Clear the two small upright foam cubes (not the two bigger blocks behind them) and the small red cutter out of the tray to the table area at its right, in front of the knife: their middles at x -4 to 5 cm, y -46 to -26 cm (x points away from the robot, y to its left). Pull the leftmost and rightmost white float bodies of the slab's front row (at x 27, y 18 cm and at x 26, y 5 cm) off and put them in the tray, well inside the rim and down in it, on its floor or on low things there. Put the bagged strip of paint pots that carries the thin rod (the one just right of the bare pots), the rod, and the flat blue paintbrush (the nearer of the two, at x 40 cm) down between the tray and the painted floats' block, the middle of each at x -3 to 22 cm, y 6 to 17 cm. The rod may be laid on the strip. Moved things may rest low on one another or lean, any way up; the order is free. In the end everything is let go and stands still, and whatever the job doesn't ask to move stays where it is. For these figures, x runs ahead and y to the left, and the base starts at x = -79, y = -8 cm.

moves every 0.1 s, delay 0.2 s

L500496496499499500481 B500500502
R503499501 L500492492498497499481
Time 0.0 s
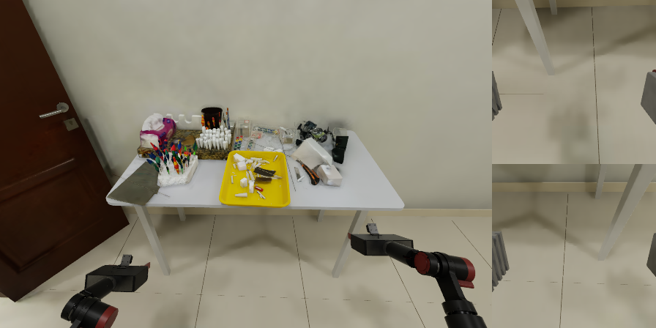C539 R599680371499568573600501500070e603640246 L403696353500570572600502498070e398643228 E500537

R503499501 L500483482495494498490
L500475474493492497500
L500467465491489497500
L500462460489487497500
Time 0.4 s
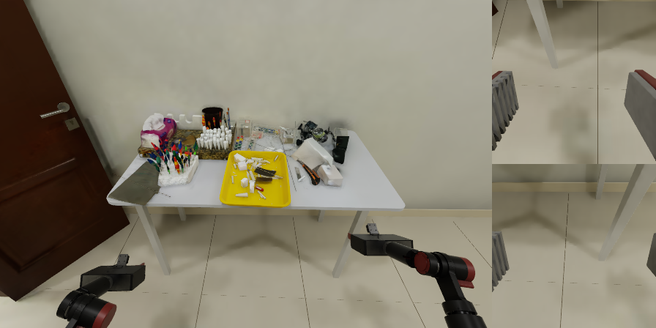C539 R599680371499568573600501500070e603640246 L402690349496573568600501504053e401643228 E500537

L500460458489487496500
L500459458489487496500
L500459458488487496500
L500459459489487496500
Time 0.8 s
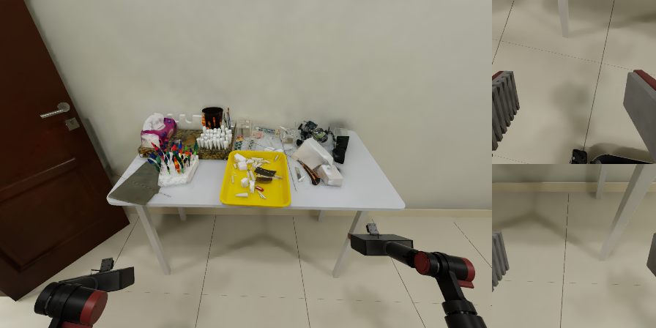C539 R599680371499568573600501500070e603640246 L402674331488583554598499522052e411643228 E500537

L500461461490487496500
L501463464490488496500
L501473475493492497500
L501483485496495498500
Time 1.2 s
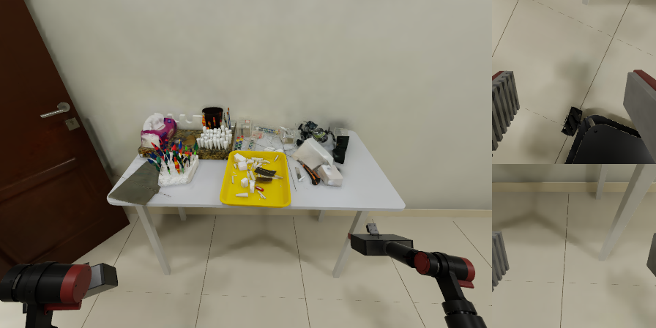C539 R599680371499568573600501500070e603640246 L401658314484592536591500541052e421641240 E500537

L501493493498498499500
L501498499
hold
Le506499499
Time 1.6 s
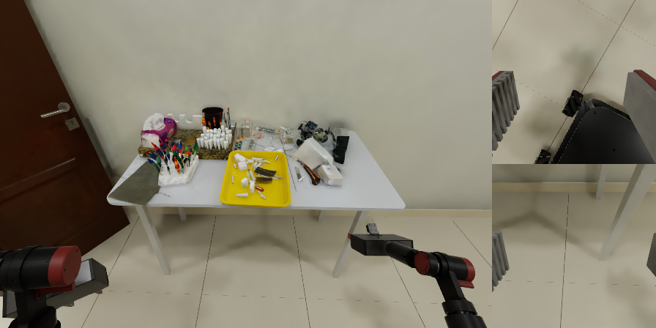C539 R599680371499568573600501500070e603640246 L401651308483594530588501547052e424639249 E500537

B505499495
B510497491
B514496487
B517495485
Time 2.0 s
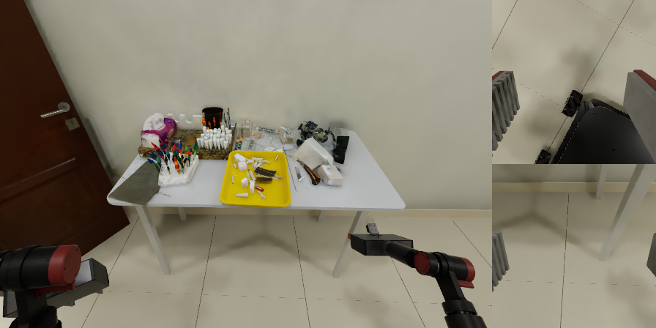C539 R599680371499568573600501500070e603640246 L402651309484594530589501546052e425639250 E500537

B518494485
B518494484
B518494484
B518494484
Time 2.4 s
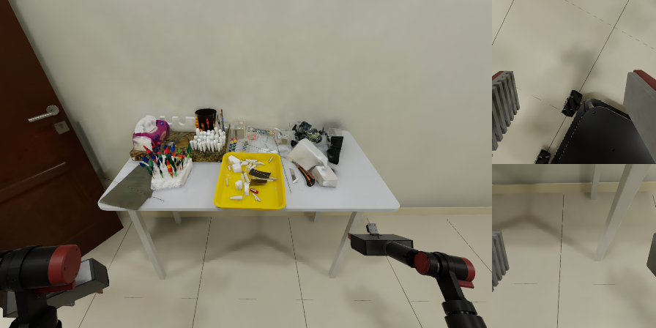C537 R600677378500568573600501499070e603638253 L402648317484594530589500546052e425636257 E500537

B518494484
B519494484
B519494484
B519494484
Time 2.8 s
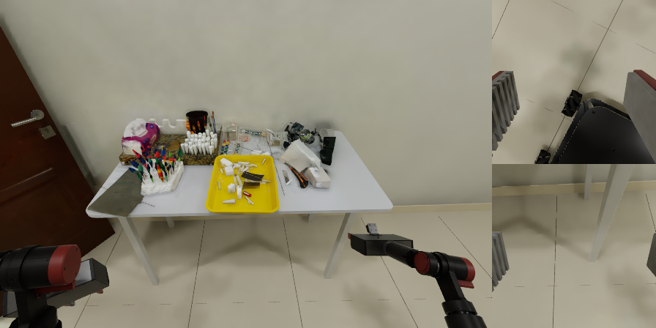C537 R601677378500568573600501498070e603637252 L403648318484594530589500545052e426636258 E500537

B518494484
B518494484
B518494484
B518494484
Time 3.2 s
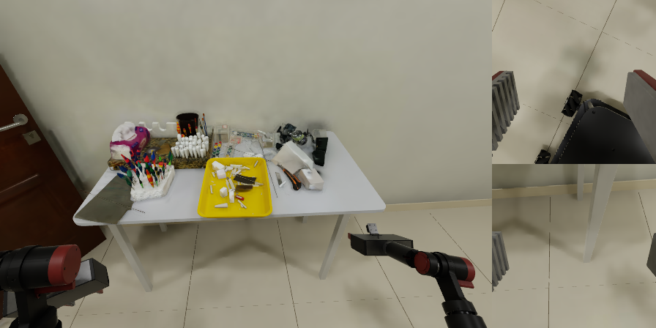C536 R600677377500568573600501499070e603637252 L402648317484594530589500545052e425636257 E500537

B519494484
B519493484
B519493484
B518494485
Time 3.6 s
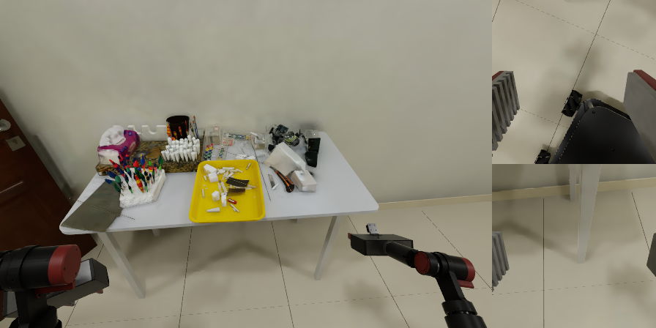C537 R602676380500568573600501499070e605637255 L404648318484594530589500546052e427635259 E500537

B518494485
B518494485
B518494484
B519494484
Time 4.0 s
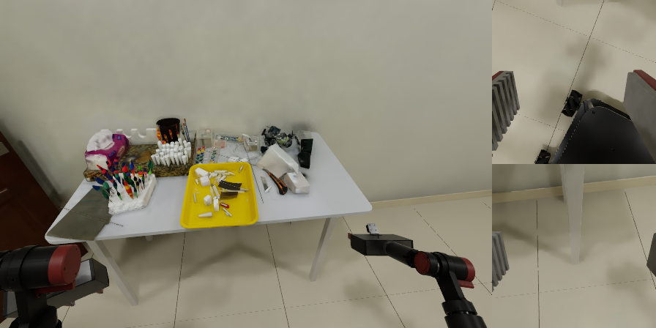C537 R597678382499568573600501501070e602639257 L400649318484594530588500547052e425637259 E500537

B519494484
B519494484
B519494484
B518494484
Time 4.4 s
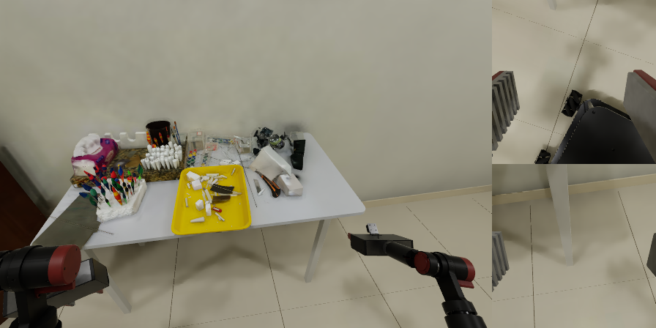C537 R600675378500568573600501498070e602636253 L402647319484594530589500545052e425634259 E500537

B518494484
B518494484
B518494484
B519494484
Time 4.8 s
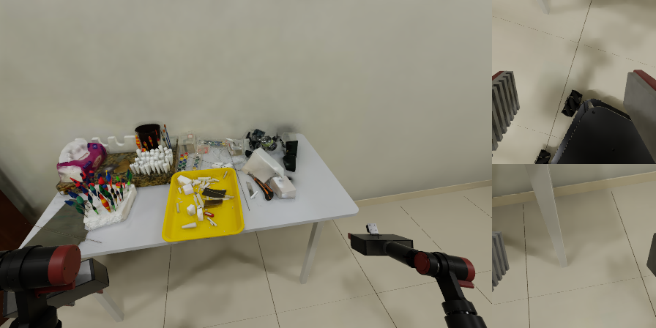C537 R599676376500568573600501499070e602637251 L401647316484594530589500545052e424635256 E500537

B519494484
B519494484
B519494484
B518494484
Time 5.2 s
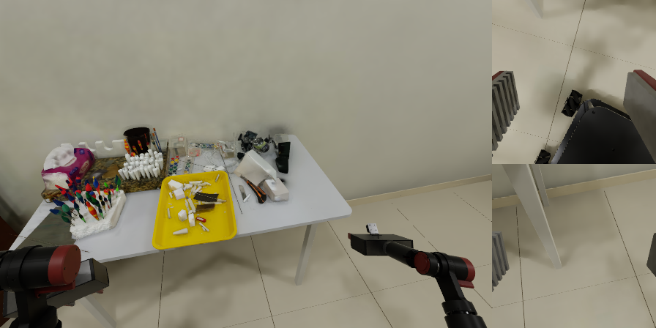C537 R601676377500568573600501499070e604636252 L403647315484594530589500546052e426634256 E500537

B518494484
B518494484
B519494484
B519494484
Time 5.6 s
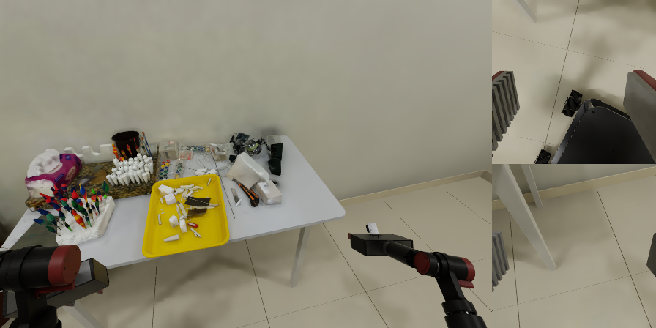C537 R603677379499568573600501500070e608637254 L406648315484594530588500547052e430636256 E500537

B519494484
B519494484
B518494485
B518494485
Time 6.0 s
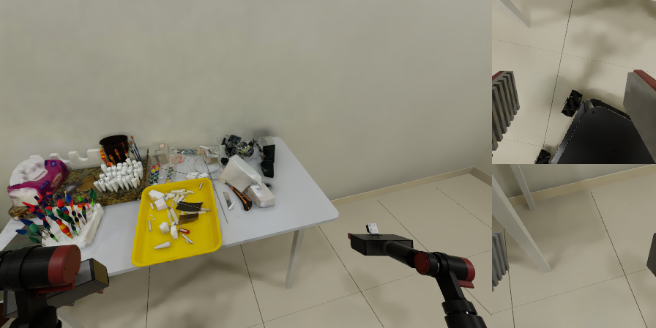C537 R603675375499568573600501500070e608635249 L406646311484594530588500547052e430633252 E500537

B518494484
B519494484
B519494484
B519494484
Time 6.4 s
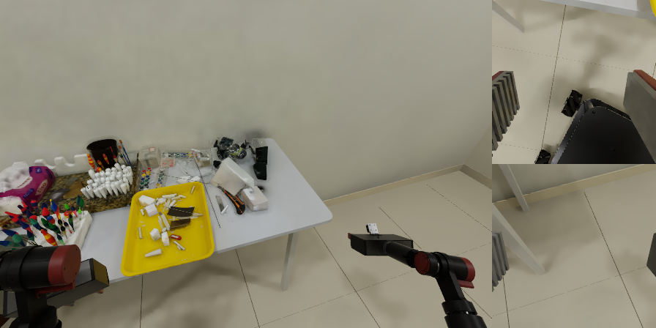C537 R601678377500568573600501499070e604639252 L403649315484594530589500546052e427637255 E500537

B519494484
B519495484
B519495484
B519495484
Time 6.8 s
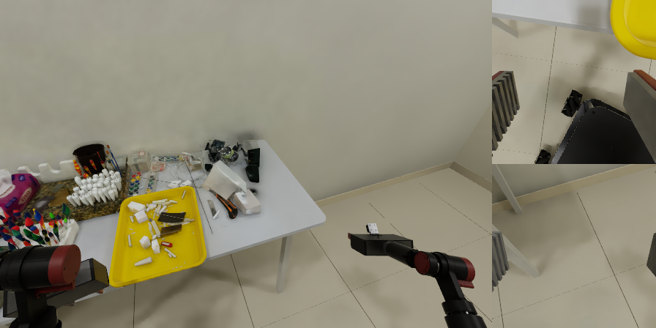C537 R597678376500568573600501499070e601639251 L400649314484594530589500546052e423637255 E500537

B518494484
B518494484
B518494484
B519494484
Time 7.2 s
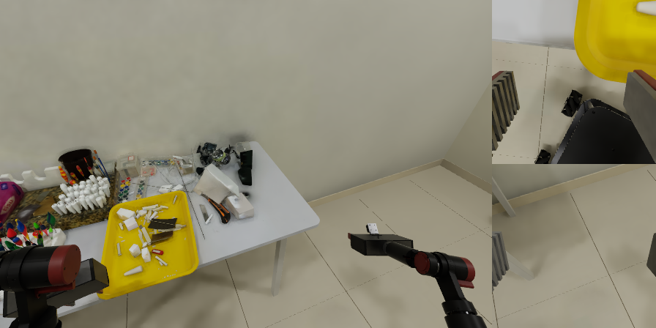C537 R603680376500568573600501499070e606641251 L405652315484594530589500546052e428639255 E500537

B519494484
B519494484
B519494484
B519494484
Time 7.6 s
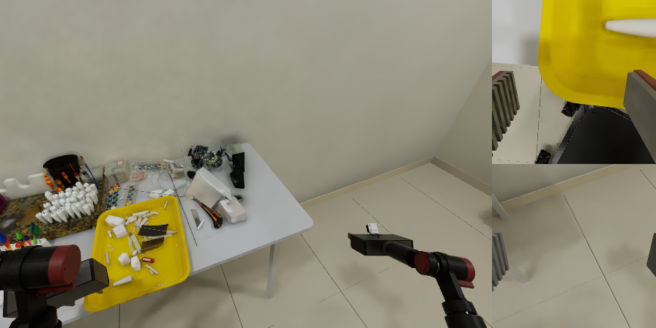C537 R601676379499568573600501500070e605637254 L404648316484594530589500546052e428635257 E500537

B519495484
B519495484
B519495484
B519494485
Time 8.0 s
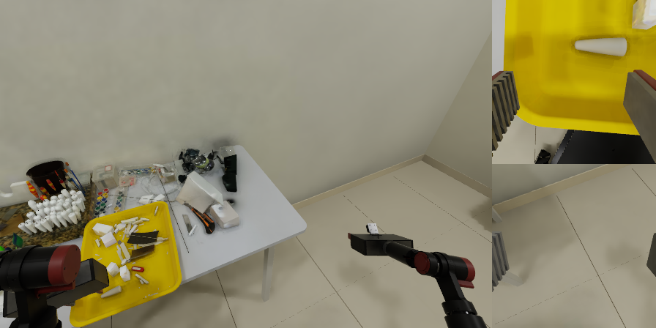C537 R596677374500568573600501500070e600637249 L399648312484594530589500546052e422635253 E500537

B519494485
B519494484
B519494484
B519494484
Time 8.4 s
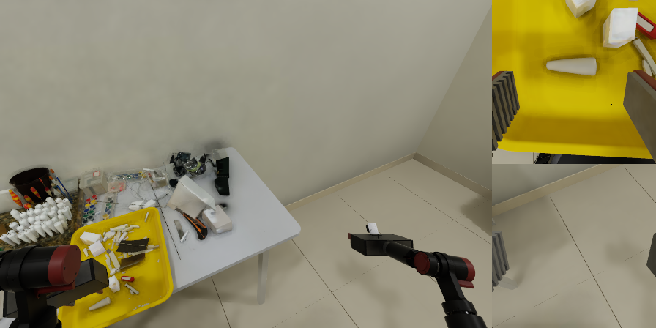C539 R601682372500568573600501499070e604643247 L404653311484594530589500545052e427641252 E500537

B518494484
B518495484
B514496489
B509498493
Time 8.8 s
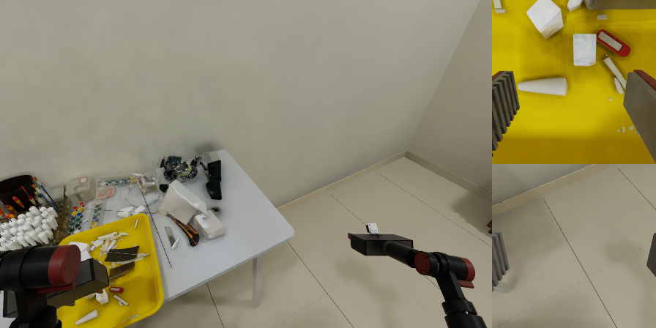C537 R599677379499568573600501500070e603638253 L402649316484594530589500546052e425636256 E500537

B505499496
hold
hold
hold
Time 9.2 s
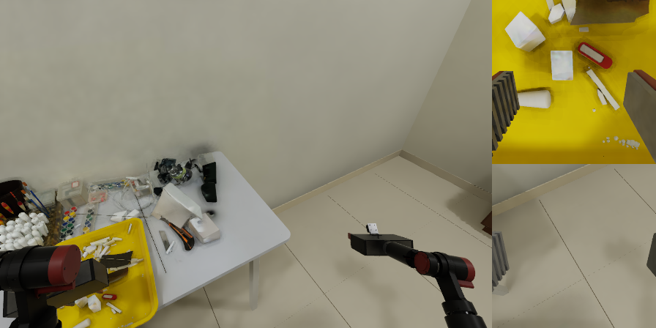C537 R600676378499568573600501500070e605636253 L403647315484594530589500546052e427635256 E500537

hold
E700571
E700571
E659530
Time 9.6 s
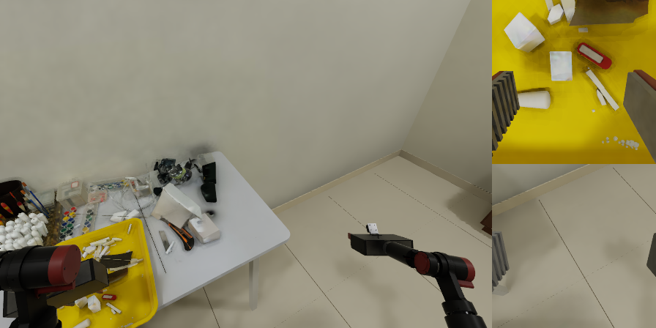C537 R600676378499568573600501500070e605636253 L403647315484594530589500546052e427635256 E505539

E589502
E526501
hold
hold
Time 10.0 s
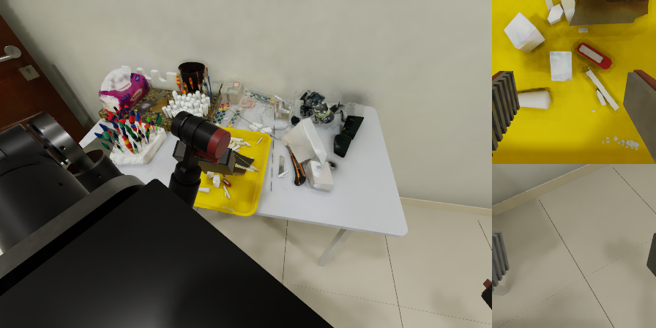C551 R667674281546568557577501436070e590635182 L475646359507594534598500479052e455633298 E540552

L500503501500499500484
L499506502500499500484
L498513504500499500492
L497518505501498500500
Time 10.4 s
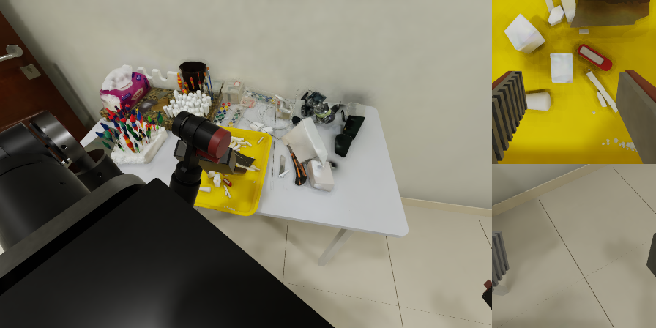C551 R667674281547568557577501436070e590635182 L475646359507594534598500479042e455633297 E540552

L496523505
L496526505500499500500
L498524503e491501483
L499521500e493500484
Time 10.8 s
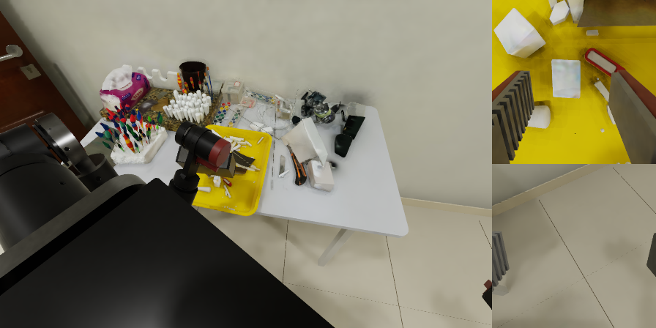C551 R667674281547568557577501436070e590635182 L474654361507593535598500481037e450635292 E540552

L500515499
L500510499
L500505500500499500472
L500502500500499500472
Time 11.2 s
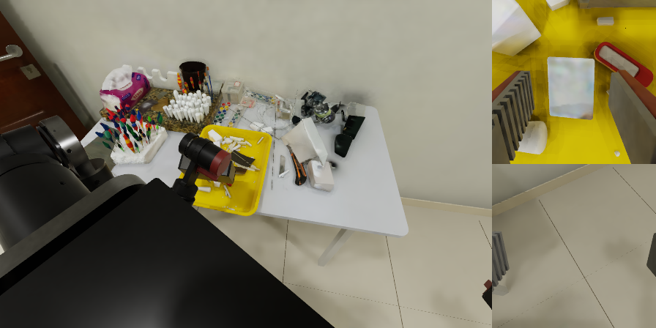C551 R667674281547568557577501436070e590635182 L474662362506594535598500481037e446635287 E540552

L500500500500500500481
L500500500500500500493
L500500500500500500494
L500500500500500500494
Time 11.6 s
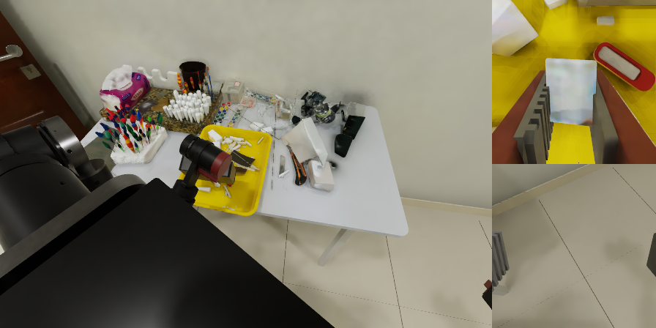C551 R667674281547568557577501436070e590635182 L474662362506594535598500482015e446635286 E540552

L500497500500500500494
L500493500
L500486500e514497506
L500479500e519496510
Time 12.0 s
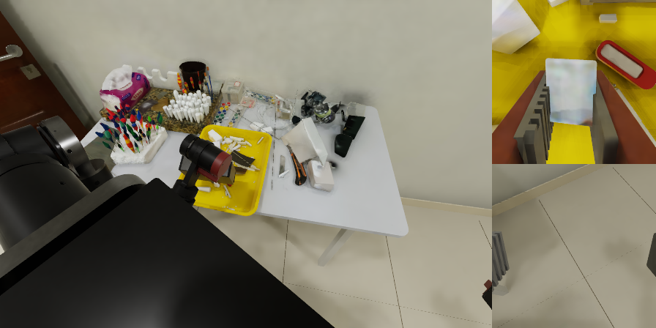C551 R667674281547568557577501436070e590635182 L474662362506594535598500482015e446635287 E540552

L501474500
L501471500
L501478501
L501486501
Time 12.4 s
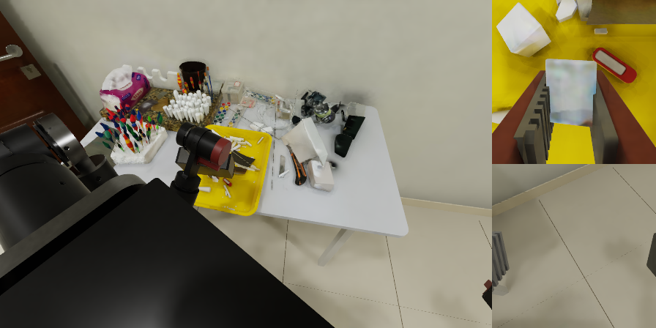C551 R667674281547568557577501436070e590635182 L473653361505594534598501483015e452634291 E540552

L500494500
hold
hold
hold
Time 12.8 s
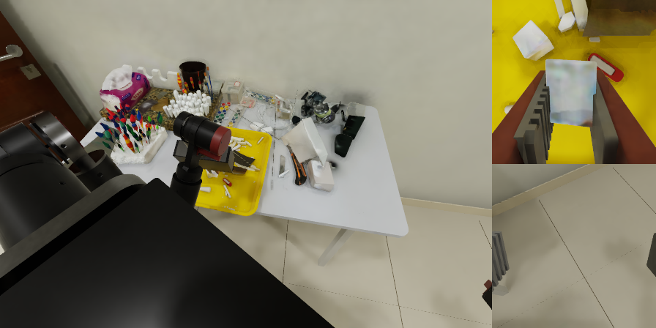C551 R667674281547568557577501436070e590635182 L474648362506594535599500483015e456633295 E540552

L506500499500504500490
L511500497500507500490
L525500494500515500504
L537501491500522500500
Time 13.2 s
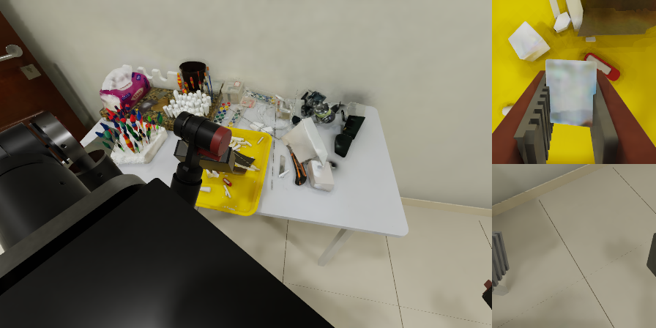C551 R667674281547568557577501436070e590635182 L475648361507594535598500479015e456633295 E540552

L547501488500527500490
L553500487500530500490
L556500487500528500504
L557500486500526500500
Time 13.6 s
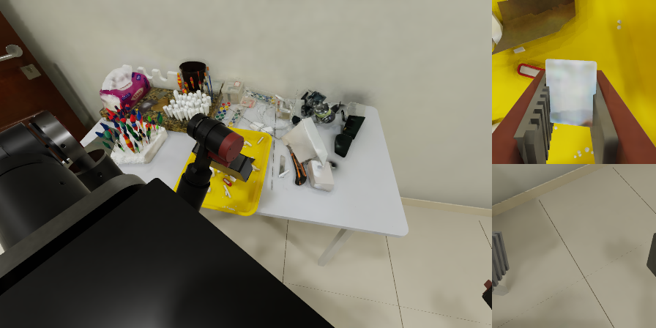C551 R667674281547568557577501436070e590635182 L491648357518594530585501447015e458632297 E540552

L559501486500523500490
L561501487500520500490
L562501487500518500504
L563501486500517500500
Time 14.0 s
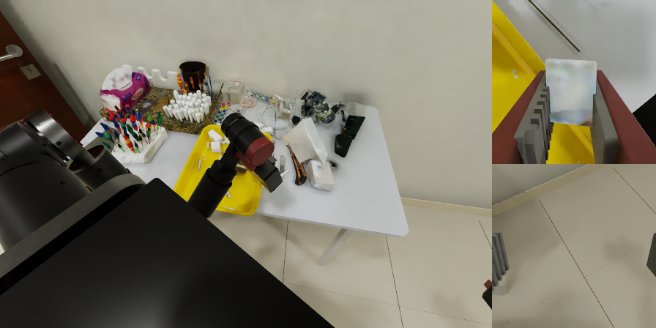C551 R667674281547568557577501436070e590635182 L516649351527594521560501420015e464629300 E540552

L559505487500515500490
L555508488500514499490
L540519492500509499504
L528528495500505500500
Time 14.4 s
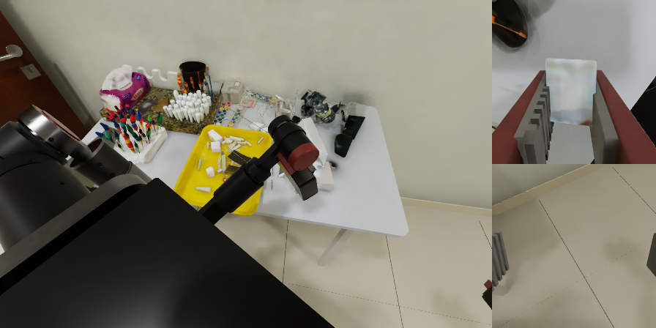C551 R667674281547568557577501436070e590635182 L541651346531594514539501408015e473624303 E540552

L514527497500502501490
L506521499
L501513500500500500504e493505505
L500507500e494504506
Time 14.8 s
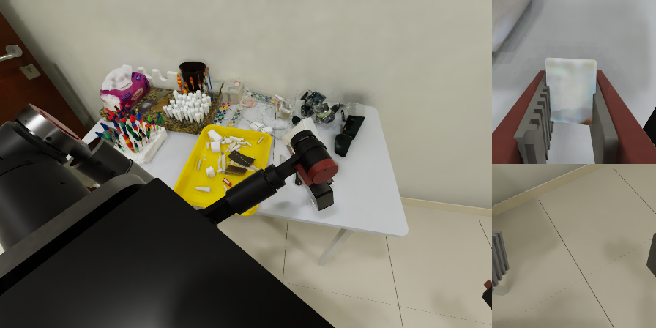C551 R667674281547568557577501436070e590635182 L552660344532594512532501405015e475623304 E540552

L500503500500500500520
L500501500500500500520
L500501500500500500513
hold
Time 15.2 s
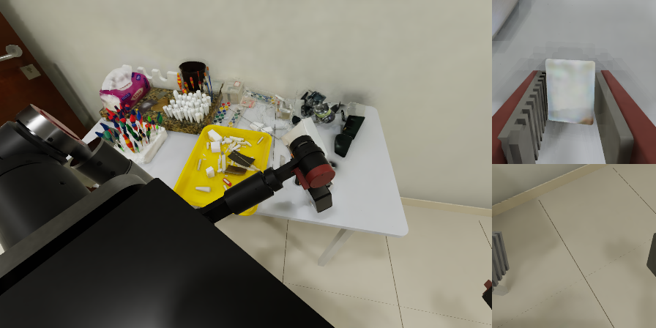C551 R667674281547568557577501436070e590635182 L552663344532594512532501405022e473624305 E540552

hold
hold
L500494500
L500488500
L496478501
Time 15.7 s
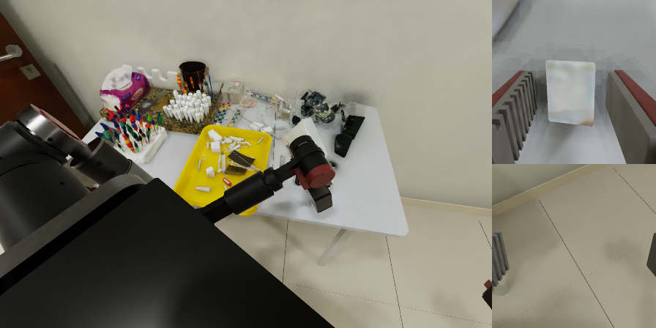C551 R667674281547568557577501436070e590635182 L552663344532594512532501405034e473624306 E540552

L494469502
L479473508500498500500
L464480512
L450490516500497500505
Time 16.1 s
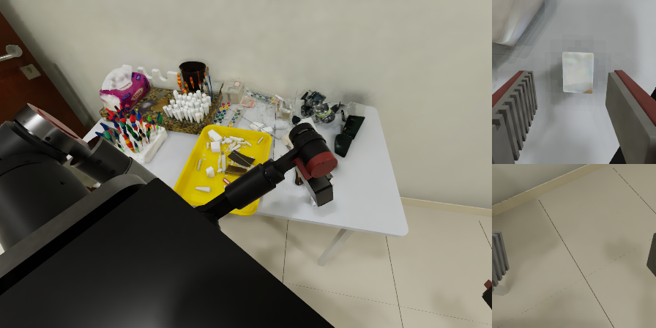C551 R667674281547568557577501436070e590635182 L550653345532594512533501406034e475623307 E540552

L443496519500496500505
L441498519500496500500
L441498519500496500500
L441499519500496500500e469512512
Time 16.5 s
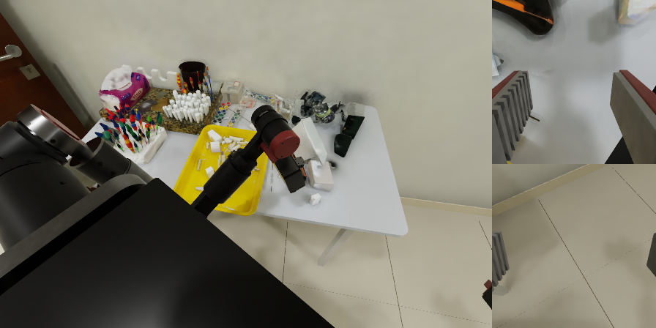C551 R667674281547568557577501436070e590635182 L532648351532594514537501407039e469626309 E540552

L442501519500496501500e468510512
L441503519500496501500
L441503519500495500500
L441504519500495500500
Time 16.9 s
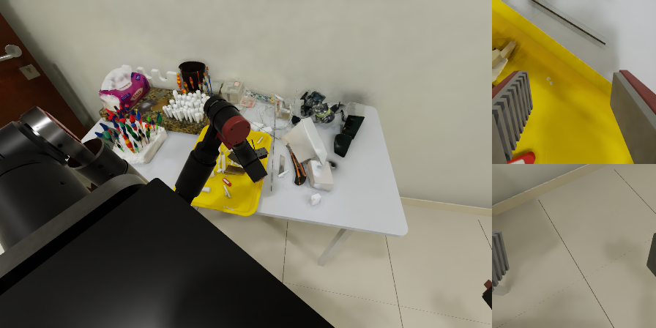C551 R667674281547568557577501436070e590635182 L504648360531594516542501409039e454631313 E540552

L441505518500495500500
L445506518500495500500
L447508517500495500500
L467512510500497500500
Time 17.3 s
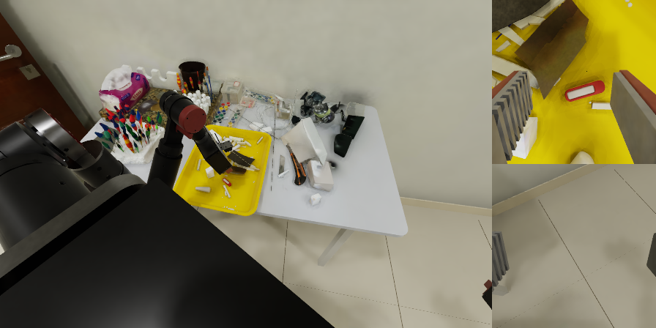C551 R667674281547568557577501436070e590635182 L479649368530594518549501413039e441634314 E540552

L487516504
L497511501
L499503500e504500497
Le506500499
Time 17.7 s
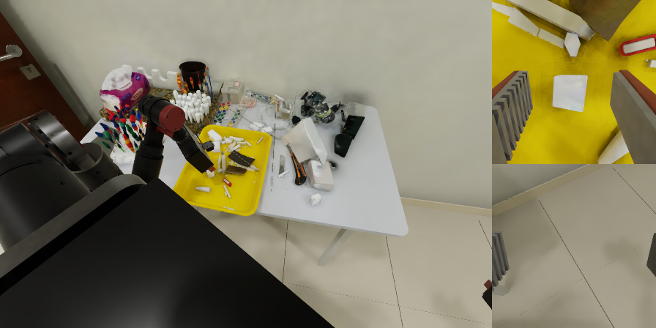C551 R667674281547568557577501436070e590635182 L468654371529594519552501415039e433635312 E540552

hold
hold
hold
L500502500500503500500
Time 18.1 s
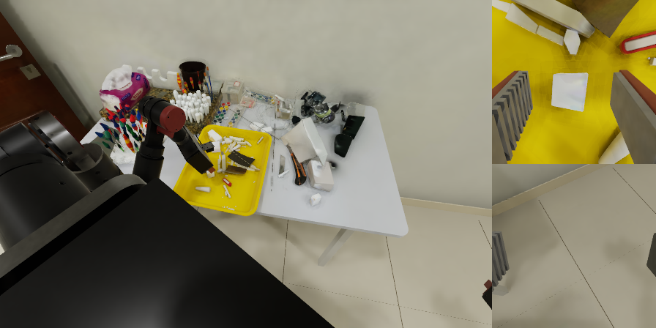C551 R667674281547568557577501436070e590635182 L468654371529594519552501414039e433635311 E540552

L501503501500506500500
L500509501500507500500
L500514502500507500500
L500517501499504501500
L500517500
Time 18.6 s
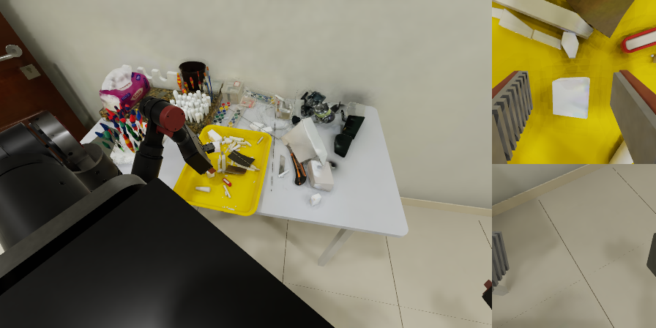C551 R667674281547568557577501436070e590635182 L468657372531594516544501410039e431635311 E540552

L500513499
L500509499
L500504500500500500472
L500501500500500500472e506500497
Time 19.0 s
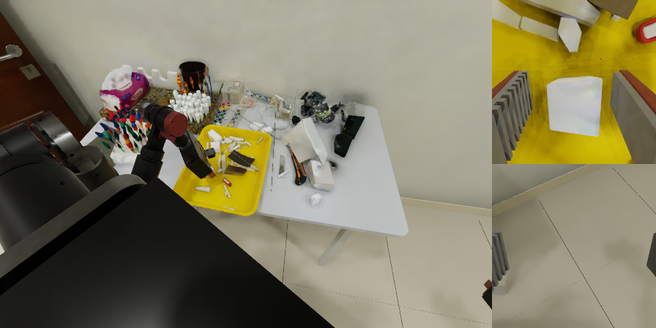C551 R667674281547568557577501436070e590635182 L468662372530594515543501410039e429636309 E540552

L500500500500500500480e507500497
L500500500500500499492
L500500500500500500493
L500500500500500500493
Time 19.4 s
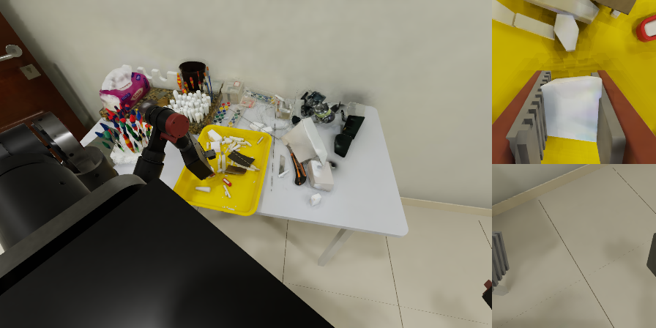C551 R667674281547568557577501436070e590635182 L468664372531594515542501409018e430636308 E540552

L500497500
L500493500
L500485500
L500477500
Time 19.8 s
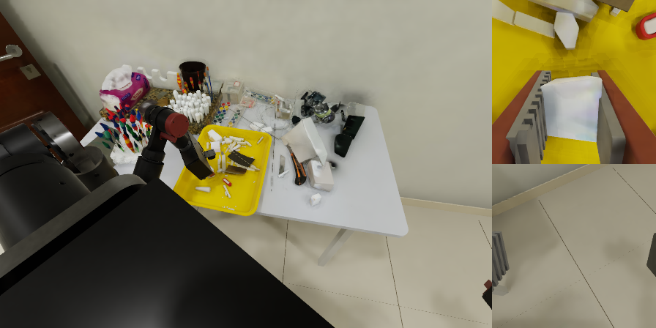C551 R667674281547568557577501436070e590635182 L468663372530594515542500409018e431636309 E540552

L505472500
L509469499
L512477499
L513486499e521495508
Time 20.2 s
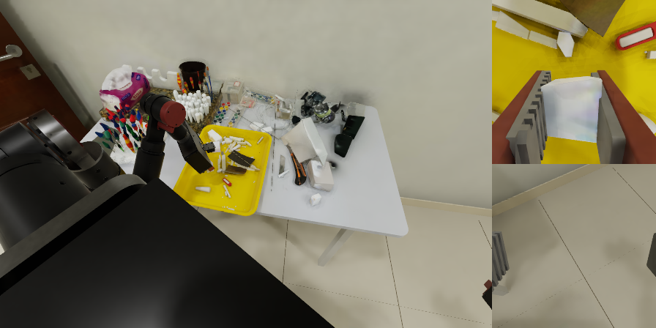C551 R667674281547568557577501436070e590635182 L469653371531594514542500409018e435634314 E540552

L508493499e514497502
L503498500
hold
hold
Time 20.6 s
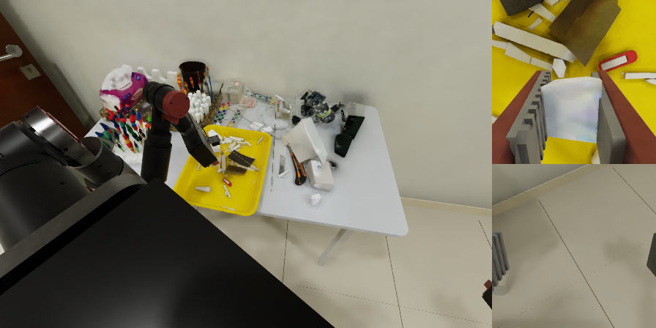C551 R667674281547568557577501436070e590635182 L473647371531594515542501409018e441633319 E540552

L505500498
L511500496
L524500491500501500490
L533500487500502500490
L544500483500503500490
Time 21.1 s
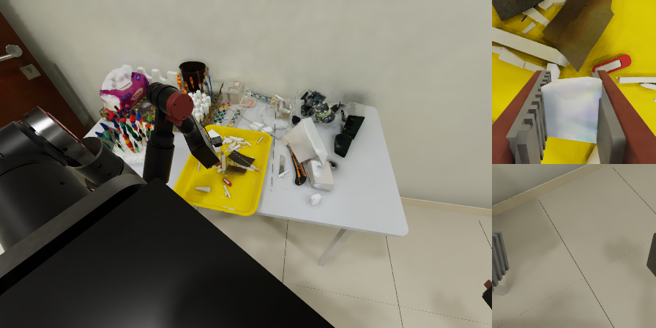C551 R667674281547568557577501436070e590635182 L476648370531594515542501409018e443633318 E540552

L552500481500503500490
L555500479500503500490
L555501479500503500490
L555502479500503499490
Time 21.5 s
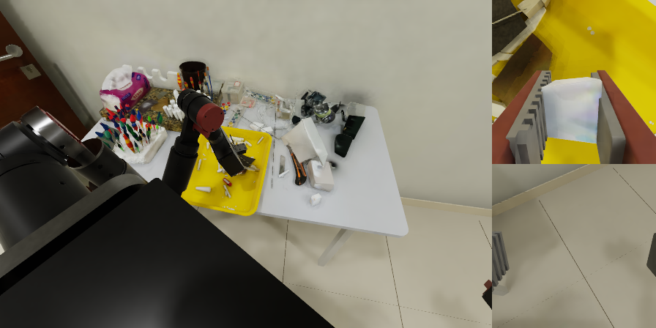C551 R667674281547568557577501436070e590635182 L495648363531594514539501408018e452632314 E540552

L555503480500503499490
L554504480
L554504479500502500490
L548509482
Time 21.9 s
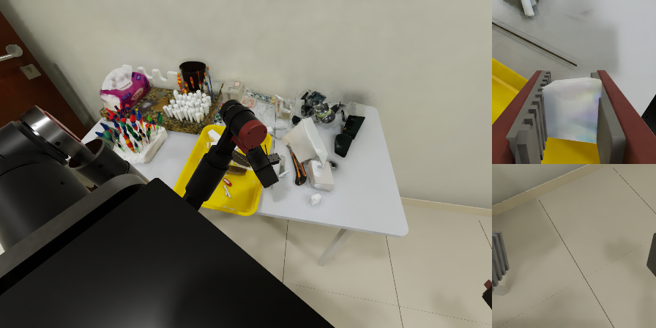C551 R667674281547568557577501436070e590635182 L518649354531594512535501406018e462629309 E540552

L542515485500502500490
L529523491
L519528495
L509524497
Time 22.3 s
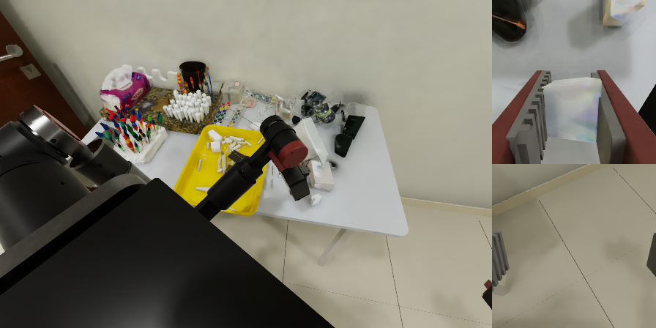C551 R667674281547568557577501436070e590635182 L538654347532594512533501405018e469626305 E540552

L503518499
L501511500
L500506500
L500502500500500500520
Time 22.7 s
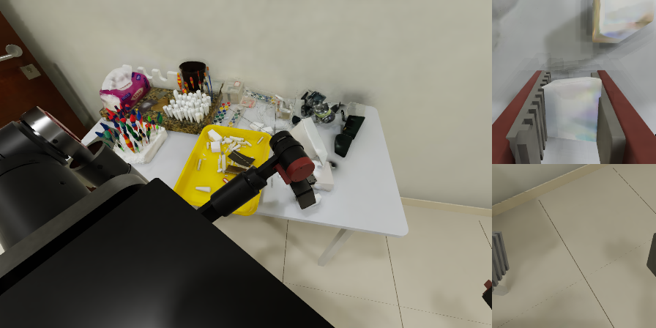C551 R667674281547568557577501436070e590635182 L542663346532594512532501405018e468627303 E540552

L500501500500500500520
L500500500500500500514
hold
hold
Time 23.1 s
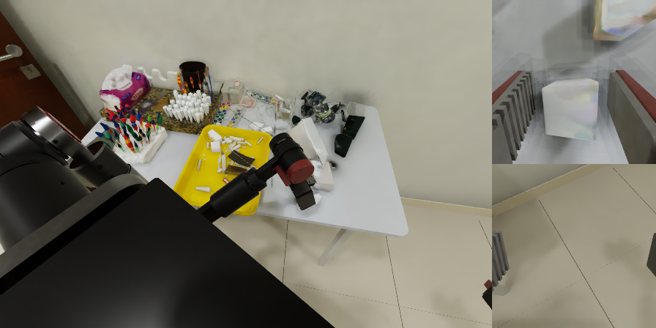C551 R667674281547568557577501436070e590635182 L542664346532594512532501405036e467628303 E540552

hold
L500494500
L500488500
L497477501500498500500
L494468502500496500500
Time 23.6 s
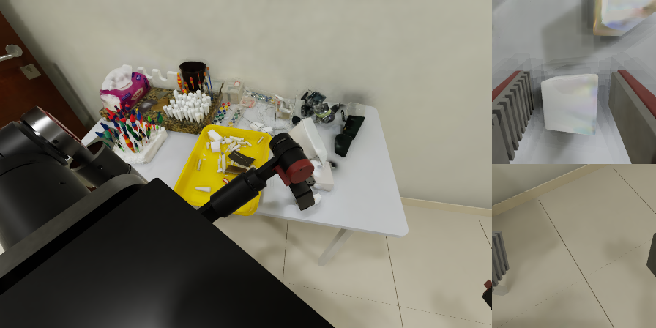C551 R667674281547568557577501436070e590635182 L541663346531594512532501405037e468627303 E540552

L477472507500487499500
L462479511501479499500
L450488513500473500491
L444493515500470500491
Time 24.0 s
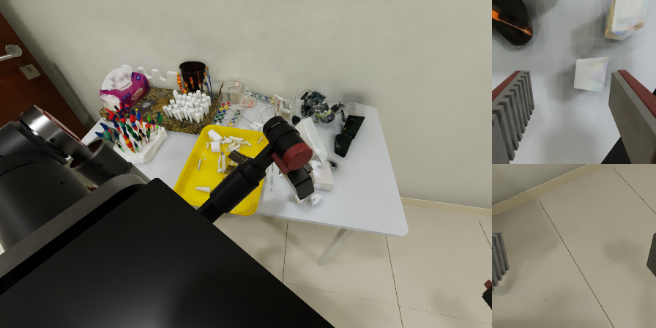C551 R667674281547568557577501436070e590635182 L535651349531594517546501411037e470626303 E540552

L446497514499469501500
L450500513497469501500
L457503512496470501500
L462506510495470501500
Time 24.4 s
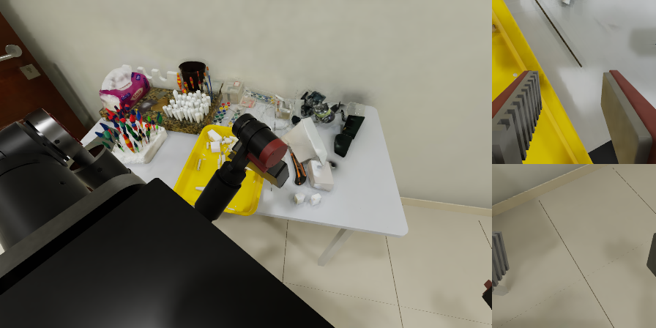C551 R667674281547568557577501436070e590635182 L512648355521594527579500439029e467628298 E540552

L466508509494469501500
L467509509494469501500e502499504
L467508509494470501500e501499508
L466508509494470501500
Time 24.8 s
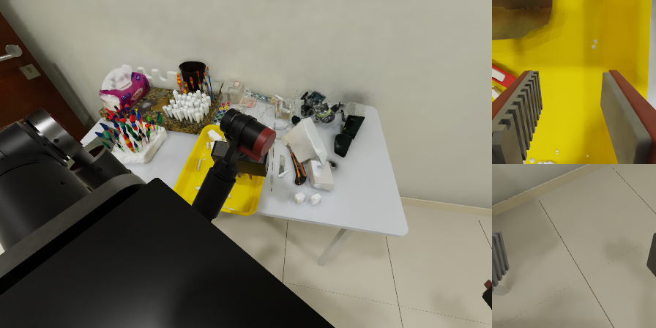C551 R667674281547568557577501436070e590635182 L496651359507596526598498482029e468627295 E540552

L474513507495475501500
L480518506496481501500
L489518503498490501500
L497516501
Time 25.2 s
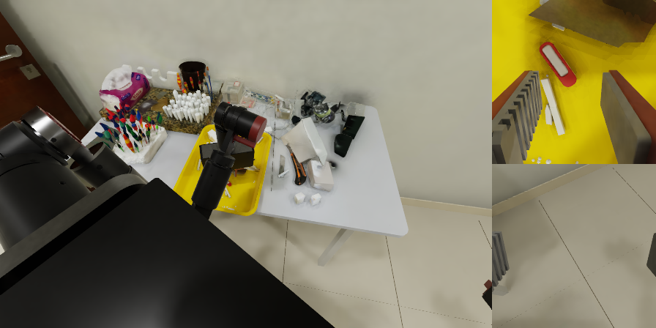C551 R667674281547568557577501436070e590635182 L484656362496598519598500522029e469627298 E540552

L499509500e491505499
L500502499e493504502
hold
hold
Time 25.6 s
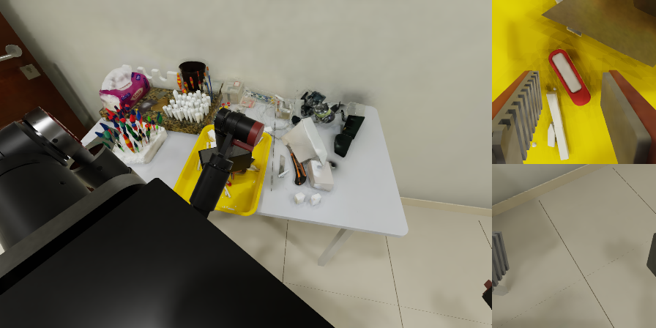C551 R665674277547568557576501435070e588635179 L481660361495598518596500527029e465627295 E540552

hold
L499502500
L499502501
L499504502
L499506503
L499508503
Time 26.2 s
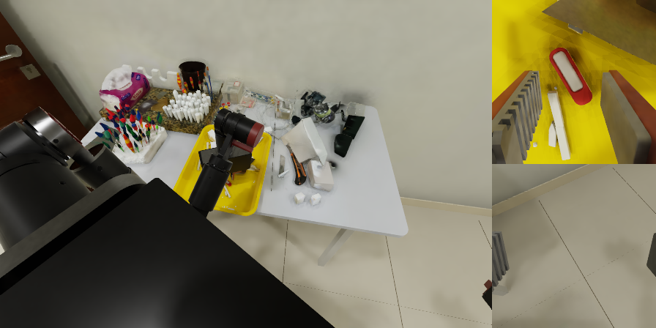C551 R665674277547568557576501435070e588635179 L481661361495598517596500527029e464628295 E540552

L499509502
L499508502
L499507501
L500505501
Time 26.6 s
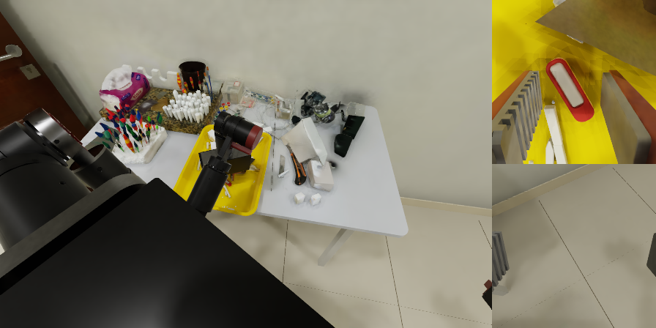C551 R665674277547568557576501435070e588635179 L481664362495598518596500527029e463629294 E540552

L500504500
L502502501500500500477
L503501501500500500477
L502500501500500499486
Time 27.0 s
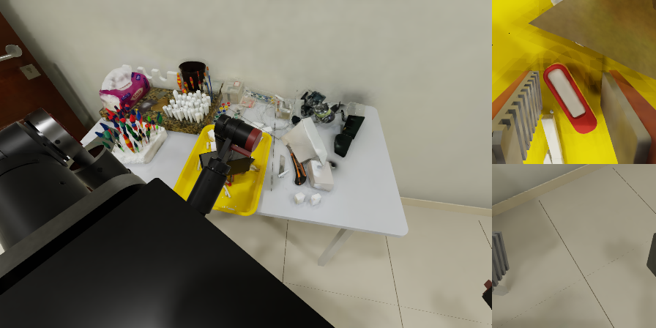C551 R665674277547568557576501435070e588635179 L480666362495598518596500527025e462629294 E540552

hold
hold
hold
L501498499e497502503
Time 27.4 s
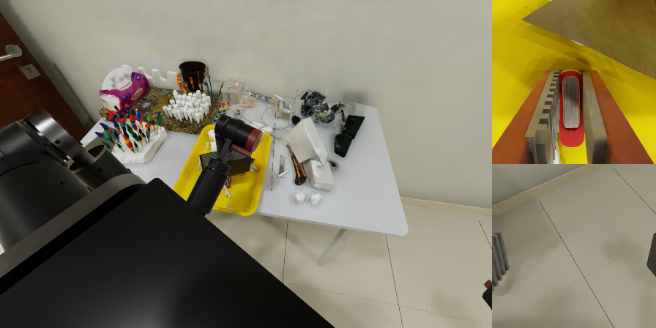C551 R665674277547568557576501435070e588635179 L481666362495598517596500527010e462629294 E540552

L501496499e498501504
L500487498
L501479496
L505472496
L508467495
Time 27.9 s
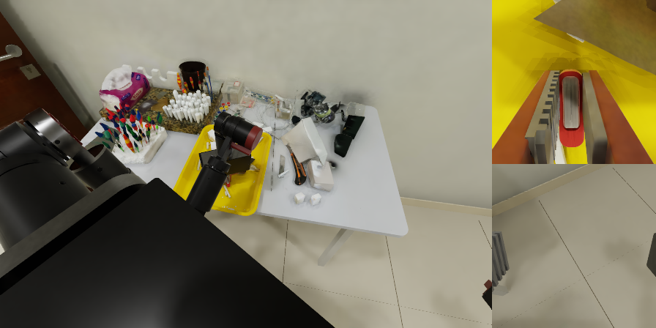C551 R665674277547568557576501435070e588635179 L481663361495598517596500527010e463629296 E540552

L510474496
L511484498
L506493500
L502498500
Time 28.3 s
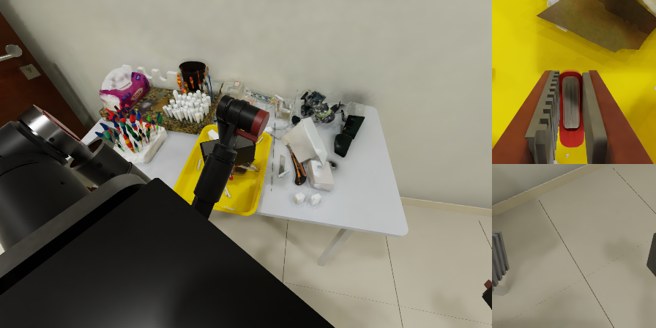C551 R665674277547568557576501435070e588635179 L484651360496598518596499527010e469625299 E540552

hold
hold
L501500499500503500490
L504500499500506500490
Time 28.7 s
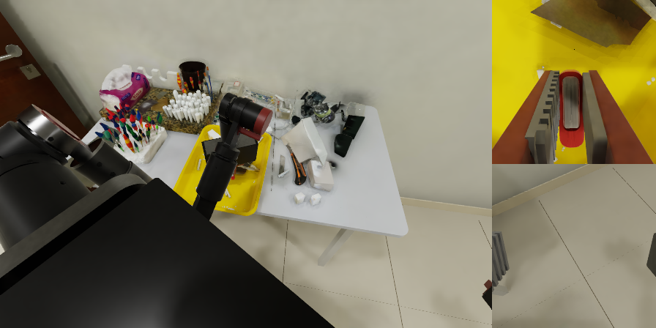C551 R665674277547568557576501435070e588635179 L485651360496598517596500527010e470625300 E540552

L509500497500513501490
L513500496500519501490
L517500494500525500490
L520500493500528500490
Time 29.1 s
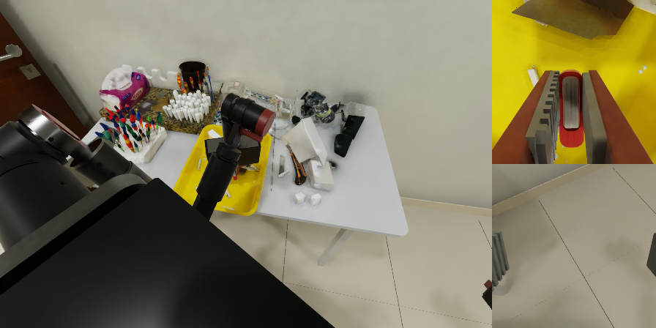C551 R665674277547568557576501435070e588635179 L488650359498598518599500513010e469625300 E540552

L521501493500529500490
L521501493500530500490
L522501493500530500490
L524501493500530500490
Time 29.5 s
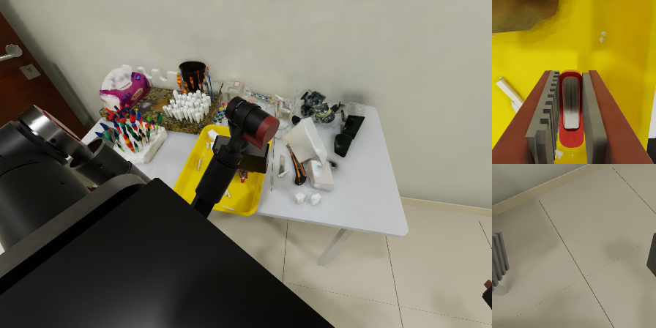C551 R665674277547568557576501435070e588635179 L496650356504598518597500477010e467626302 E540552

L528502491500530500490
L532502491500529500490
L535503490500529500490
L537504489500530500490
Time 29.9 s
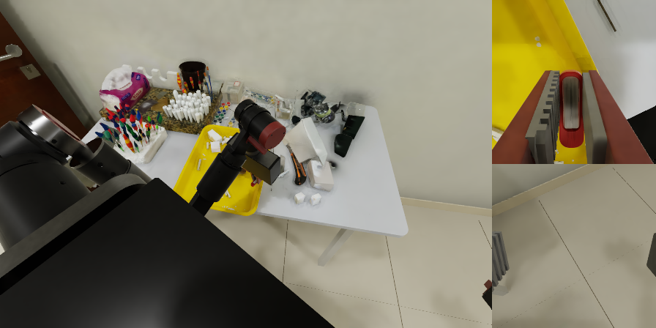C551 R665674277547568557576501435070e588635179 L507651352511599513574501432010e466627306 E540552

L535509490500526500490
L532514491500521500490
L524523494500513500490
L517529497500506500490
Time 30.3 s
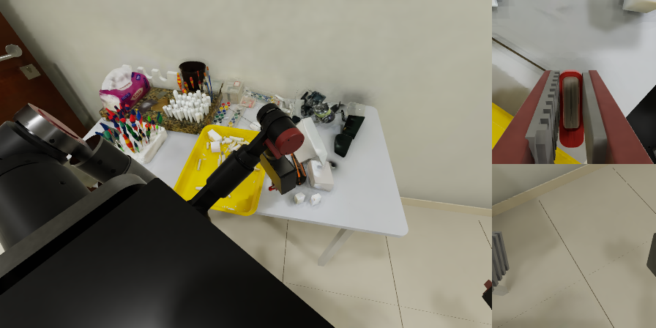C551 R665674277547568557576501435070e588635179 L522654348515599508541501409010e467625310 E540552

L509525498
L504519499
L501511499
L500506500
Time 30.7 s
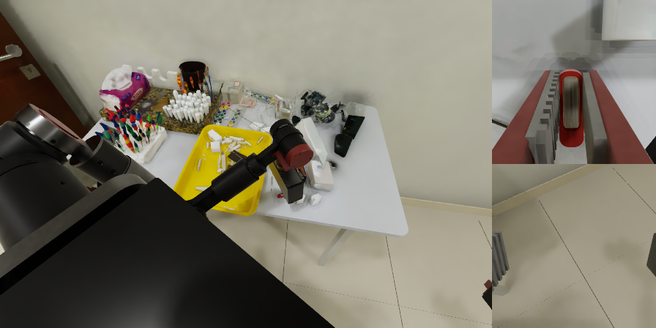C551 R665674277547568557576501435070e588635179 L529664347516599507532501405010e466626310 E540552

L500503500500500500516
L500501500500500500516
L500500500500500500511
hold
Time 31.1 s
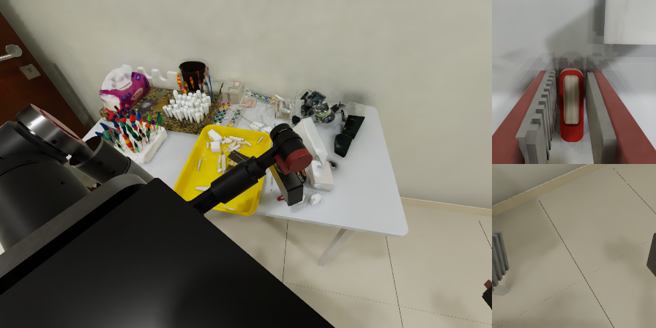C551 R665674277547568557576501435070e588635179 L529666347516598507532501405014e465626310 E540552

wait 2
L500495500
L500489500
L498479502500499499500
L498469504500497499500
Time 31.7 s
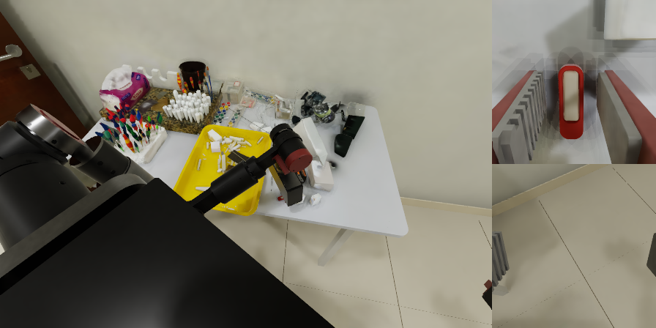C551 R665674277547568557576501435070e588635179 L529666347515599506532501405025e465626310 E540552

L493469515501489498500
L488473526501483496500
L482481535501477494500
L479485541502472494500
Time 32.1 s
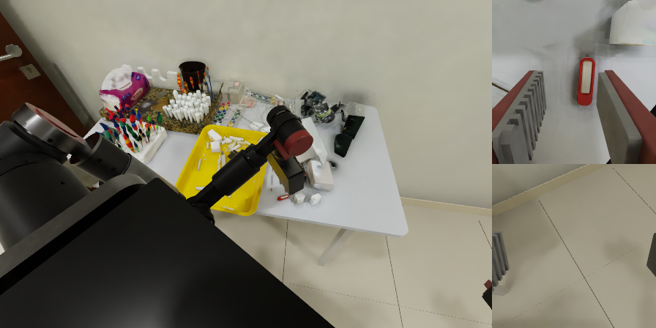C552 R665674277547568557576501435070e588635179 L527654351518598509542500409025e469624312 E540552

L477487544502471494500
L478487544502471494500
L478487544502471494500
L478488543502471493500
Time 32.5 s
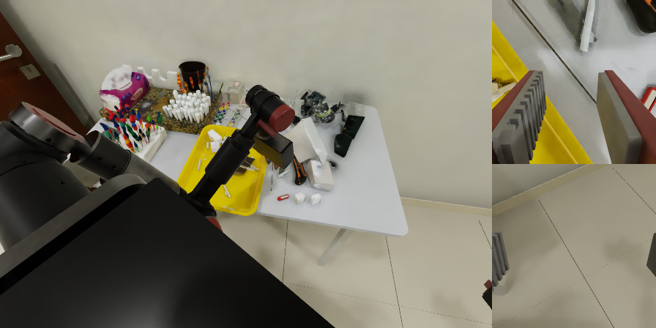C552 R665674277547568557576501435070e588635179 L518648368521596519574497433025e469622314 E540552

L480492544502471494500
L481496545502471495500
L483500546502471495500
L485503547502471495500
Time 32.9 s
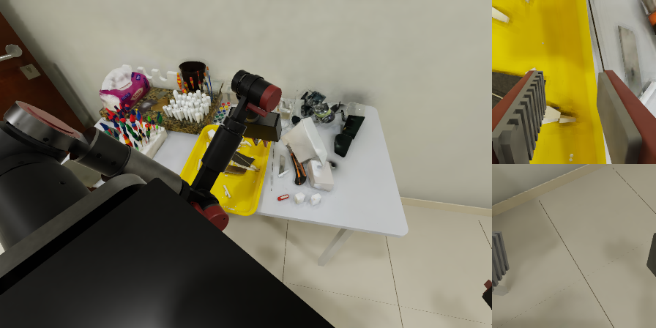C552 R665674277547568557576501435070e588635179 L509643386519593530595490471025e470620318 E540552

L486505547501471496500
L486506547501471496500
L486506548502471496500
L486506547502471496500
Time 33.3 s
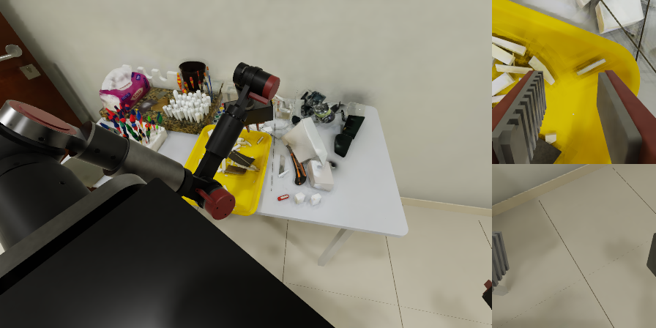C552 R665674277547568557576501435070e588635179 L503645406510592538597483515025e472616325 E540552

L486505547501471496500
L486505547501472496500
L490509541502477497500
L493514534501482498500
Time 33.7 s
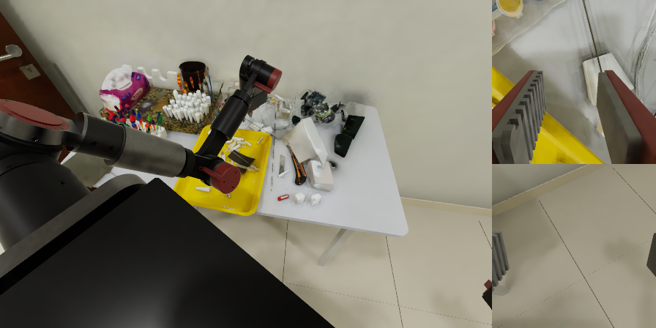C552 R665674277547568557576501435070e588635179 L497649426497591542580477555025e473608335 E540552

L497514519500490499500
L501511509
L502508502
L500502501
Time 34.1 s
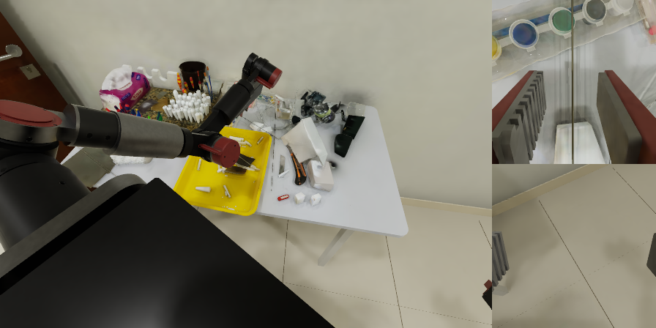C552 R665674277547568557576501435070e588635179 L494653437491590542566474571025e473600343 E540552

hold
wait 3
L501504501
L503508501
L504513502
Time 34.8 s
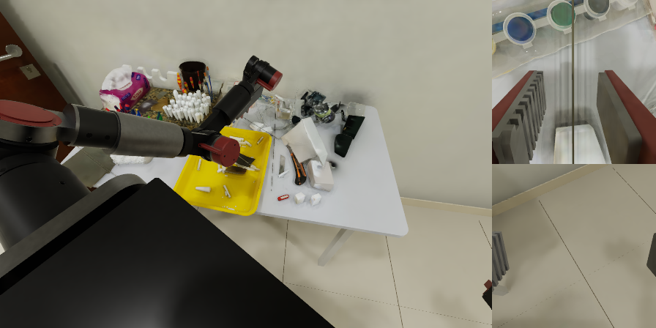C552 R665674277547568557576501435070e588635179 L495656438491591541566475571025e472600344 E540552

L505517503
L504515503
L502511503
L501507502
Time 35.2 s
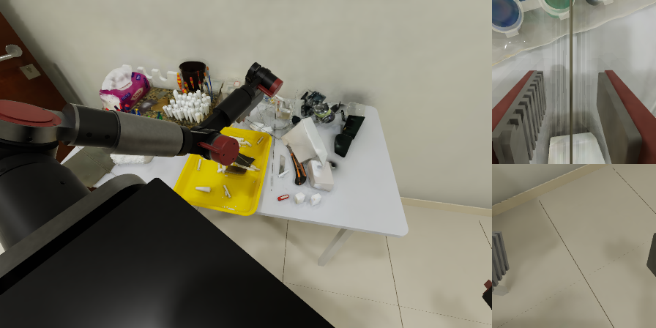C552 R665674277547568557576501435070e588635179 L496661439491591541566475571025e472599345 E540552

L501504501
L501502500500500500474
L500500500500500500474
L500500500500500500484
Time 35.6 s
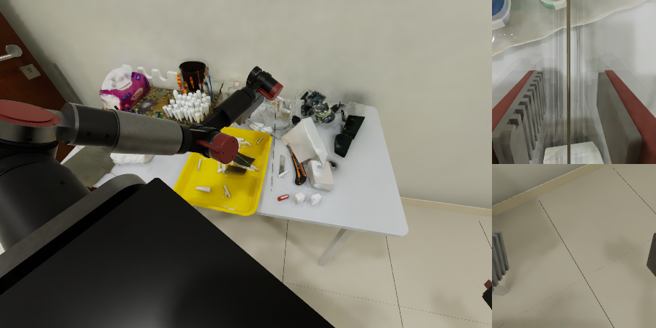C552 R665674277547568557576501435070e588635179 L497664439491591541566475571020e472598346 E540552

hold
hold
hold
L500495500
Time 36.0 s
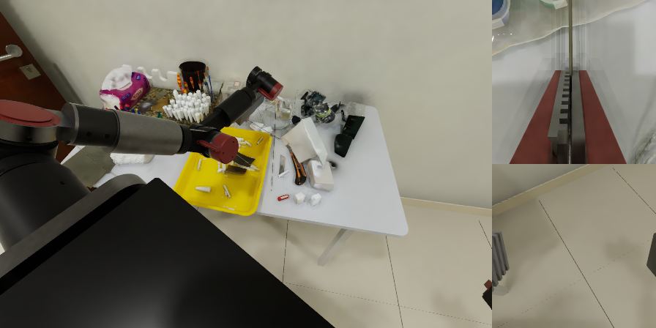C552 R665674277547568557576501435070e588635179 L497664439491591541566475571001e472598346 E540552

L500490500
L500477498
L500466496
L500468496
L499475495
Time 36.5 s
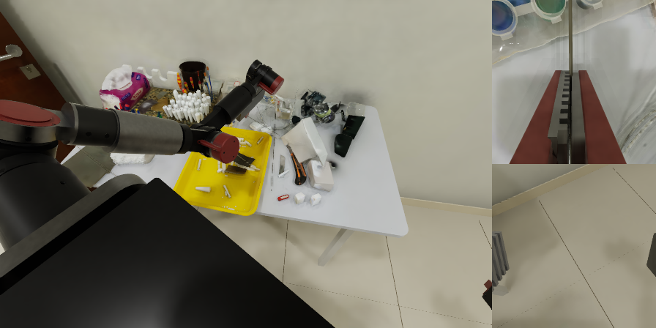C552 R665674277547568557576501435070e588635179 L497657439490591541566475571001e472598345 E540552

L499488497
L500497499
hold
hold
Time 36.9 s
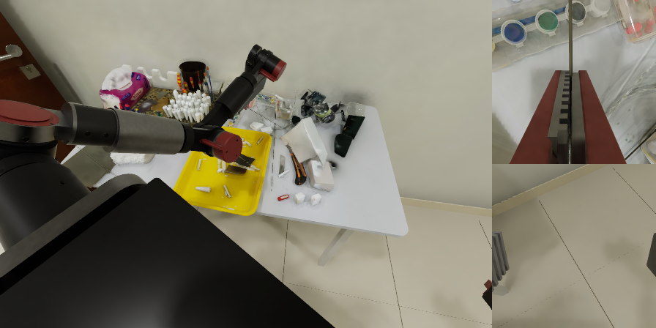C552 R665674277547568557576501435070e588635179 L497648438491590542565474571001e474597344 E540552

L498500494500502500499
L495500489500504501499
L487501475498508503499
L482500464497513505499
L476502453496516506499
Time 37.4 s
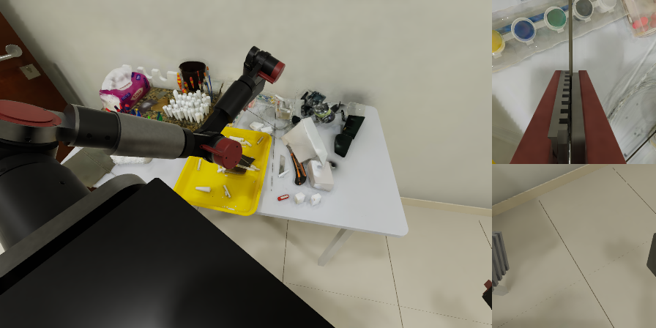C552 R665674277547568557576501435070e588635179 L495647434492590542570475567001e474601341 E540552

L473502446496518507499
L471501444496519507499
L472501444496519507499
L470501446496518507499
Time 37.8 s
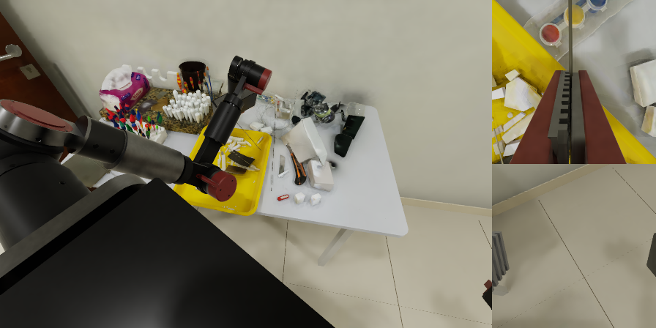C552 R665674277547568557576501435070e588635179 L485647415493592539586485549001e470614329 E540552

L469502448496518508499
L462504459496517508499
L456505468497516508499
L448507479499514509499
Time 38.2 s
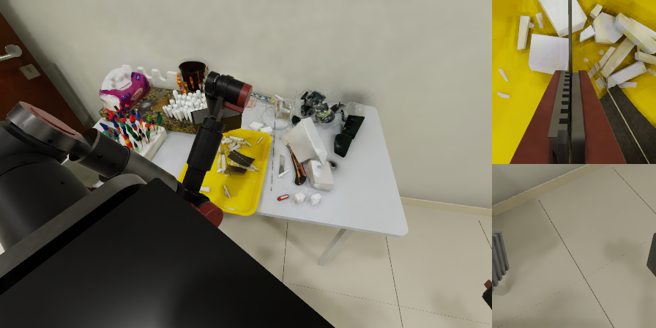C552 R665674277547568557576501435070e588635179 L472647393494593536597498523001e462625318 E540552

L443509488499513509499
L439510492500513509499
L439510493500513509499
L443514494500511508499
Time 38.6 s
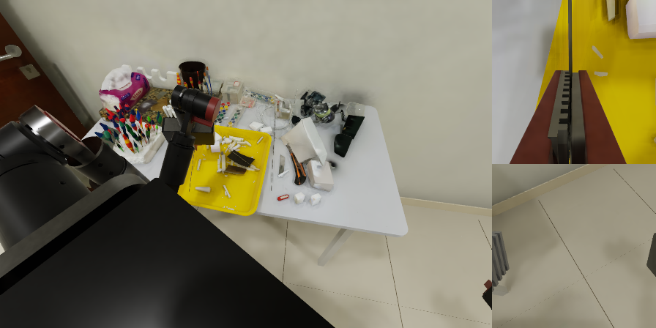C552 R665674277547568557576501435070e588635179 L450650385489593536599511501001e445632313 E540552

L448517496500510507499
L460523498500506505499
L470529500500503502499e479502474
L483525500e491501480
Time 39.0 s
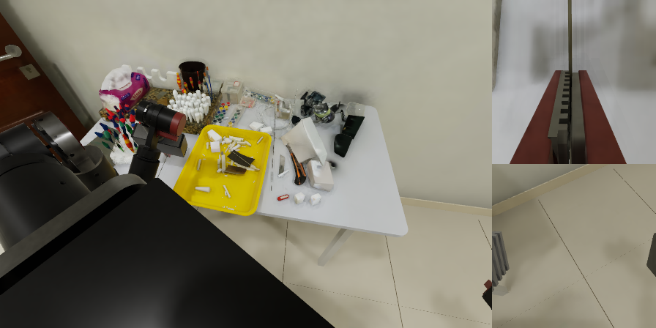C552 R665674277547568557576501435070e588635179 L427656383485591538597521486001e426636306 E540552

L492519500
L498512500
L499507499
L500502500500500500515
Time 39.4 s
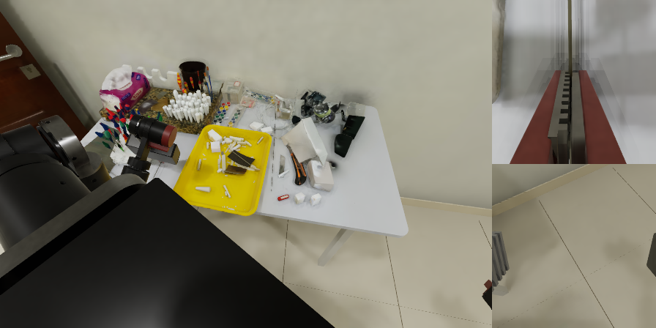C552 R665674277547568557576501435070e588635179 L421665384485591539596522483001e421636299 E540552

L500500500500500500515
L500500500500500500509
hold
hold
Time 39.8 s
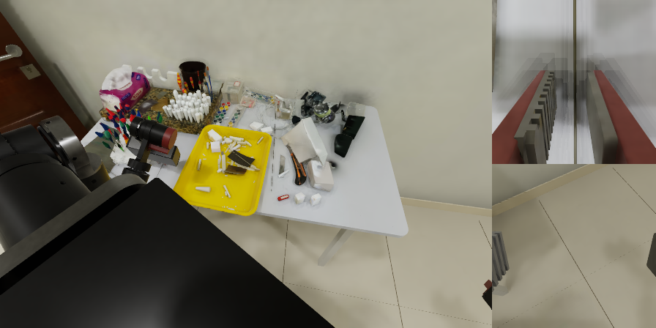C552 R665674277547568557576501435070e588635179 L421666384485591538596523483015e421636297 E540552

hold
L500495500
L500490500
L502478501
L504469502
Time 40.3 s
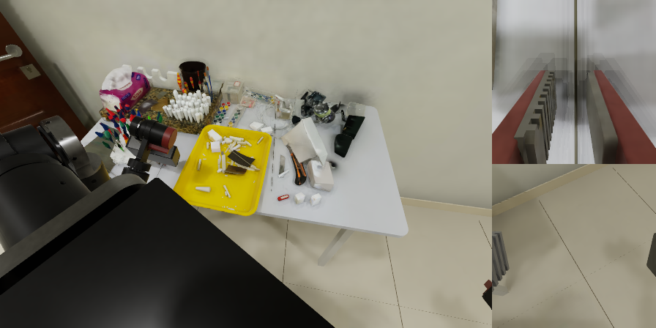C552 R665674277547568557576501435070e588635179 L421665383485591538596523483015e421636299 E540552

L517469508499501498500
L529472513499502495500
L543479518499503493537
L553485521499504492537
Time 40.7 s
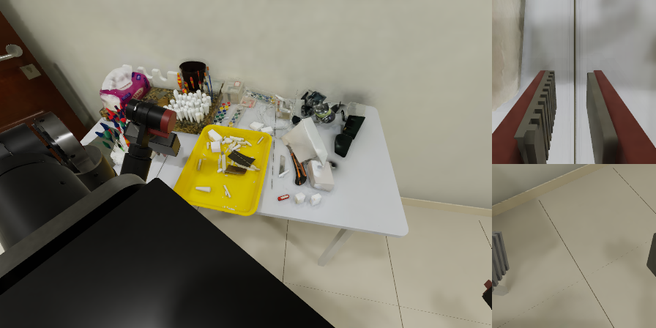C552 R665674277547568557576501435070e588635179 L425654385487592537596520483015e425635309 E540552

L556487523498504491528
L555487523498504491515
L551490528499504492500
L547493533500504494500
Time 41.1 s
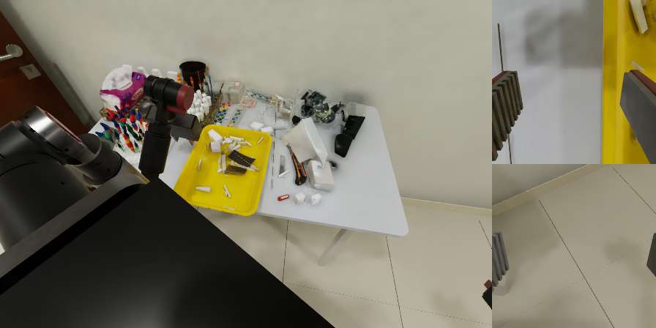C552 R665674277547568557576501435070e588635179 L444648393498594535597510478049e436631322 E540552

L540498541500504496500
L535501547501504498500
L531503550501504499500
L530504552501504499500
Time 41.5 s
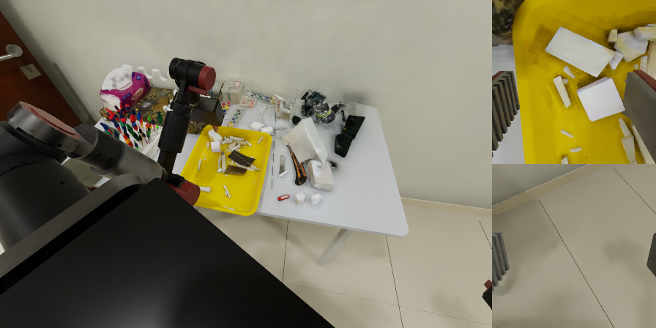C552 R665674277547568557576501435070e588635179 L465646409509594534596501471052e446623334 E540552

L530504553502503499500
L529504553502503499500
L524508544501503499500
L519513535
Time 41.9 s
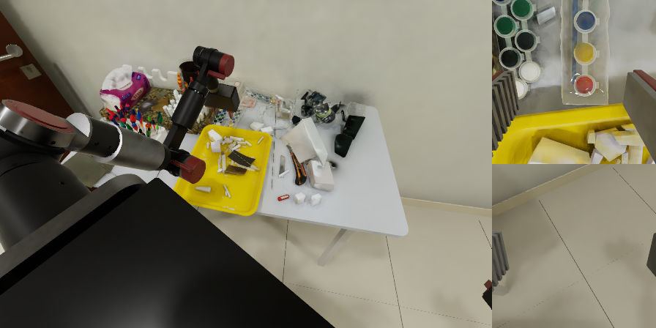C552 R665674277547568557576501435070e588635179 L478649430512593535594501466052e450613345 E540552

L510515518
L503513506
L500508501
L500503499
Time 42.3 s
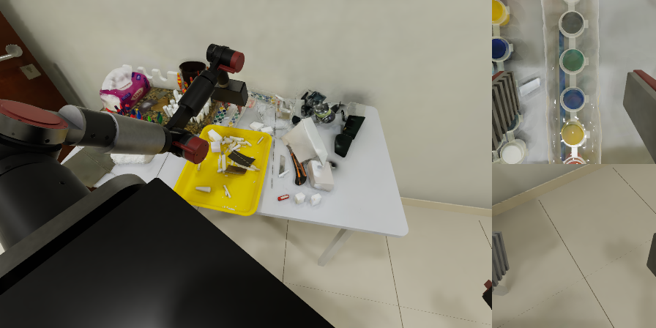C552 R665674277547568557576501435070e588635179 L485653442513593535593500464052e452605353 E540552

hold
hold
L501505500
L501510500
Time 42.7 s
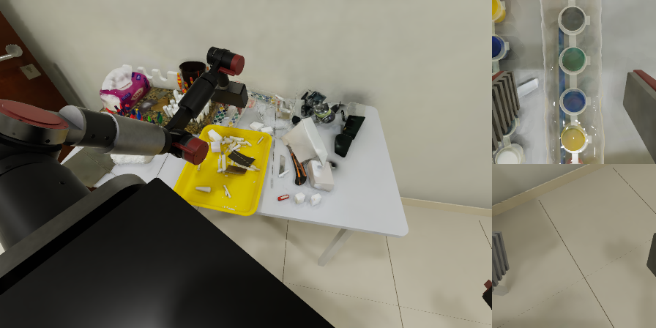C552 R665674277547568557576501435070e588635179 L484655442513593535593500464052e451606352 E540552

L501515500501499500500
L501518499
L500517499
L500514500
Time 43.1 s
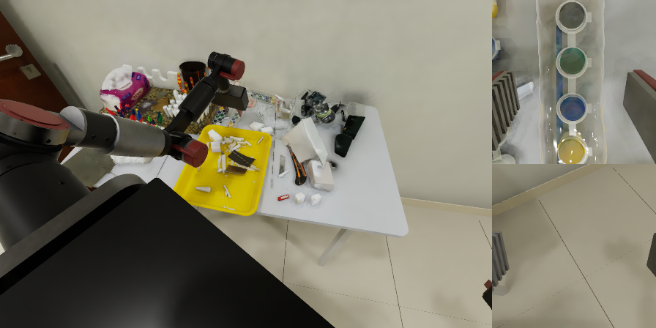C552 R665674277547568557576501435070e588635179 L485659442513592536594500465052e451607351 E540552

L500509500
L500506500
L500503500500500500475
L500501500500500500475
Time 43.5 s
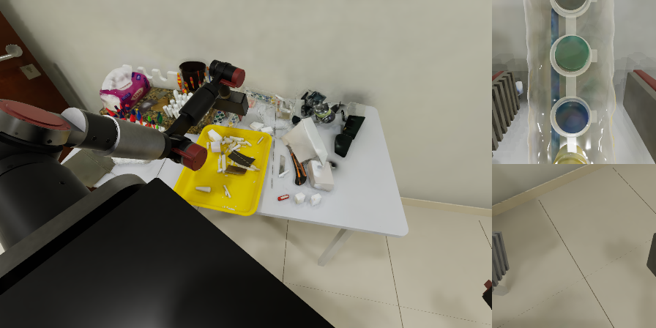C552 R665674277547568557576501435070e588635179 L485664442513592536594500465052e451608350 E540552

L501500500500500500484
L500500500500500500490
L500498499502500499490
L500497498504501499491
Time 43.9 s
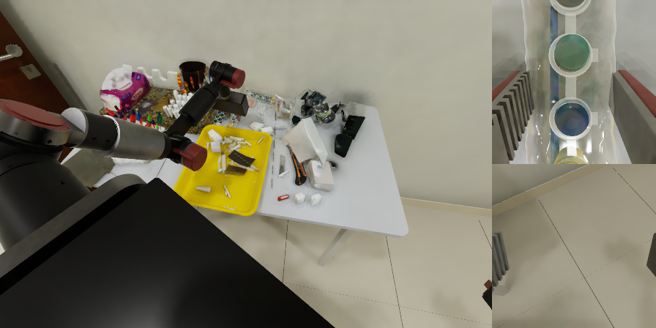C552 R665674277547568557576501435070e588635179 L485665442513592536594501465037e450609350 E540552

L501493497509502497490
L501489496514503494490
L501489497514503494490
L502489500513503495490
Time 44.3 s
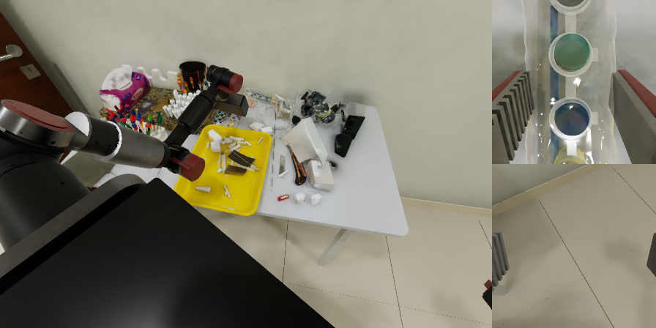C552 R665674277547568557576501435070e588635179 L486662442518587545593500463037e449614345 E540552

L503485505508501497490
L502482509
L502472507
L501465502
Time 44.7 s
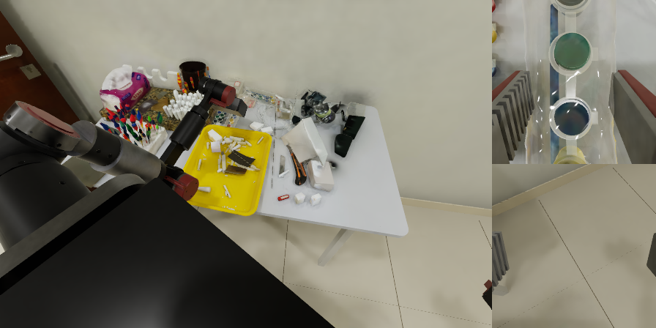C552 R665674277547568557576501435070e588635179 L486657442524579557592501460037e445621337 E540552

L500473500
L500484501
L500493500
L500498500
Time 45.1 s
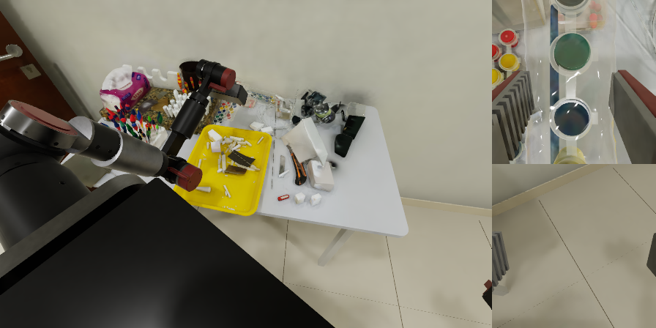C552 R665674277547568557576501435070e588635179 L487645444524578557592500461037e447618341 E540552

hold
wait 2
L498500494499500500490
L496500488498499501490
L491501473496496502490
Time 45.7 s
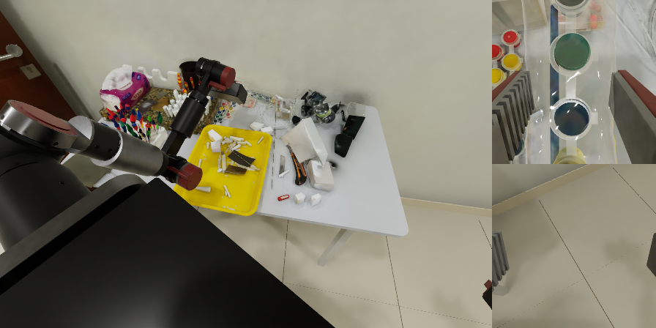C552 R665674277547568557576501435070e588635179 L486644443524579557592500461037e447618341 E540552

L486502460494495502490
L482503449492494502490
L479503443491492502490
L478504441491492502490
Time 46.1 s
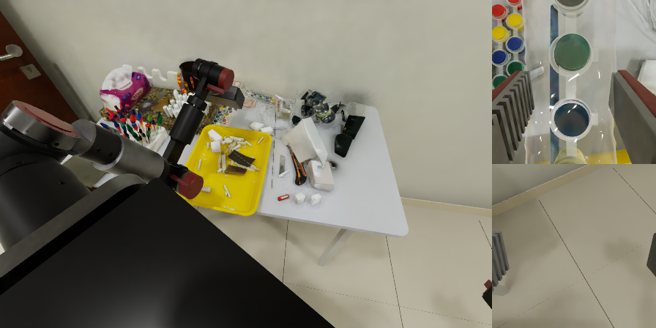C552 R665674277547568557576501435070e588635179 L483644433520582554594500465037e448621337 E540552

L479504440491492503490
L476504443492493503490
L473504447493494502490
L463505456495495501490
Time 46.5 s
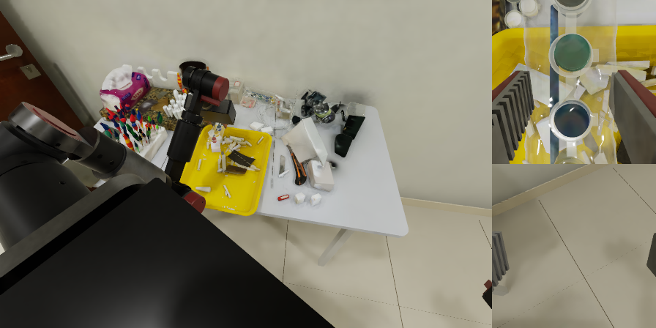C552 R665674277547568557576501435070e588635179 L474645409511589545597500476037e451626327 E540552

L456507464496497501490
L448508471
L444508475
L449514480
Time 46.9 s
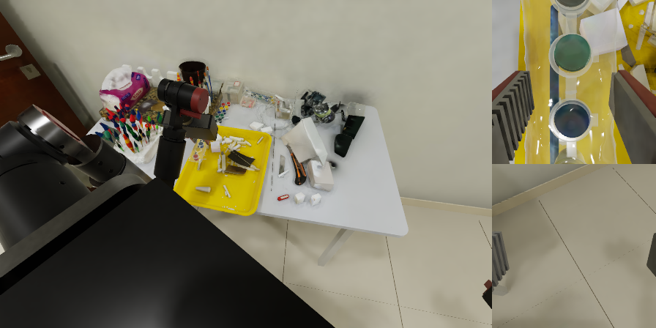C552 R665674277547568557576501435070e588635179 L456647388507592538599500483037e445631316 E540552

L457520483
L472528489
L484534495
L493530497
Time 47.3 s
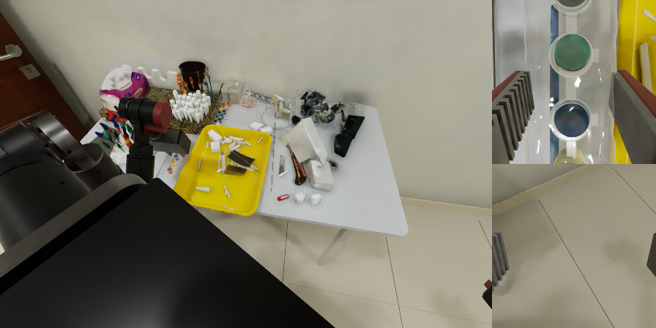C552 R665674277547568557576501435070e588635179 L437654381506592538599500483037e433635306 E540552

L497522498
L499513499
L499507500e506500494
L500503500500500500514e508500497
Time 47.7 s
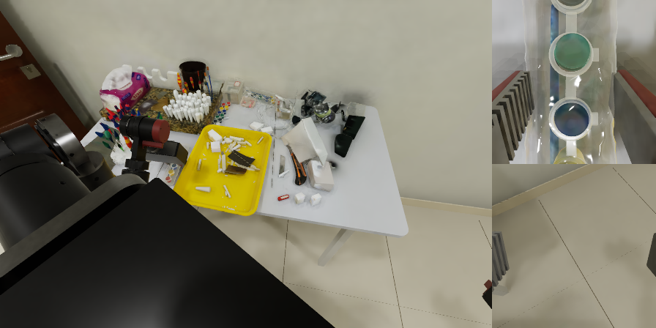C552 R665674277547568557576501435070e588635179 L434664380506593537599500483037e430637296 E540552

L500501500500500500514
L500500500500500500509
hold
hold
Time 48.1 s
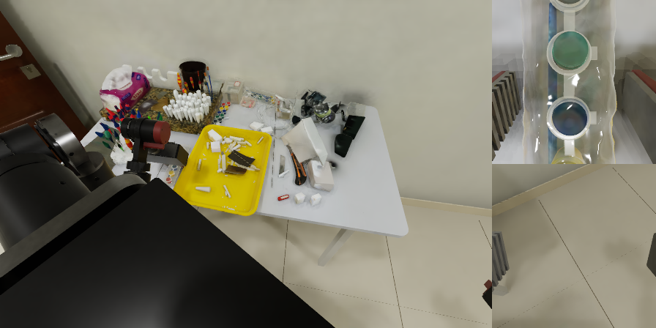C552 R665674277547568557576501435070e588635179 L434665380506593537599500483050e431636295 E540552

hold
L500494500
L500488500
L503474505502500500500
L506462508503500499500
L513457519507500499474
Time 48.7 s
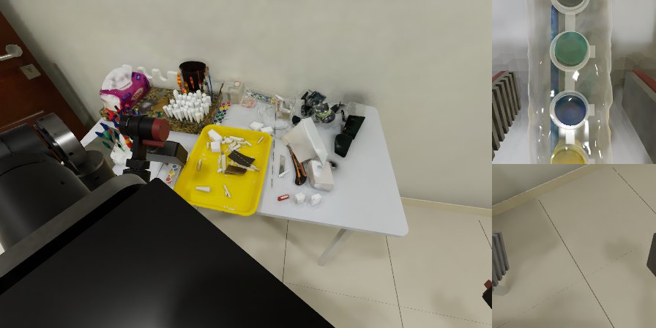C552 R665674277547568557576501435070e588635179 L434663379506593537599500483051e432636296 E540552

L520457529511500498474
L524457534512500498483e522491530
L525458536513500498494e524490528
L523464541515500497500
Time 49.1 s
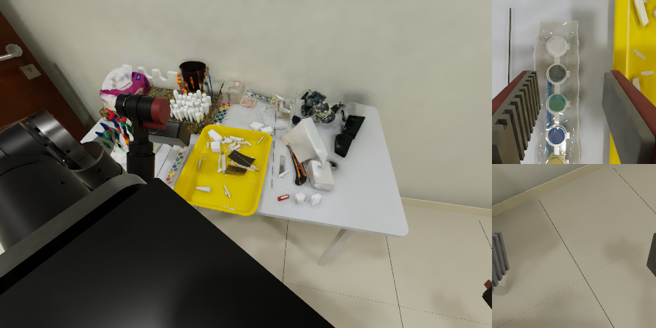C552 R665674277547568557576501435070e588635179 L440644389508588548599500483029e437634310 E540552

L521471545516501497500
L517481550518501497500
L513489555519501496500
L510496556520502496500
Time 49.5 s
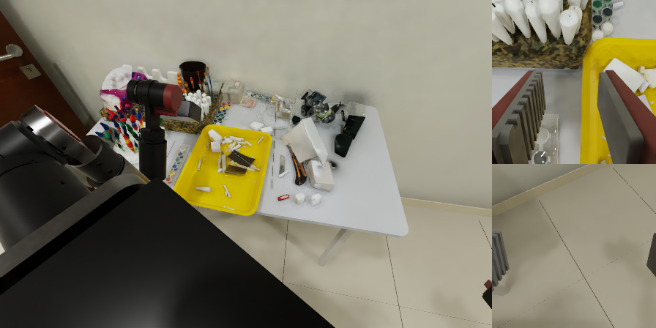C552 R665674277547568557576501435070e588635179 L450630407512574566598500482026e442632316 E540552

L510498558521502496500
L509499556520502496500
L508498553519502496500
L506499538513501498500
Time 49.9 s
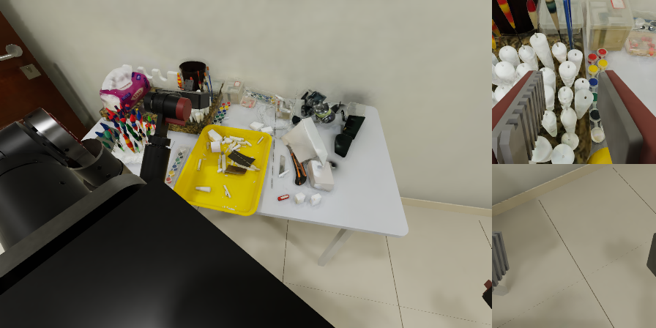C552 R665674277547568557576501435070e588635179 L455627431518550585598500479026e438634313 E540552

L504500523508501499500
L501500511504500499500
L500499503
hold
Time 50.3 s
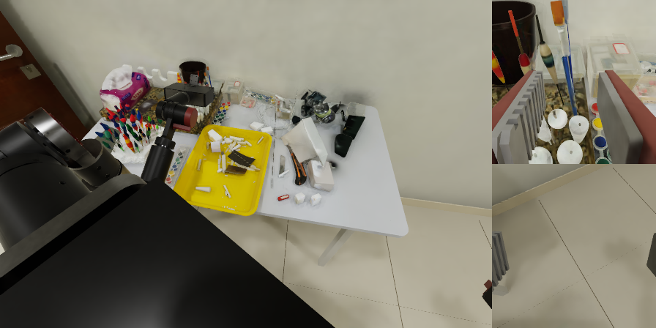C552 R665674277547568557576501435070e588635179 L457627445521534592597501477025e435634313 E540552

hold
hold
L500501504
L501503508
L502506517
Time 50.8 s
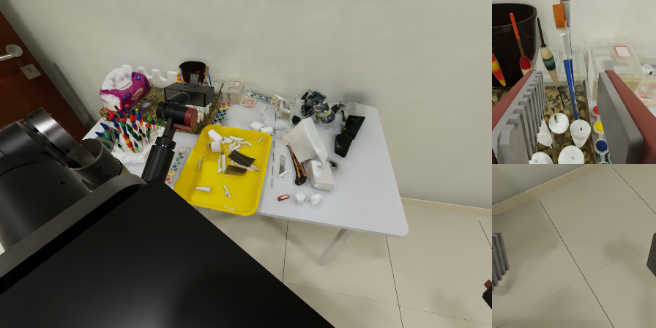C552 R665674277547568557576501435070e588635179 L457628446521534592597501478025e435634314 E540552

L503509524
L503508524
L503506521
L503503514
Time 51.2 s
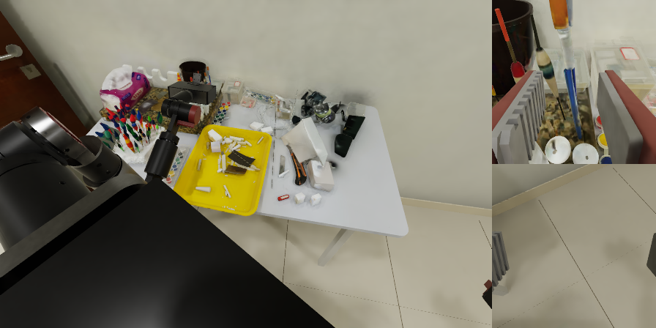C552 R665674277547568557576501435070e588635179 L458631453521534592598501478025e436632319 E540552

L502502508
L501501504500500500474
L500500502500500500474
L499500500500500500484
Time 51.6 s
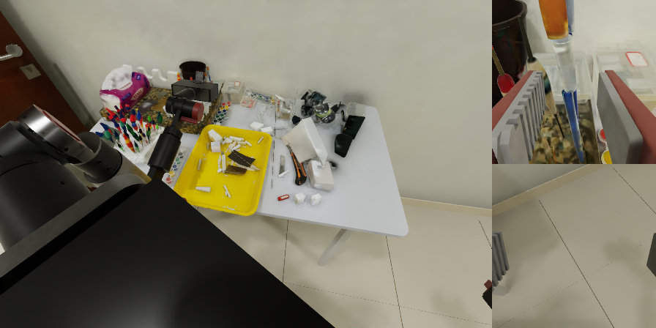C552 R665674277547568557576501435070e588635179 L459632458521534592597501478025e437631323 E540552

L500500500500500500495
L500500500500500500495
L500500500500500500495
L500497500
L499494500
L499487500
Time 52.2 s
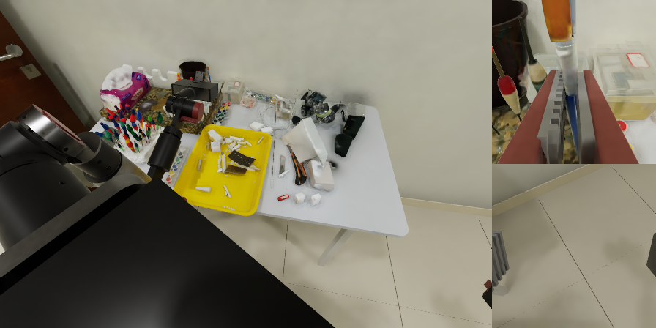C552 R665674277547568557576501435070e588635179 L459632459521534592598501478005e436630323 E540552

L499481500
L503473498
L507468496
L508473495
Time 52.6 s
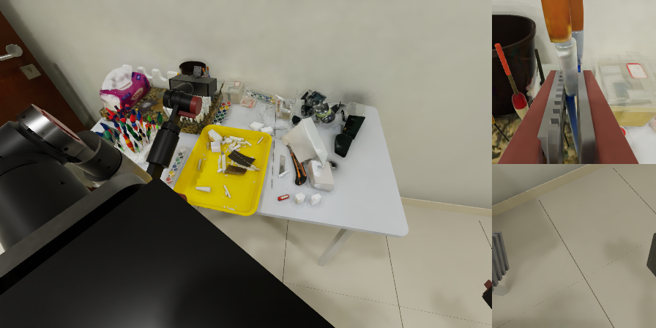C552 R665674277547568557576501435070e588635179 L459626459520534592598500478005e437630325 E540552

L507481496
L504491498
L501498499
hold
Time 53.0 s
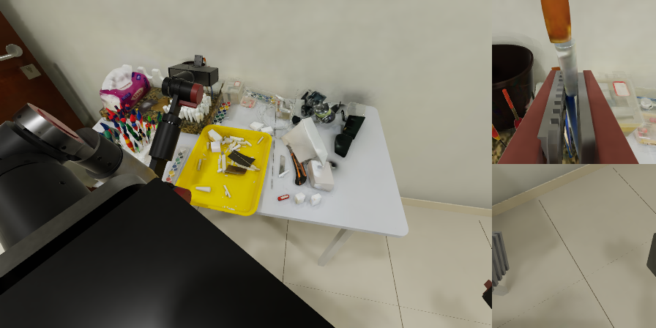C552 R665674277547568557576501435070e588635179 L461616457520534592598500478005e439628328 E540552

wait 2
L506501495496501501495
L512501490493501502495
L519503476486502503495
L523506464480502504495
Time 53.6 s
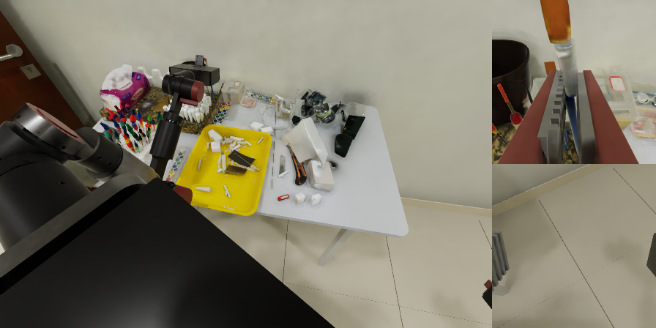C552 R665674277547568557576501435070e588635179 L463617455520538590598501478005e441627329 E540552

L511511456477501505495
L498518450475500506495
L490522447474499506495
L487522447474499505495
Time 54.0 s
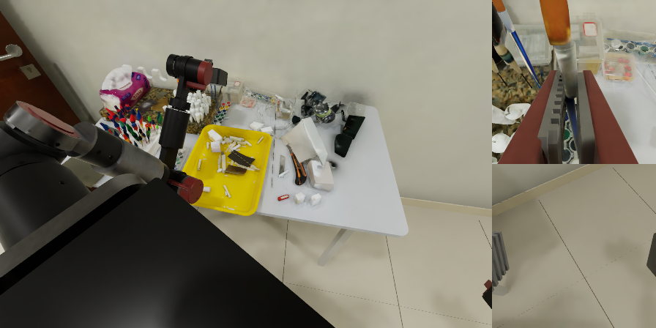C552 R665674277547568557576501435070e588635179 L469621439518564574597500476005e448622334 E540552

L485523446474498505495
L485523446474498506495
L482523449475498507495
L478523452476498507495
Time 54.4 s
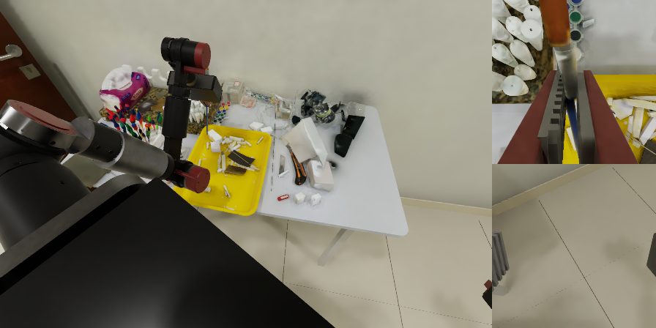C552 R665674277547568557576501435070e588635179 L463631416510589545598500478005e452618338 E540552

L469524458478498509495
L462523465480497510495
L455524471481496512495
L451524474482496513495
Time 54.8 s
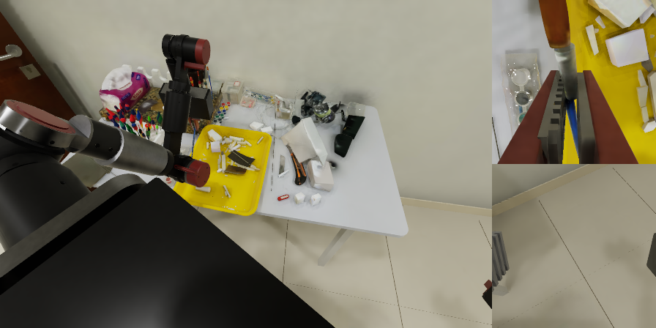C552 R665674277547568557576501435070e588635179 L452640397498599512598504481005e451617340 E540552

L454526477484497512495
L457528480486497511495
L468531486491498507495
L478533492496499503495
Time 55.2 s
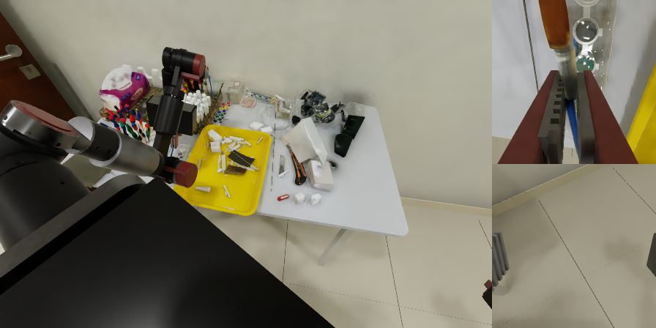C552 R665674277547568557576501435070e588635179 L432651387480597487597517483005e442620341 E540552

L489527496
L496520498
L499512500
L500506500
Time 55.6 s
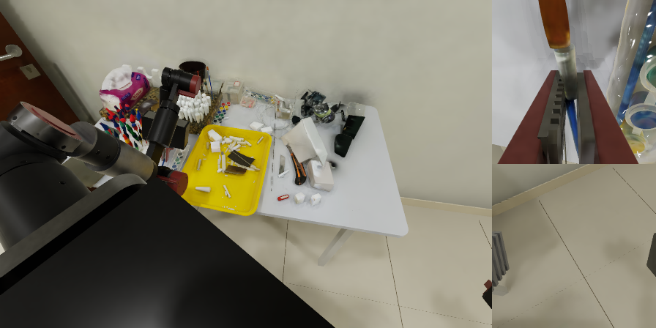C552 R665674277547568557576501435070e588635179 L424662383475595480596522484005e436623337 E540552

L500502500500500500514
L500501500500500500511
L500500500500500500506
hold
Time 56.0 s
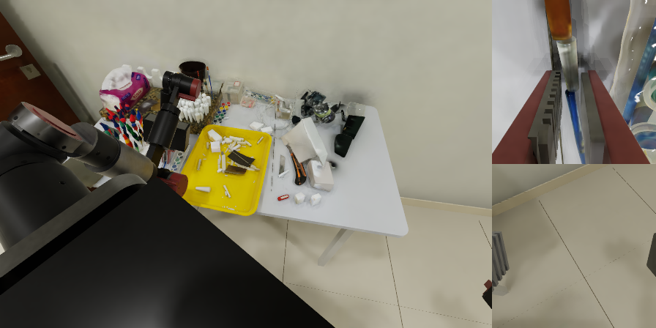C552 R665674277547568557576501435070e588635179 L424665384476595480596521483013e436624336 E540552

hold
hold
hold
hold
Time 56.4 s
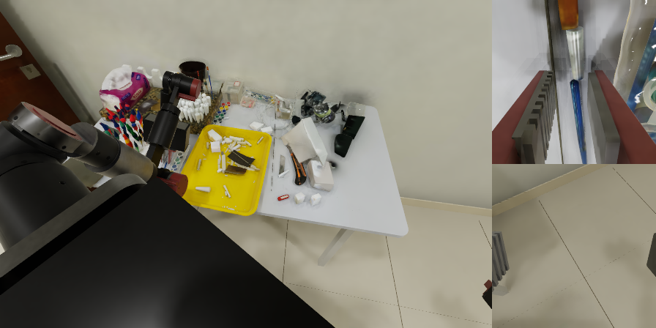C552 R665674277547568557576501435070e588635179 L424665384476595480596521483016e436624336 E540552

L500494500
L500489500
L501476502501501499500
L502465504502503498500
L505462511505510493500
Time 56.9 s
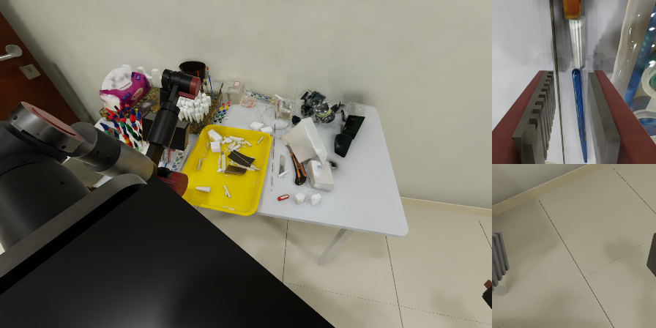C552 R665674277547568557576501435070e588635179 L424662383476595480596521483016e436623337 E540552

L508462518509516490500
L511464523511520487510
L512466525512522485510
L510469527512523485500
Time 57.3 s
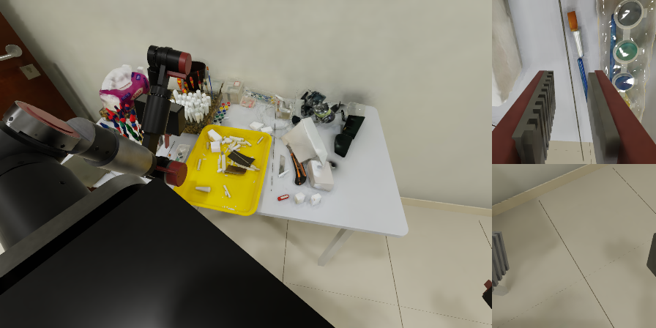C552 R665674277547568557576501435070e588635179 L427647389485599493594512468018e435619343 E540552

L508471528512524486500
L499479532510525487500
L491486537508526489500
L483495541506527491500
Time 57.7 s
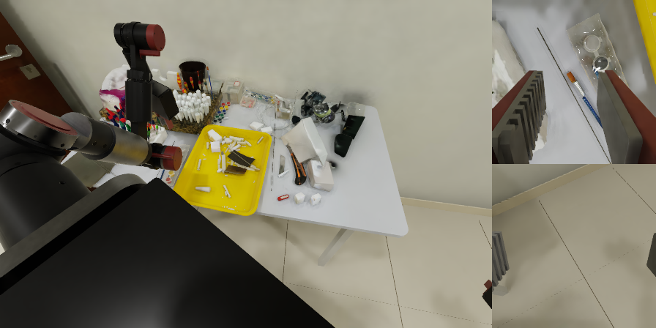C552 R665674277547568557576501435070e588635179 L430634400507599510578501437025e430614349 E540552

L477501544505528493500
L475503543504527494500
L475503541504526494500
L482501530503518495500
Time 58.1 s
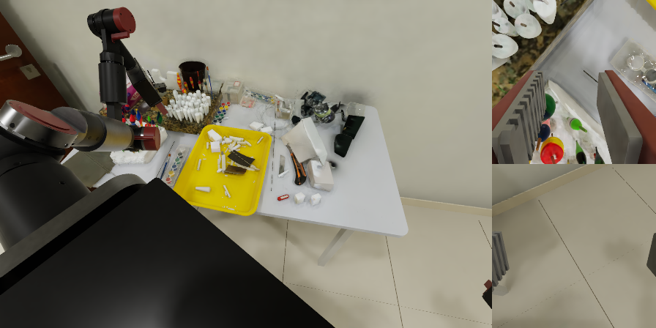C552 R665674277547568557576501435070e588635179 L423633418525596511545499411025e417605356 E540552

L488500519501510497500
L495499509501505499500
L499499503
hold
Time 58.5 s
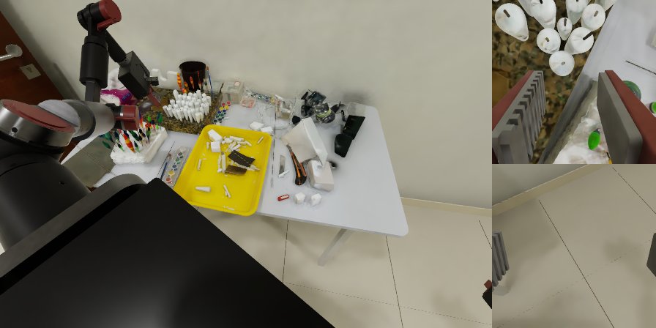C552 R665674277547568557576501435070e588635179 L417634429533594508522500403025e407594362 E540552

hold
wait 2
L501505500
L503510501
L505517502
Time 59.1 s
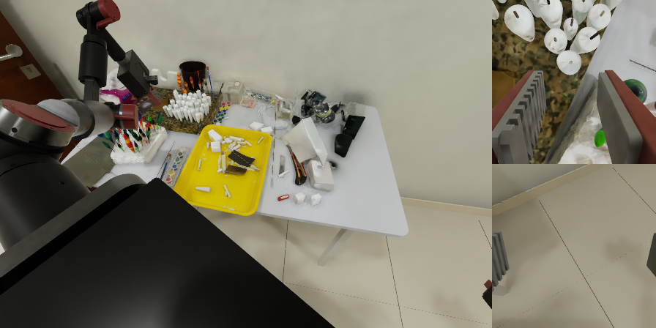C552 R665674277547568557576501435070e588635179 L416634429533594508522501402025e407593362 E540552

L506522503
L505519501
L503514500
L501509500
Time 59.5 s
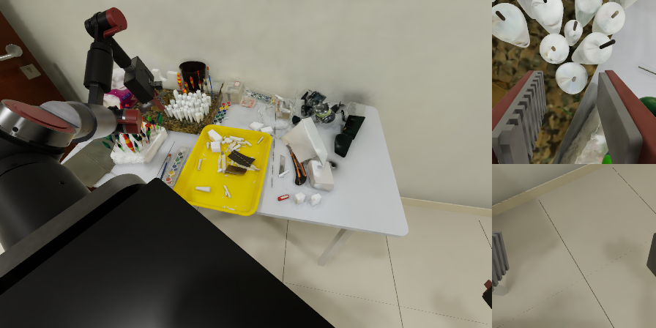C552 R665674277547568557576501435070e588635179 L419641430533594508522501402025e408596361 E540552

L501506500
L501503500500500500483
L500501500500500500483
L500501500500500500491
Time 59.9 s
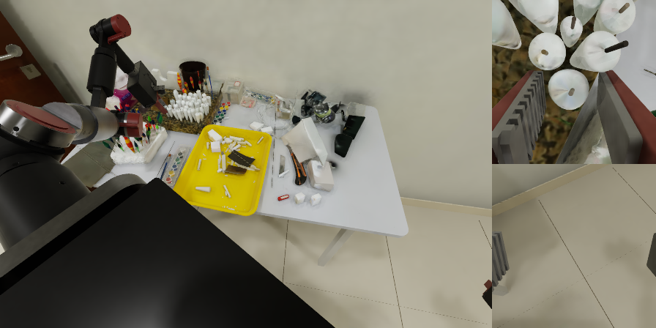C552 R665674277547568557576501435070e588635179 L420644430533594508522501402021e408598360 E540552

L500500500500500500494
L499498500500500500494
L500496500500500500494
L500490500500500500504
L500485500
L500475500
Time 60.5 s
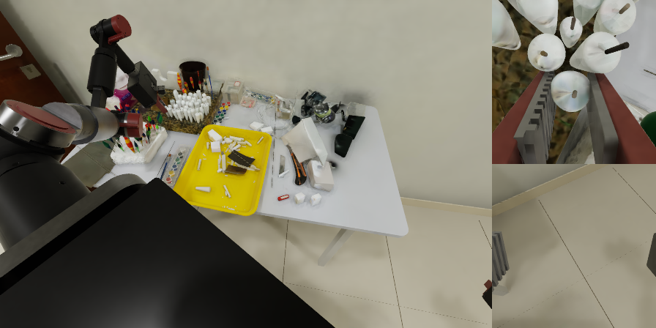C552 R665674277547568557576501435070e588635179 L420643430533594508521501402015e408597360 E540552

L500467500
L500461501
L500459501
L499469500
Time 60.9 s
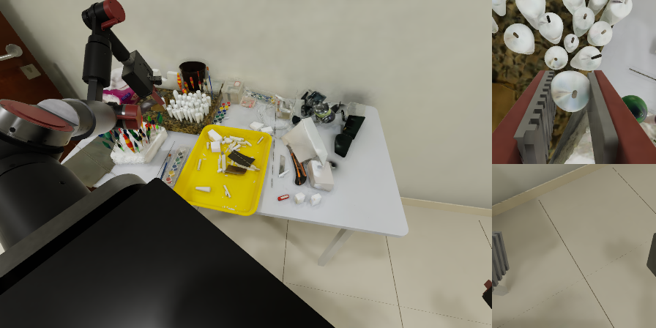C552 R665674277547568557576501435070e588635179 L419632430533594508522500402015e408593363 E540552

L499481500
L500492500
L500498500
hold
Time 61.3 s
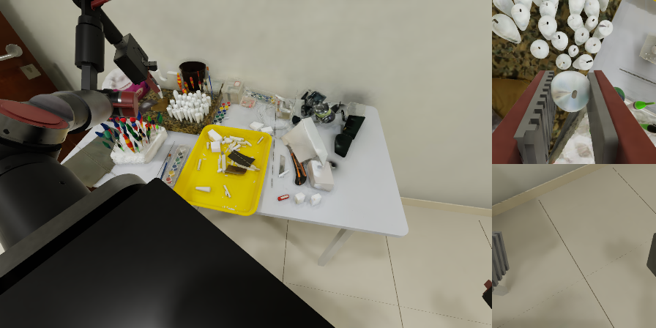C552 R665674277547568557576501435070e588635179 L419621430533594508521501402015e408587365 E540552

hold
L504501496499497501500
L507502492498494503500
L514505482496489506500
L519508474495483508500
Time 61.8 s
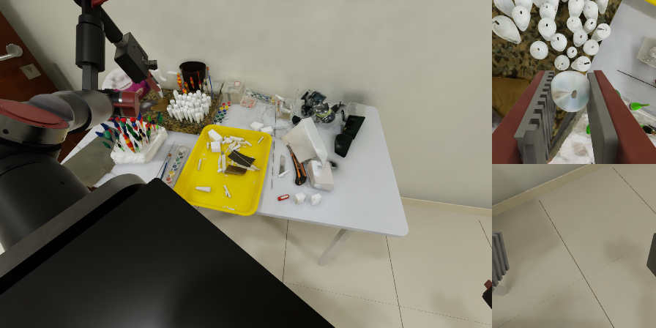C552 R665674277547568557576501435070e588635179 L420620429532594509525500403015e409588365 E540552

L526511466494478510500
L530511461492475512500
L531513460491475512500
L531513461491475512500
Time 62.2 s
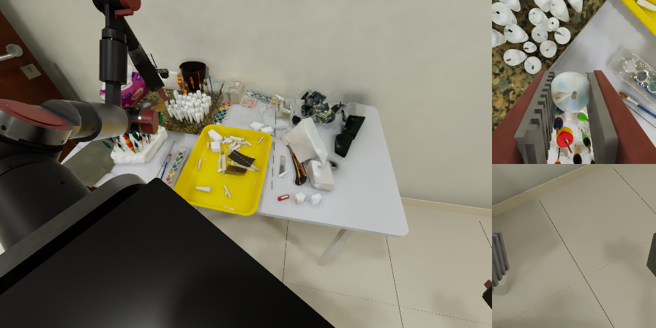C552 R665674277547568557576501435070e588635179 L429623417517598508552498415015e420598362 E540552

L530516463487478512500
L530519465484480512500
L528523468480482512500
L528525470478483511500
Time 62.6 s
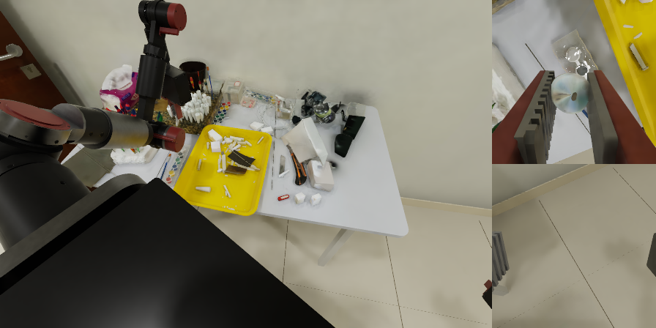C552 R665674277547568557576501435070e588635179 L441630401498600493579497439015e437604358 E540552

L528525470477483510500
L528525470477484510500
L527525472478485509500
L526525473479485509500
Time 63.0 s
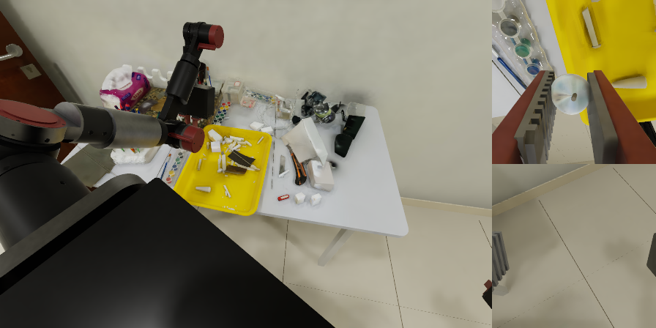C552 R665674277547568557576501435070e588635179 L453641388488590459593496464015e449601356 E540552

L519529477486490506500
L512531482492495503500
L506526488496498501500
L502519495
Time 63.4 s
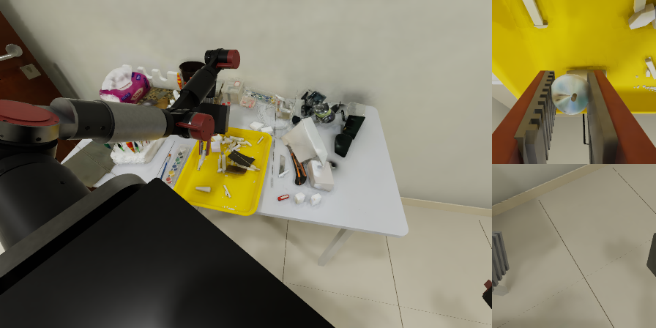C552 R665674277547568557576501435070e588635179 L462652378488576436598500482015e455596358 E540552

L501512498
L500507499
L500503500500500500514
L500501500500500500511
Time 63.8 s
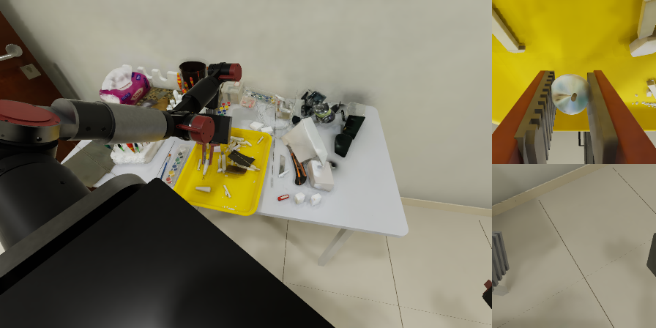C552 R665674277547568557576501435070e588635179 L463659375489575434599500483015e455597357 E540552

L500500500500500500505
hold
hold
hold
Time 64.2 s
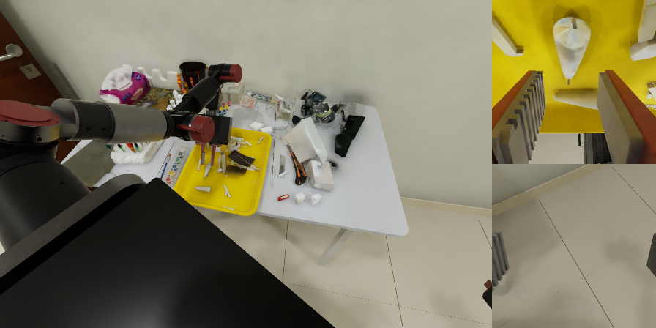C552 R665674277547568557576501435070e588635179 L463660375489575434599500483026e455597357 E540552

L500494500
L500488500
L499476503503499500500
L499467505505497500500
L498471514513493501500
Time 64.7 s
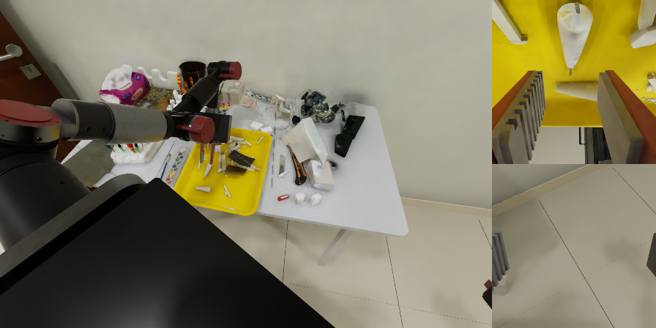C552 R665674277547568557576501435070e588635179 L463656375489575435599500483026e456597356 E540552

L497477523521490501500
L495483528525489502500
L494487531527487502500
L494487532529487501500
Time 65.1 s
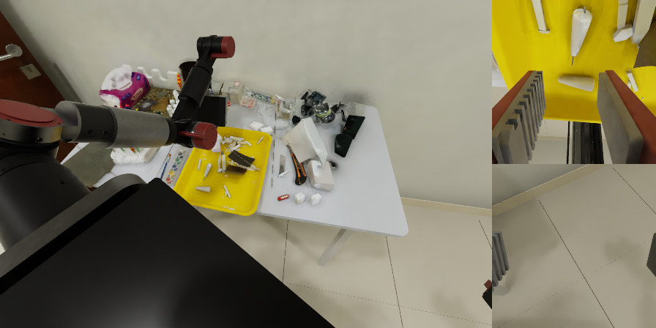C552 R665674277547568557576501435070e588635179 L462644383494588453600504495026e457601353 E540552

L493487532529487501500
L493488532528486503500
L493488533527485504500
L492491534525484506500
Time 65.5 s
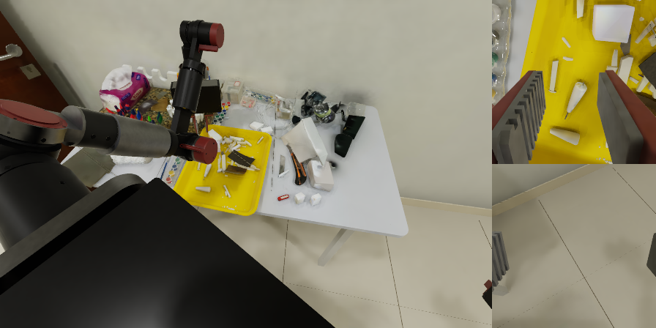C552 R665674277547568557576501435070e588635179 L459638397498600493599504517026e457607348 E540552

L490494534524483507500
L489496534522482509500
L489498533520481509500
L492499523514486507500
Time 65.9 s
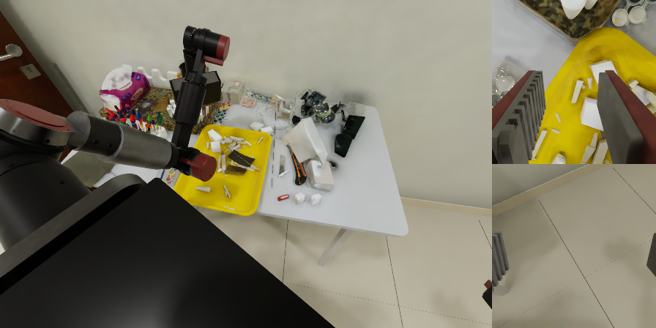C552 R665674277547568557576501435070e588635179 L456634412486595528591501542026e457613343 E540552

L495499514508492505500
L497499506504496502500
L499500502
hold
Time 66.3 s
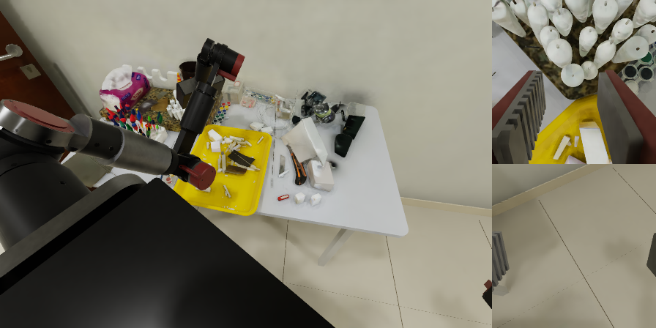C552 R665674277547568557576501435070e588635179 L453634420472587541582500557026e457615340 E540552

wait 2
L499505501
L499511502
L499518502
L498522503
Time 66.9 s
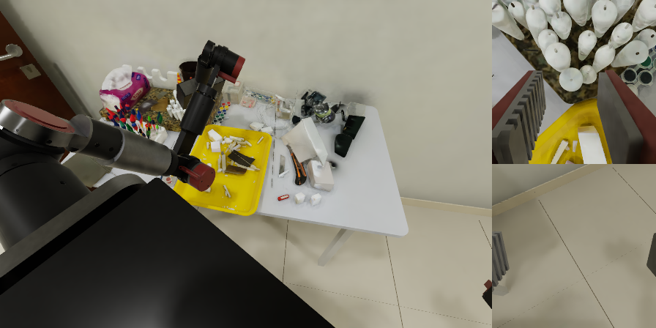C552 R665674277547568557576501435070e588635179 L453635421471586542582499558026e456616340 E540552

L498519502
L499514501
L499509501
L499506501
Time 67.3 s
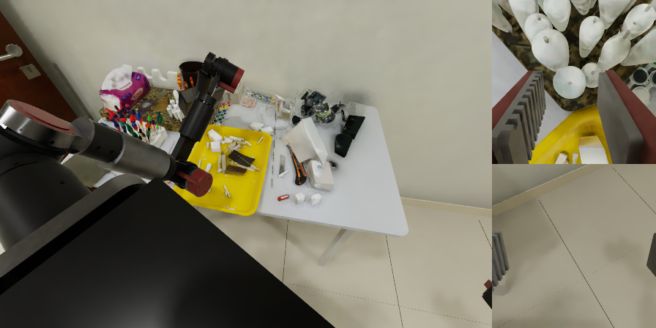C552 R665674277547568557576501435070e588635179 L452642422471586542582499558026e455618337 E540552

L500503501500500500484
L500501500500500500484
L500500500500500500492
L500500500500500500494
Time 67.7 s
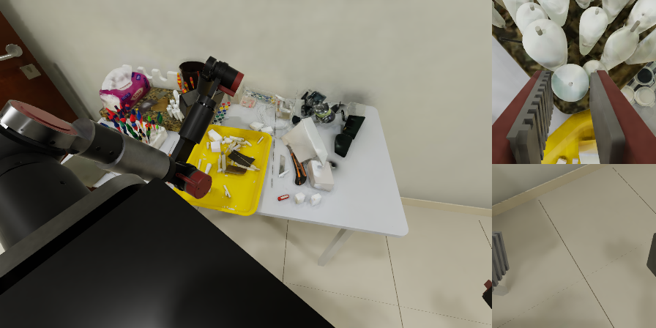C552 R665674277547568557576501435070e588635179 L452644423471586542582499558017e454619337 E540552

L500496500500500500494
L500493500499501500494
L501482498500500500504
L502473497
L503473497
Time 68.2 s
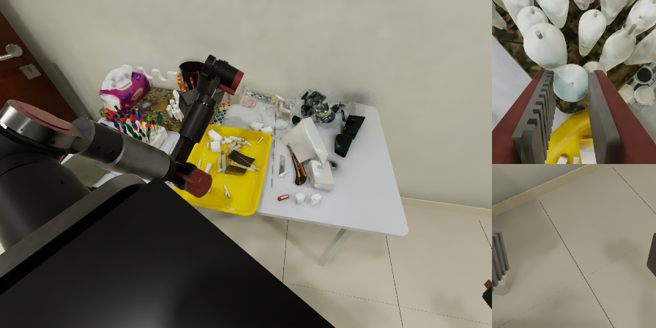C552 R665674277547568557576501435070e588635179 L452643422471586541582500558016e455618337 E540552

L503476496
L502487497
L501496499
hold
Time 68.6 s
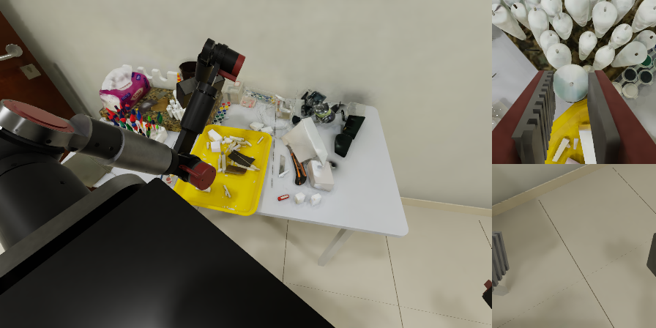C552 R665674277547568557576501435070e588635179 L453632421471586542581499558016e457615340 E540552

hold
L502501496497502499500
L505502491495504498500
L510503481490508495500
L515504473486512492500
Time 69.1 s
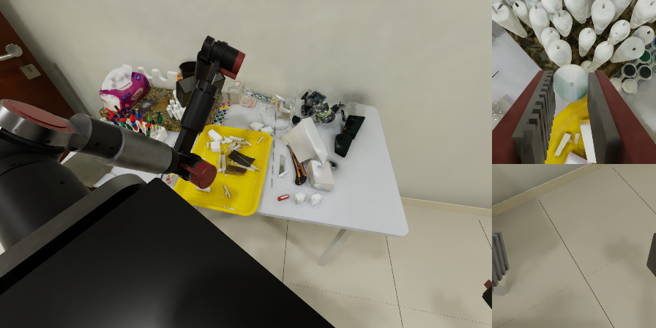C552 R665674277547568557576501435070e588635179 L454632419472587540583500556016e458614341 E540552

L518506466481514491500
L519509461477516491500
L518512459475516493500
L515514458475515495500
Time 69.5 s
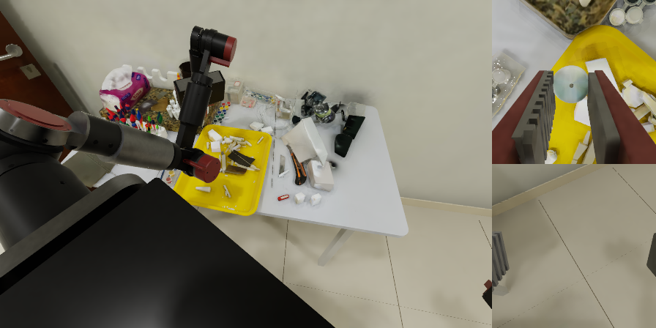C552 R665674277547568557576501435070e588635179 L460635407488597521592503540016e460611342 E540552

L514515458474515496500
L513515458473516496500
L513515458474516496500
L513515457474515497500
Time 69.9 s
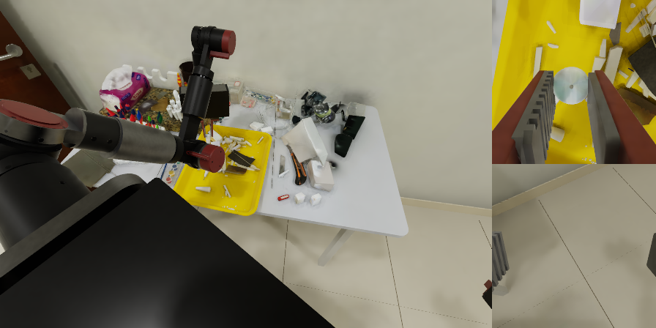C552 R665674277547568557576501435070e588635179 L466641389496599484599507516016e462608344 E540552

L512516459475515497500
L512517460476515497500
L509523469483510498500
L507529477491505499500
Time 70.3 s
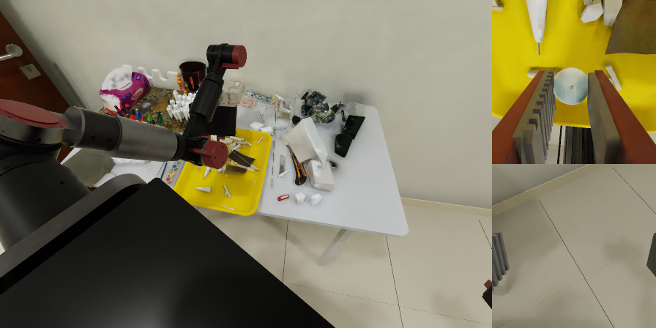C552 R665674277547568557576501435070e588635179 L471648371492586450599504491016e464606344 E540552

L504525487496502500500e504507490
L502519494
L501511498
L500507499
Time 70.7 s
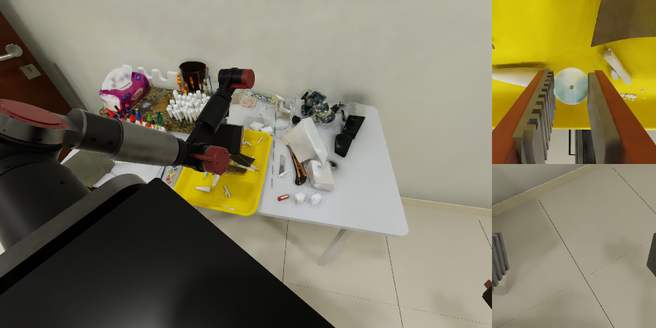C552 R665674277547568557576501435070e588635179 L473658363489579439599501483016e465608341 E540552

L500503500500500500514
L500501501501500500512
L500500501501500500506
hold
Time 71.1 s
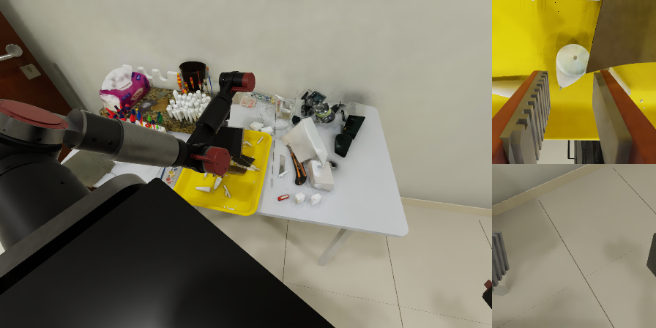C552 R665674277547568557576501435070e588635179 L474660363489579440599501483024e465609341 E540552

hold
hold
hold
L500494500
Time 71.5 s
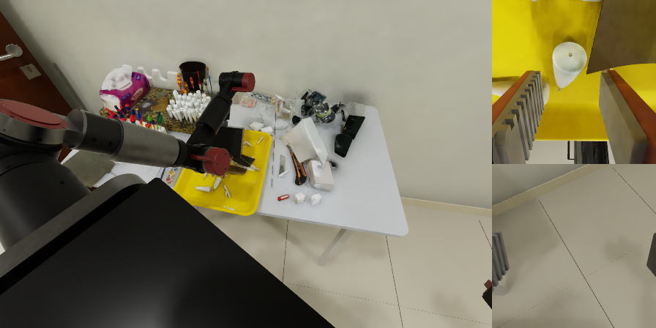C552 R665674277547568557576501435070e588635179 L474660363489579440599501483027e465609341 E540552

L500488499
L499476501503500499500
L497466504507500499500
L492463508515500497500
L488464511522500496500
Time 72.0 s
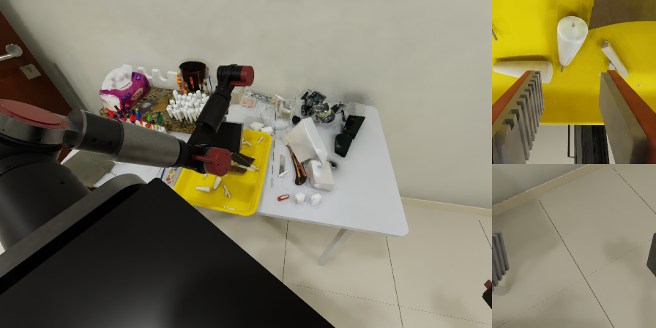C552 R665674277547568557576501435070e588635179 L473655363490580441599500483027e466609340 E540552

L488467512524500496500
L488470512523500496500
L491479508517499498500e504501495
L494487505510499499500e507499495
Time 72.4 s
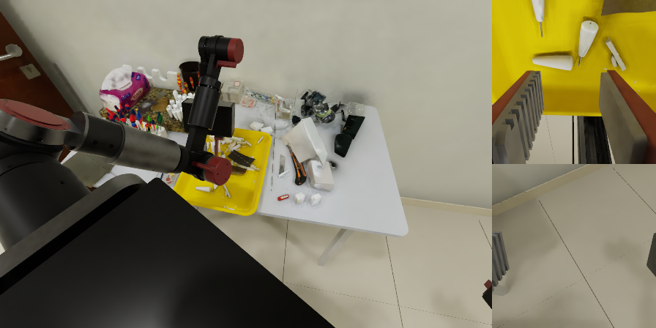C552 R665674277547568557576501435070e588635179 L469638368495596471599500483027e467611337 E540552

L498494502504500499500
hold
hold
hold
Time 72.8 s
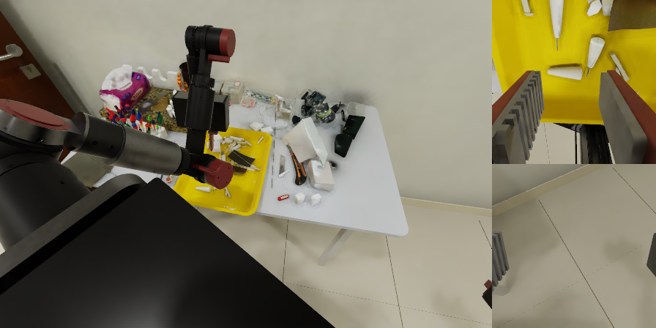C552 R665674277547568557576501435070e588635179 L467633370497599483599500483027e468611336 E540552

hold
hold
hold
hold
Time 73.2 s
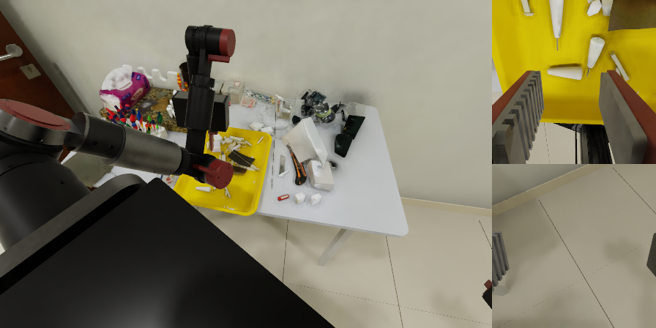C552 R665674277547568557576501435070e588635179 L467633370497599483599500483027e468611336 E540552

hold
hold
hold
hold
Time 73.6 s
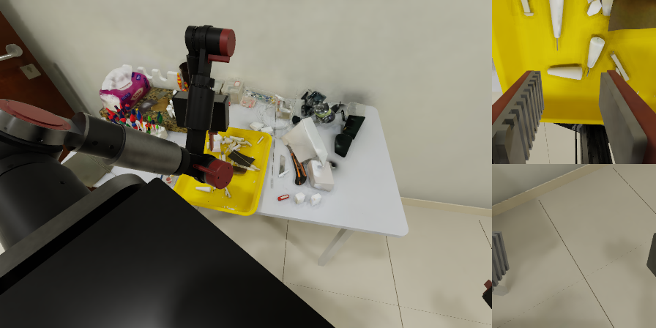C552 R665674277547568557576501435070e588635179 L467633370497599483599500483027e468611336 E540552

hold
hold
hold
hold
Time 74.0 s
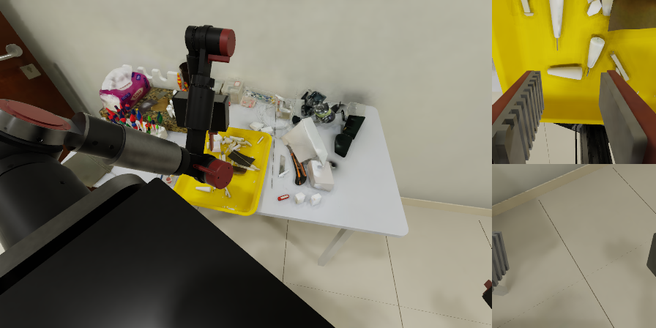C552 R665674277547568557576501435070e588635179 L467633370497599483599500483027e468611336 E540552

done
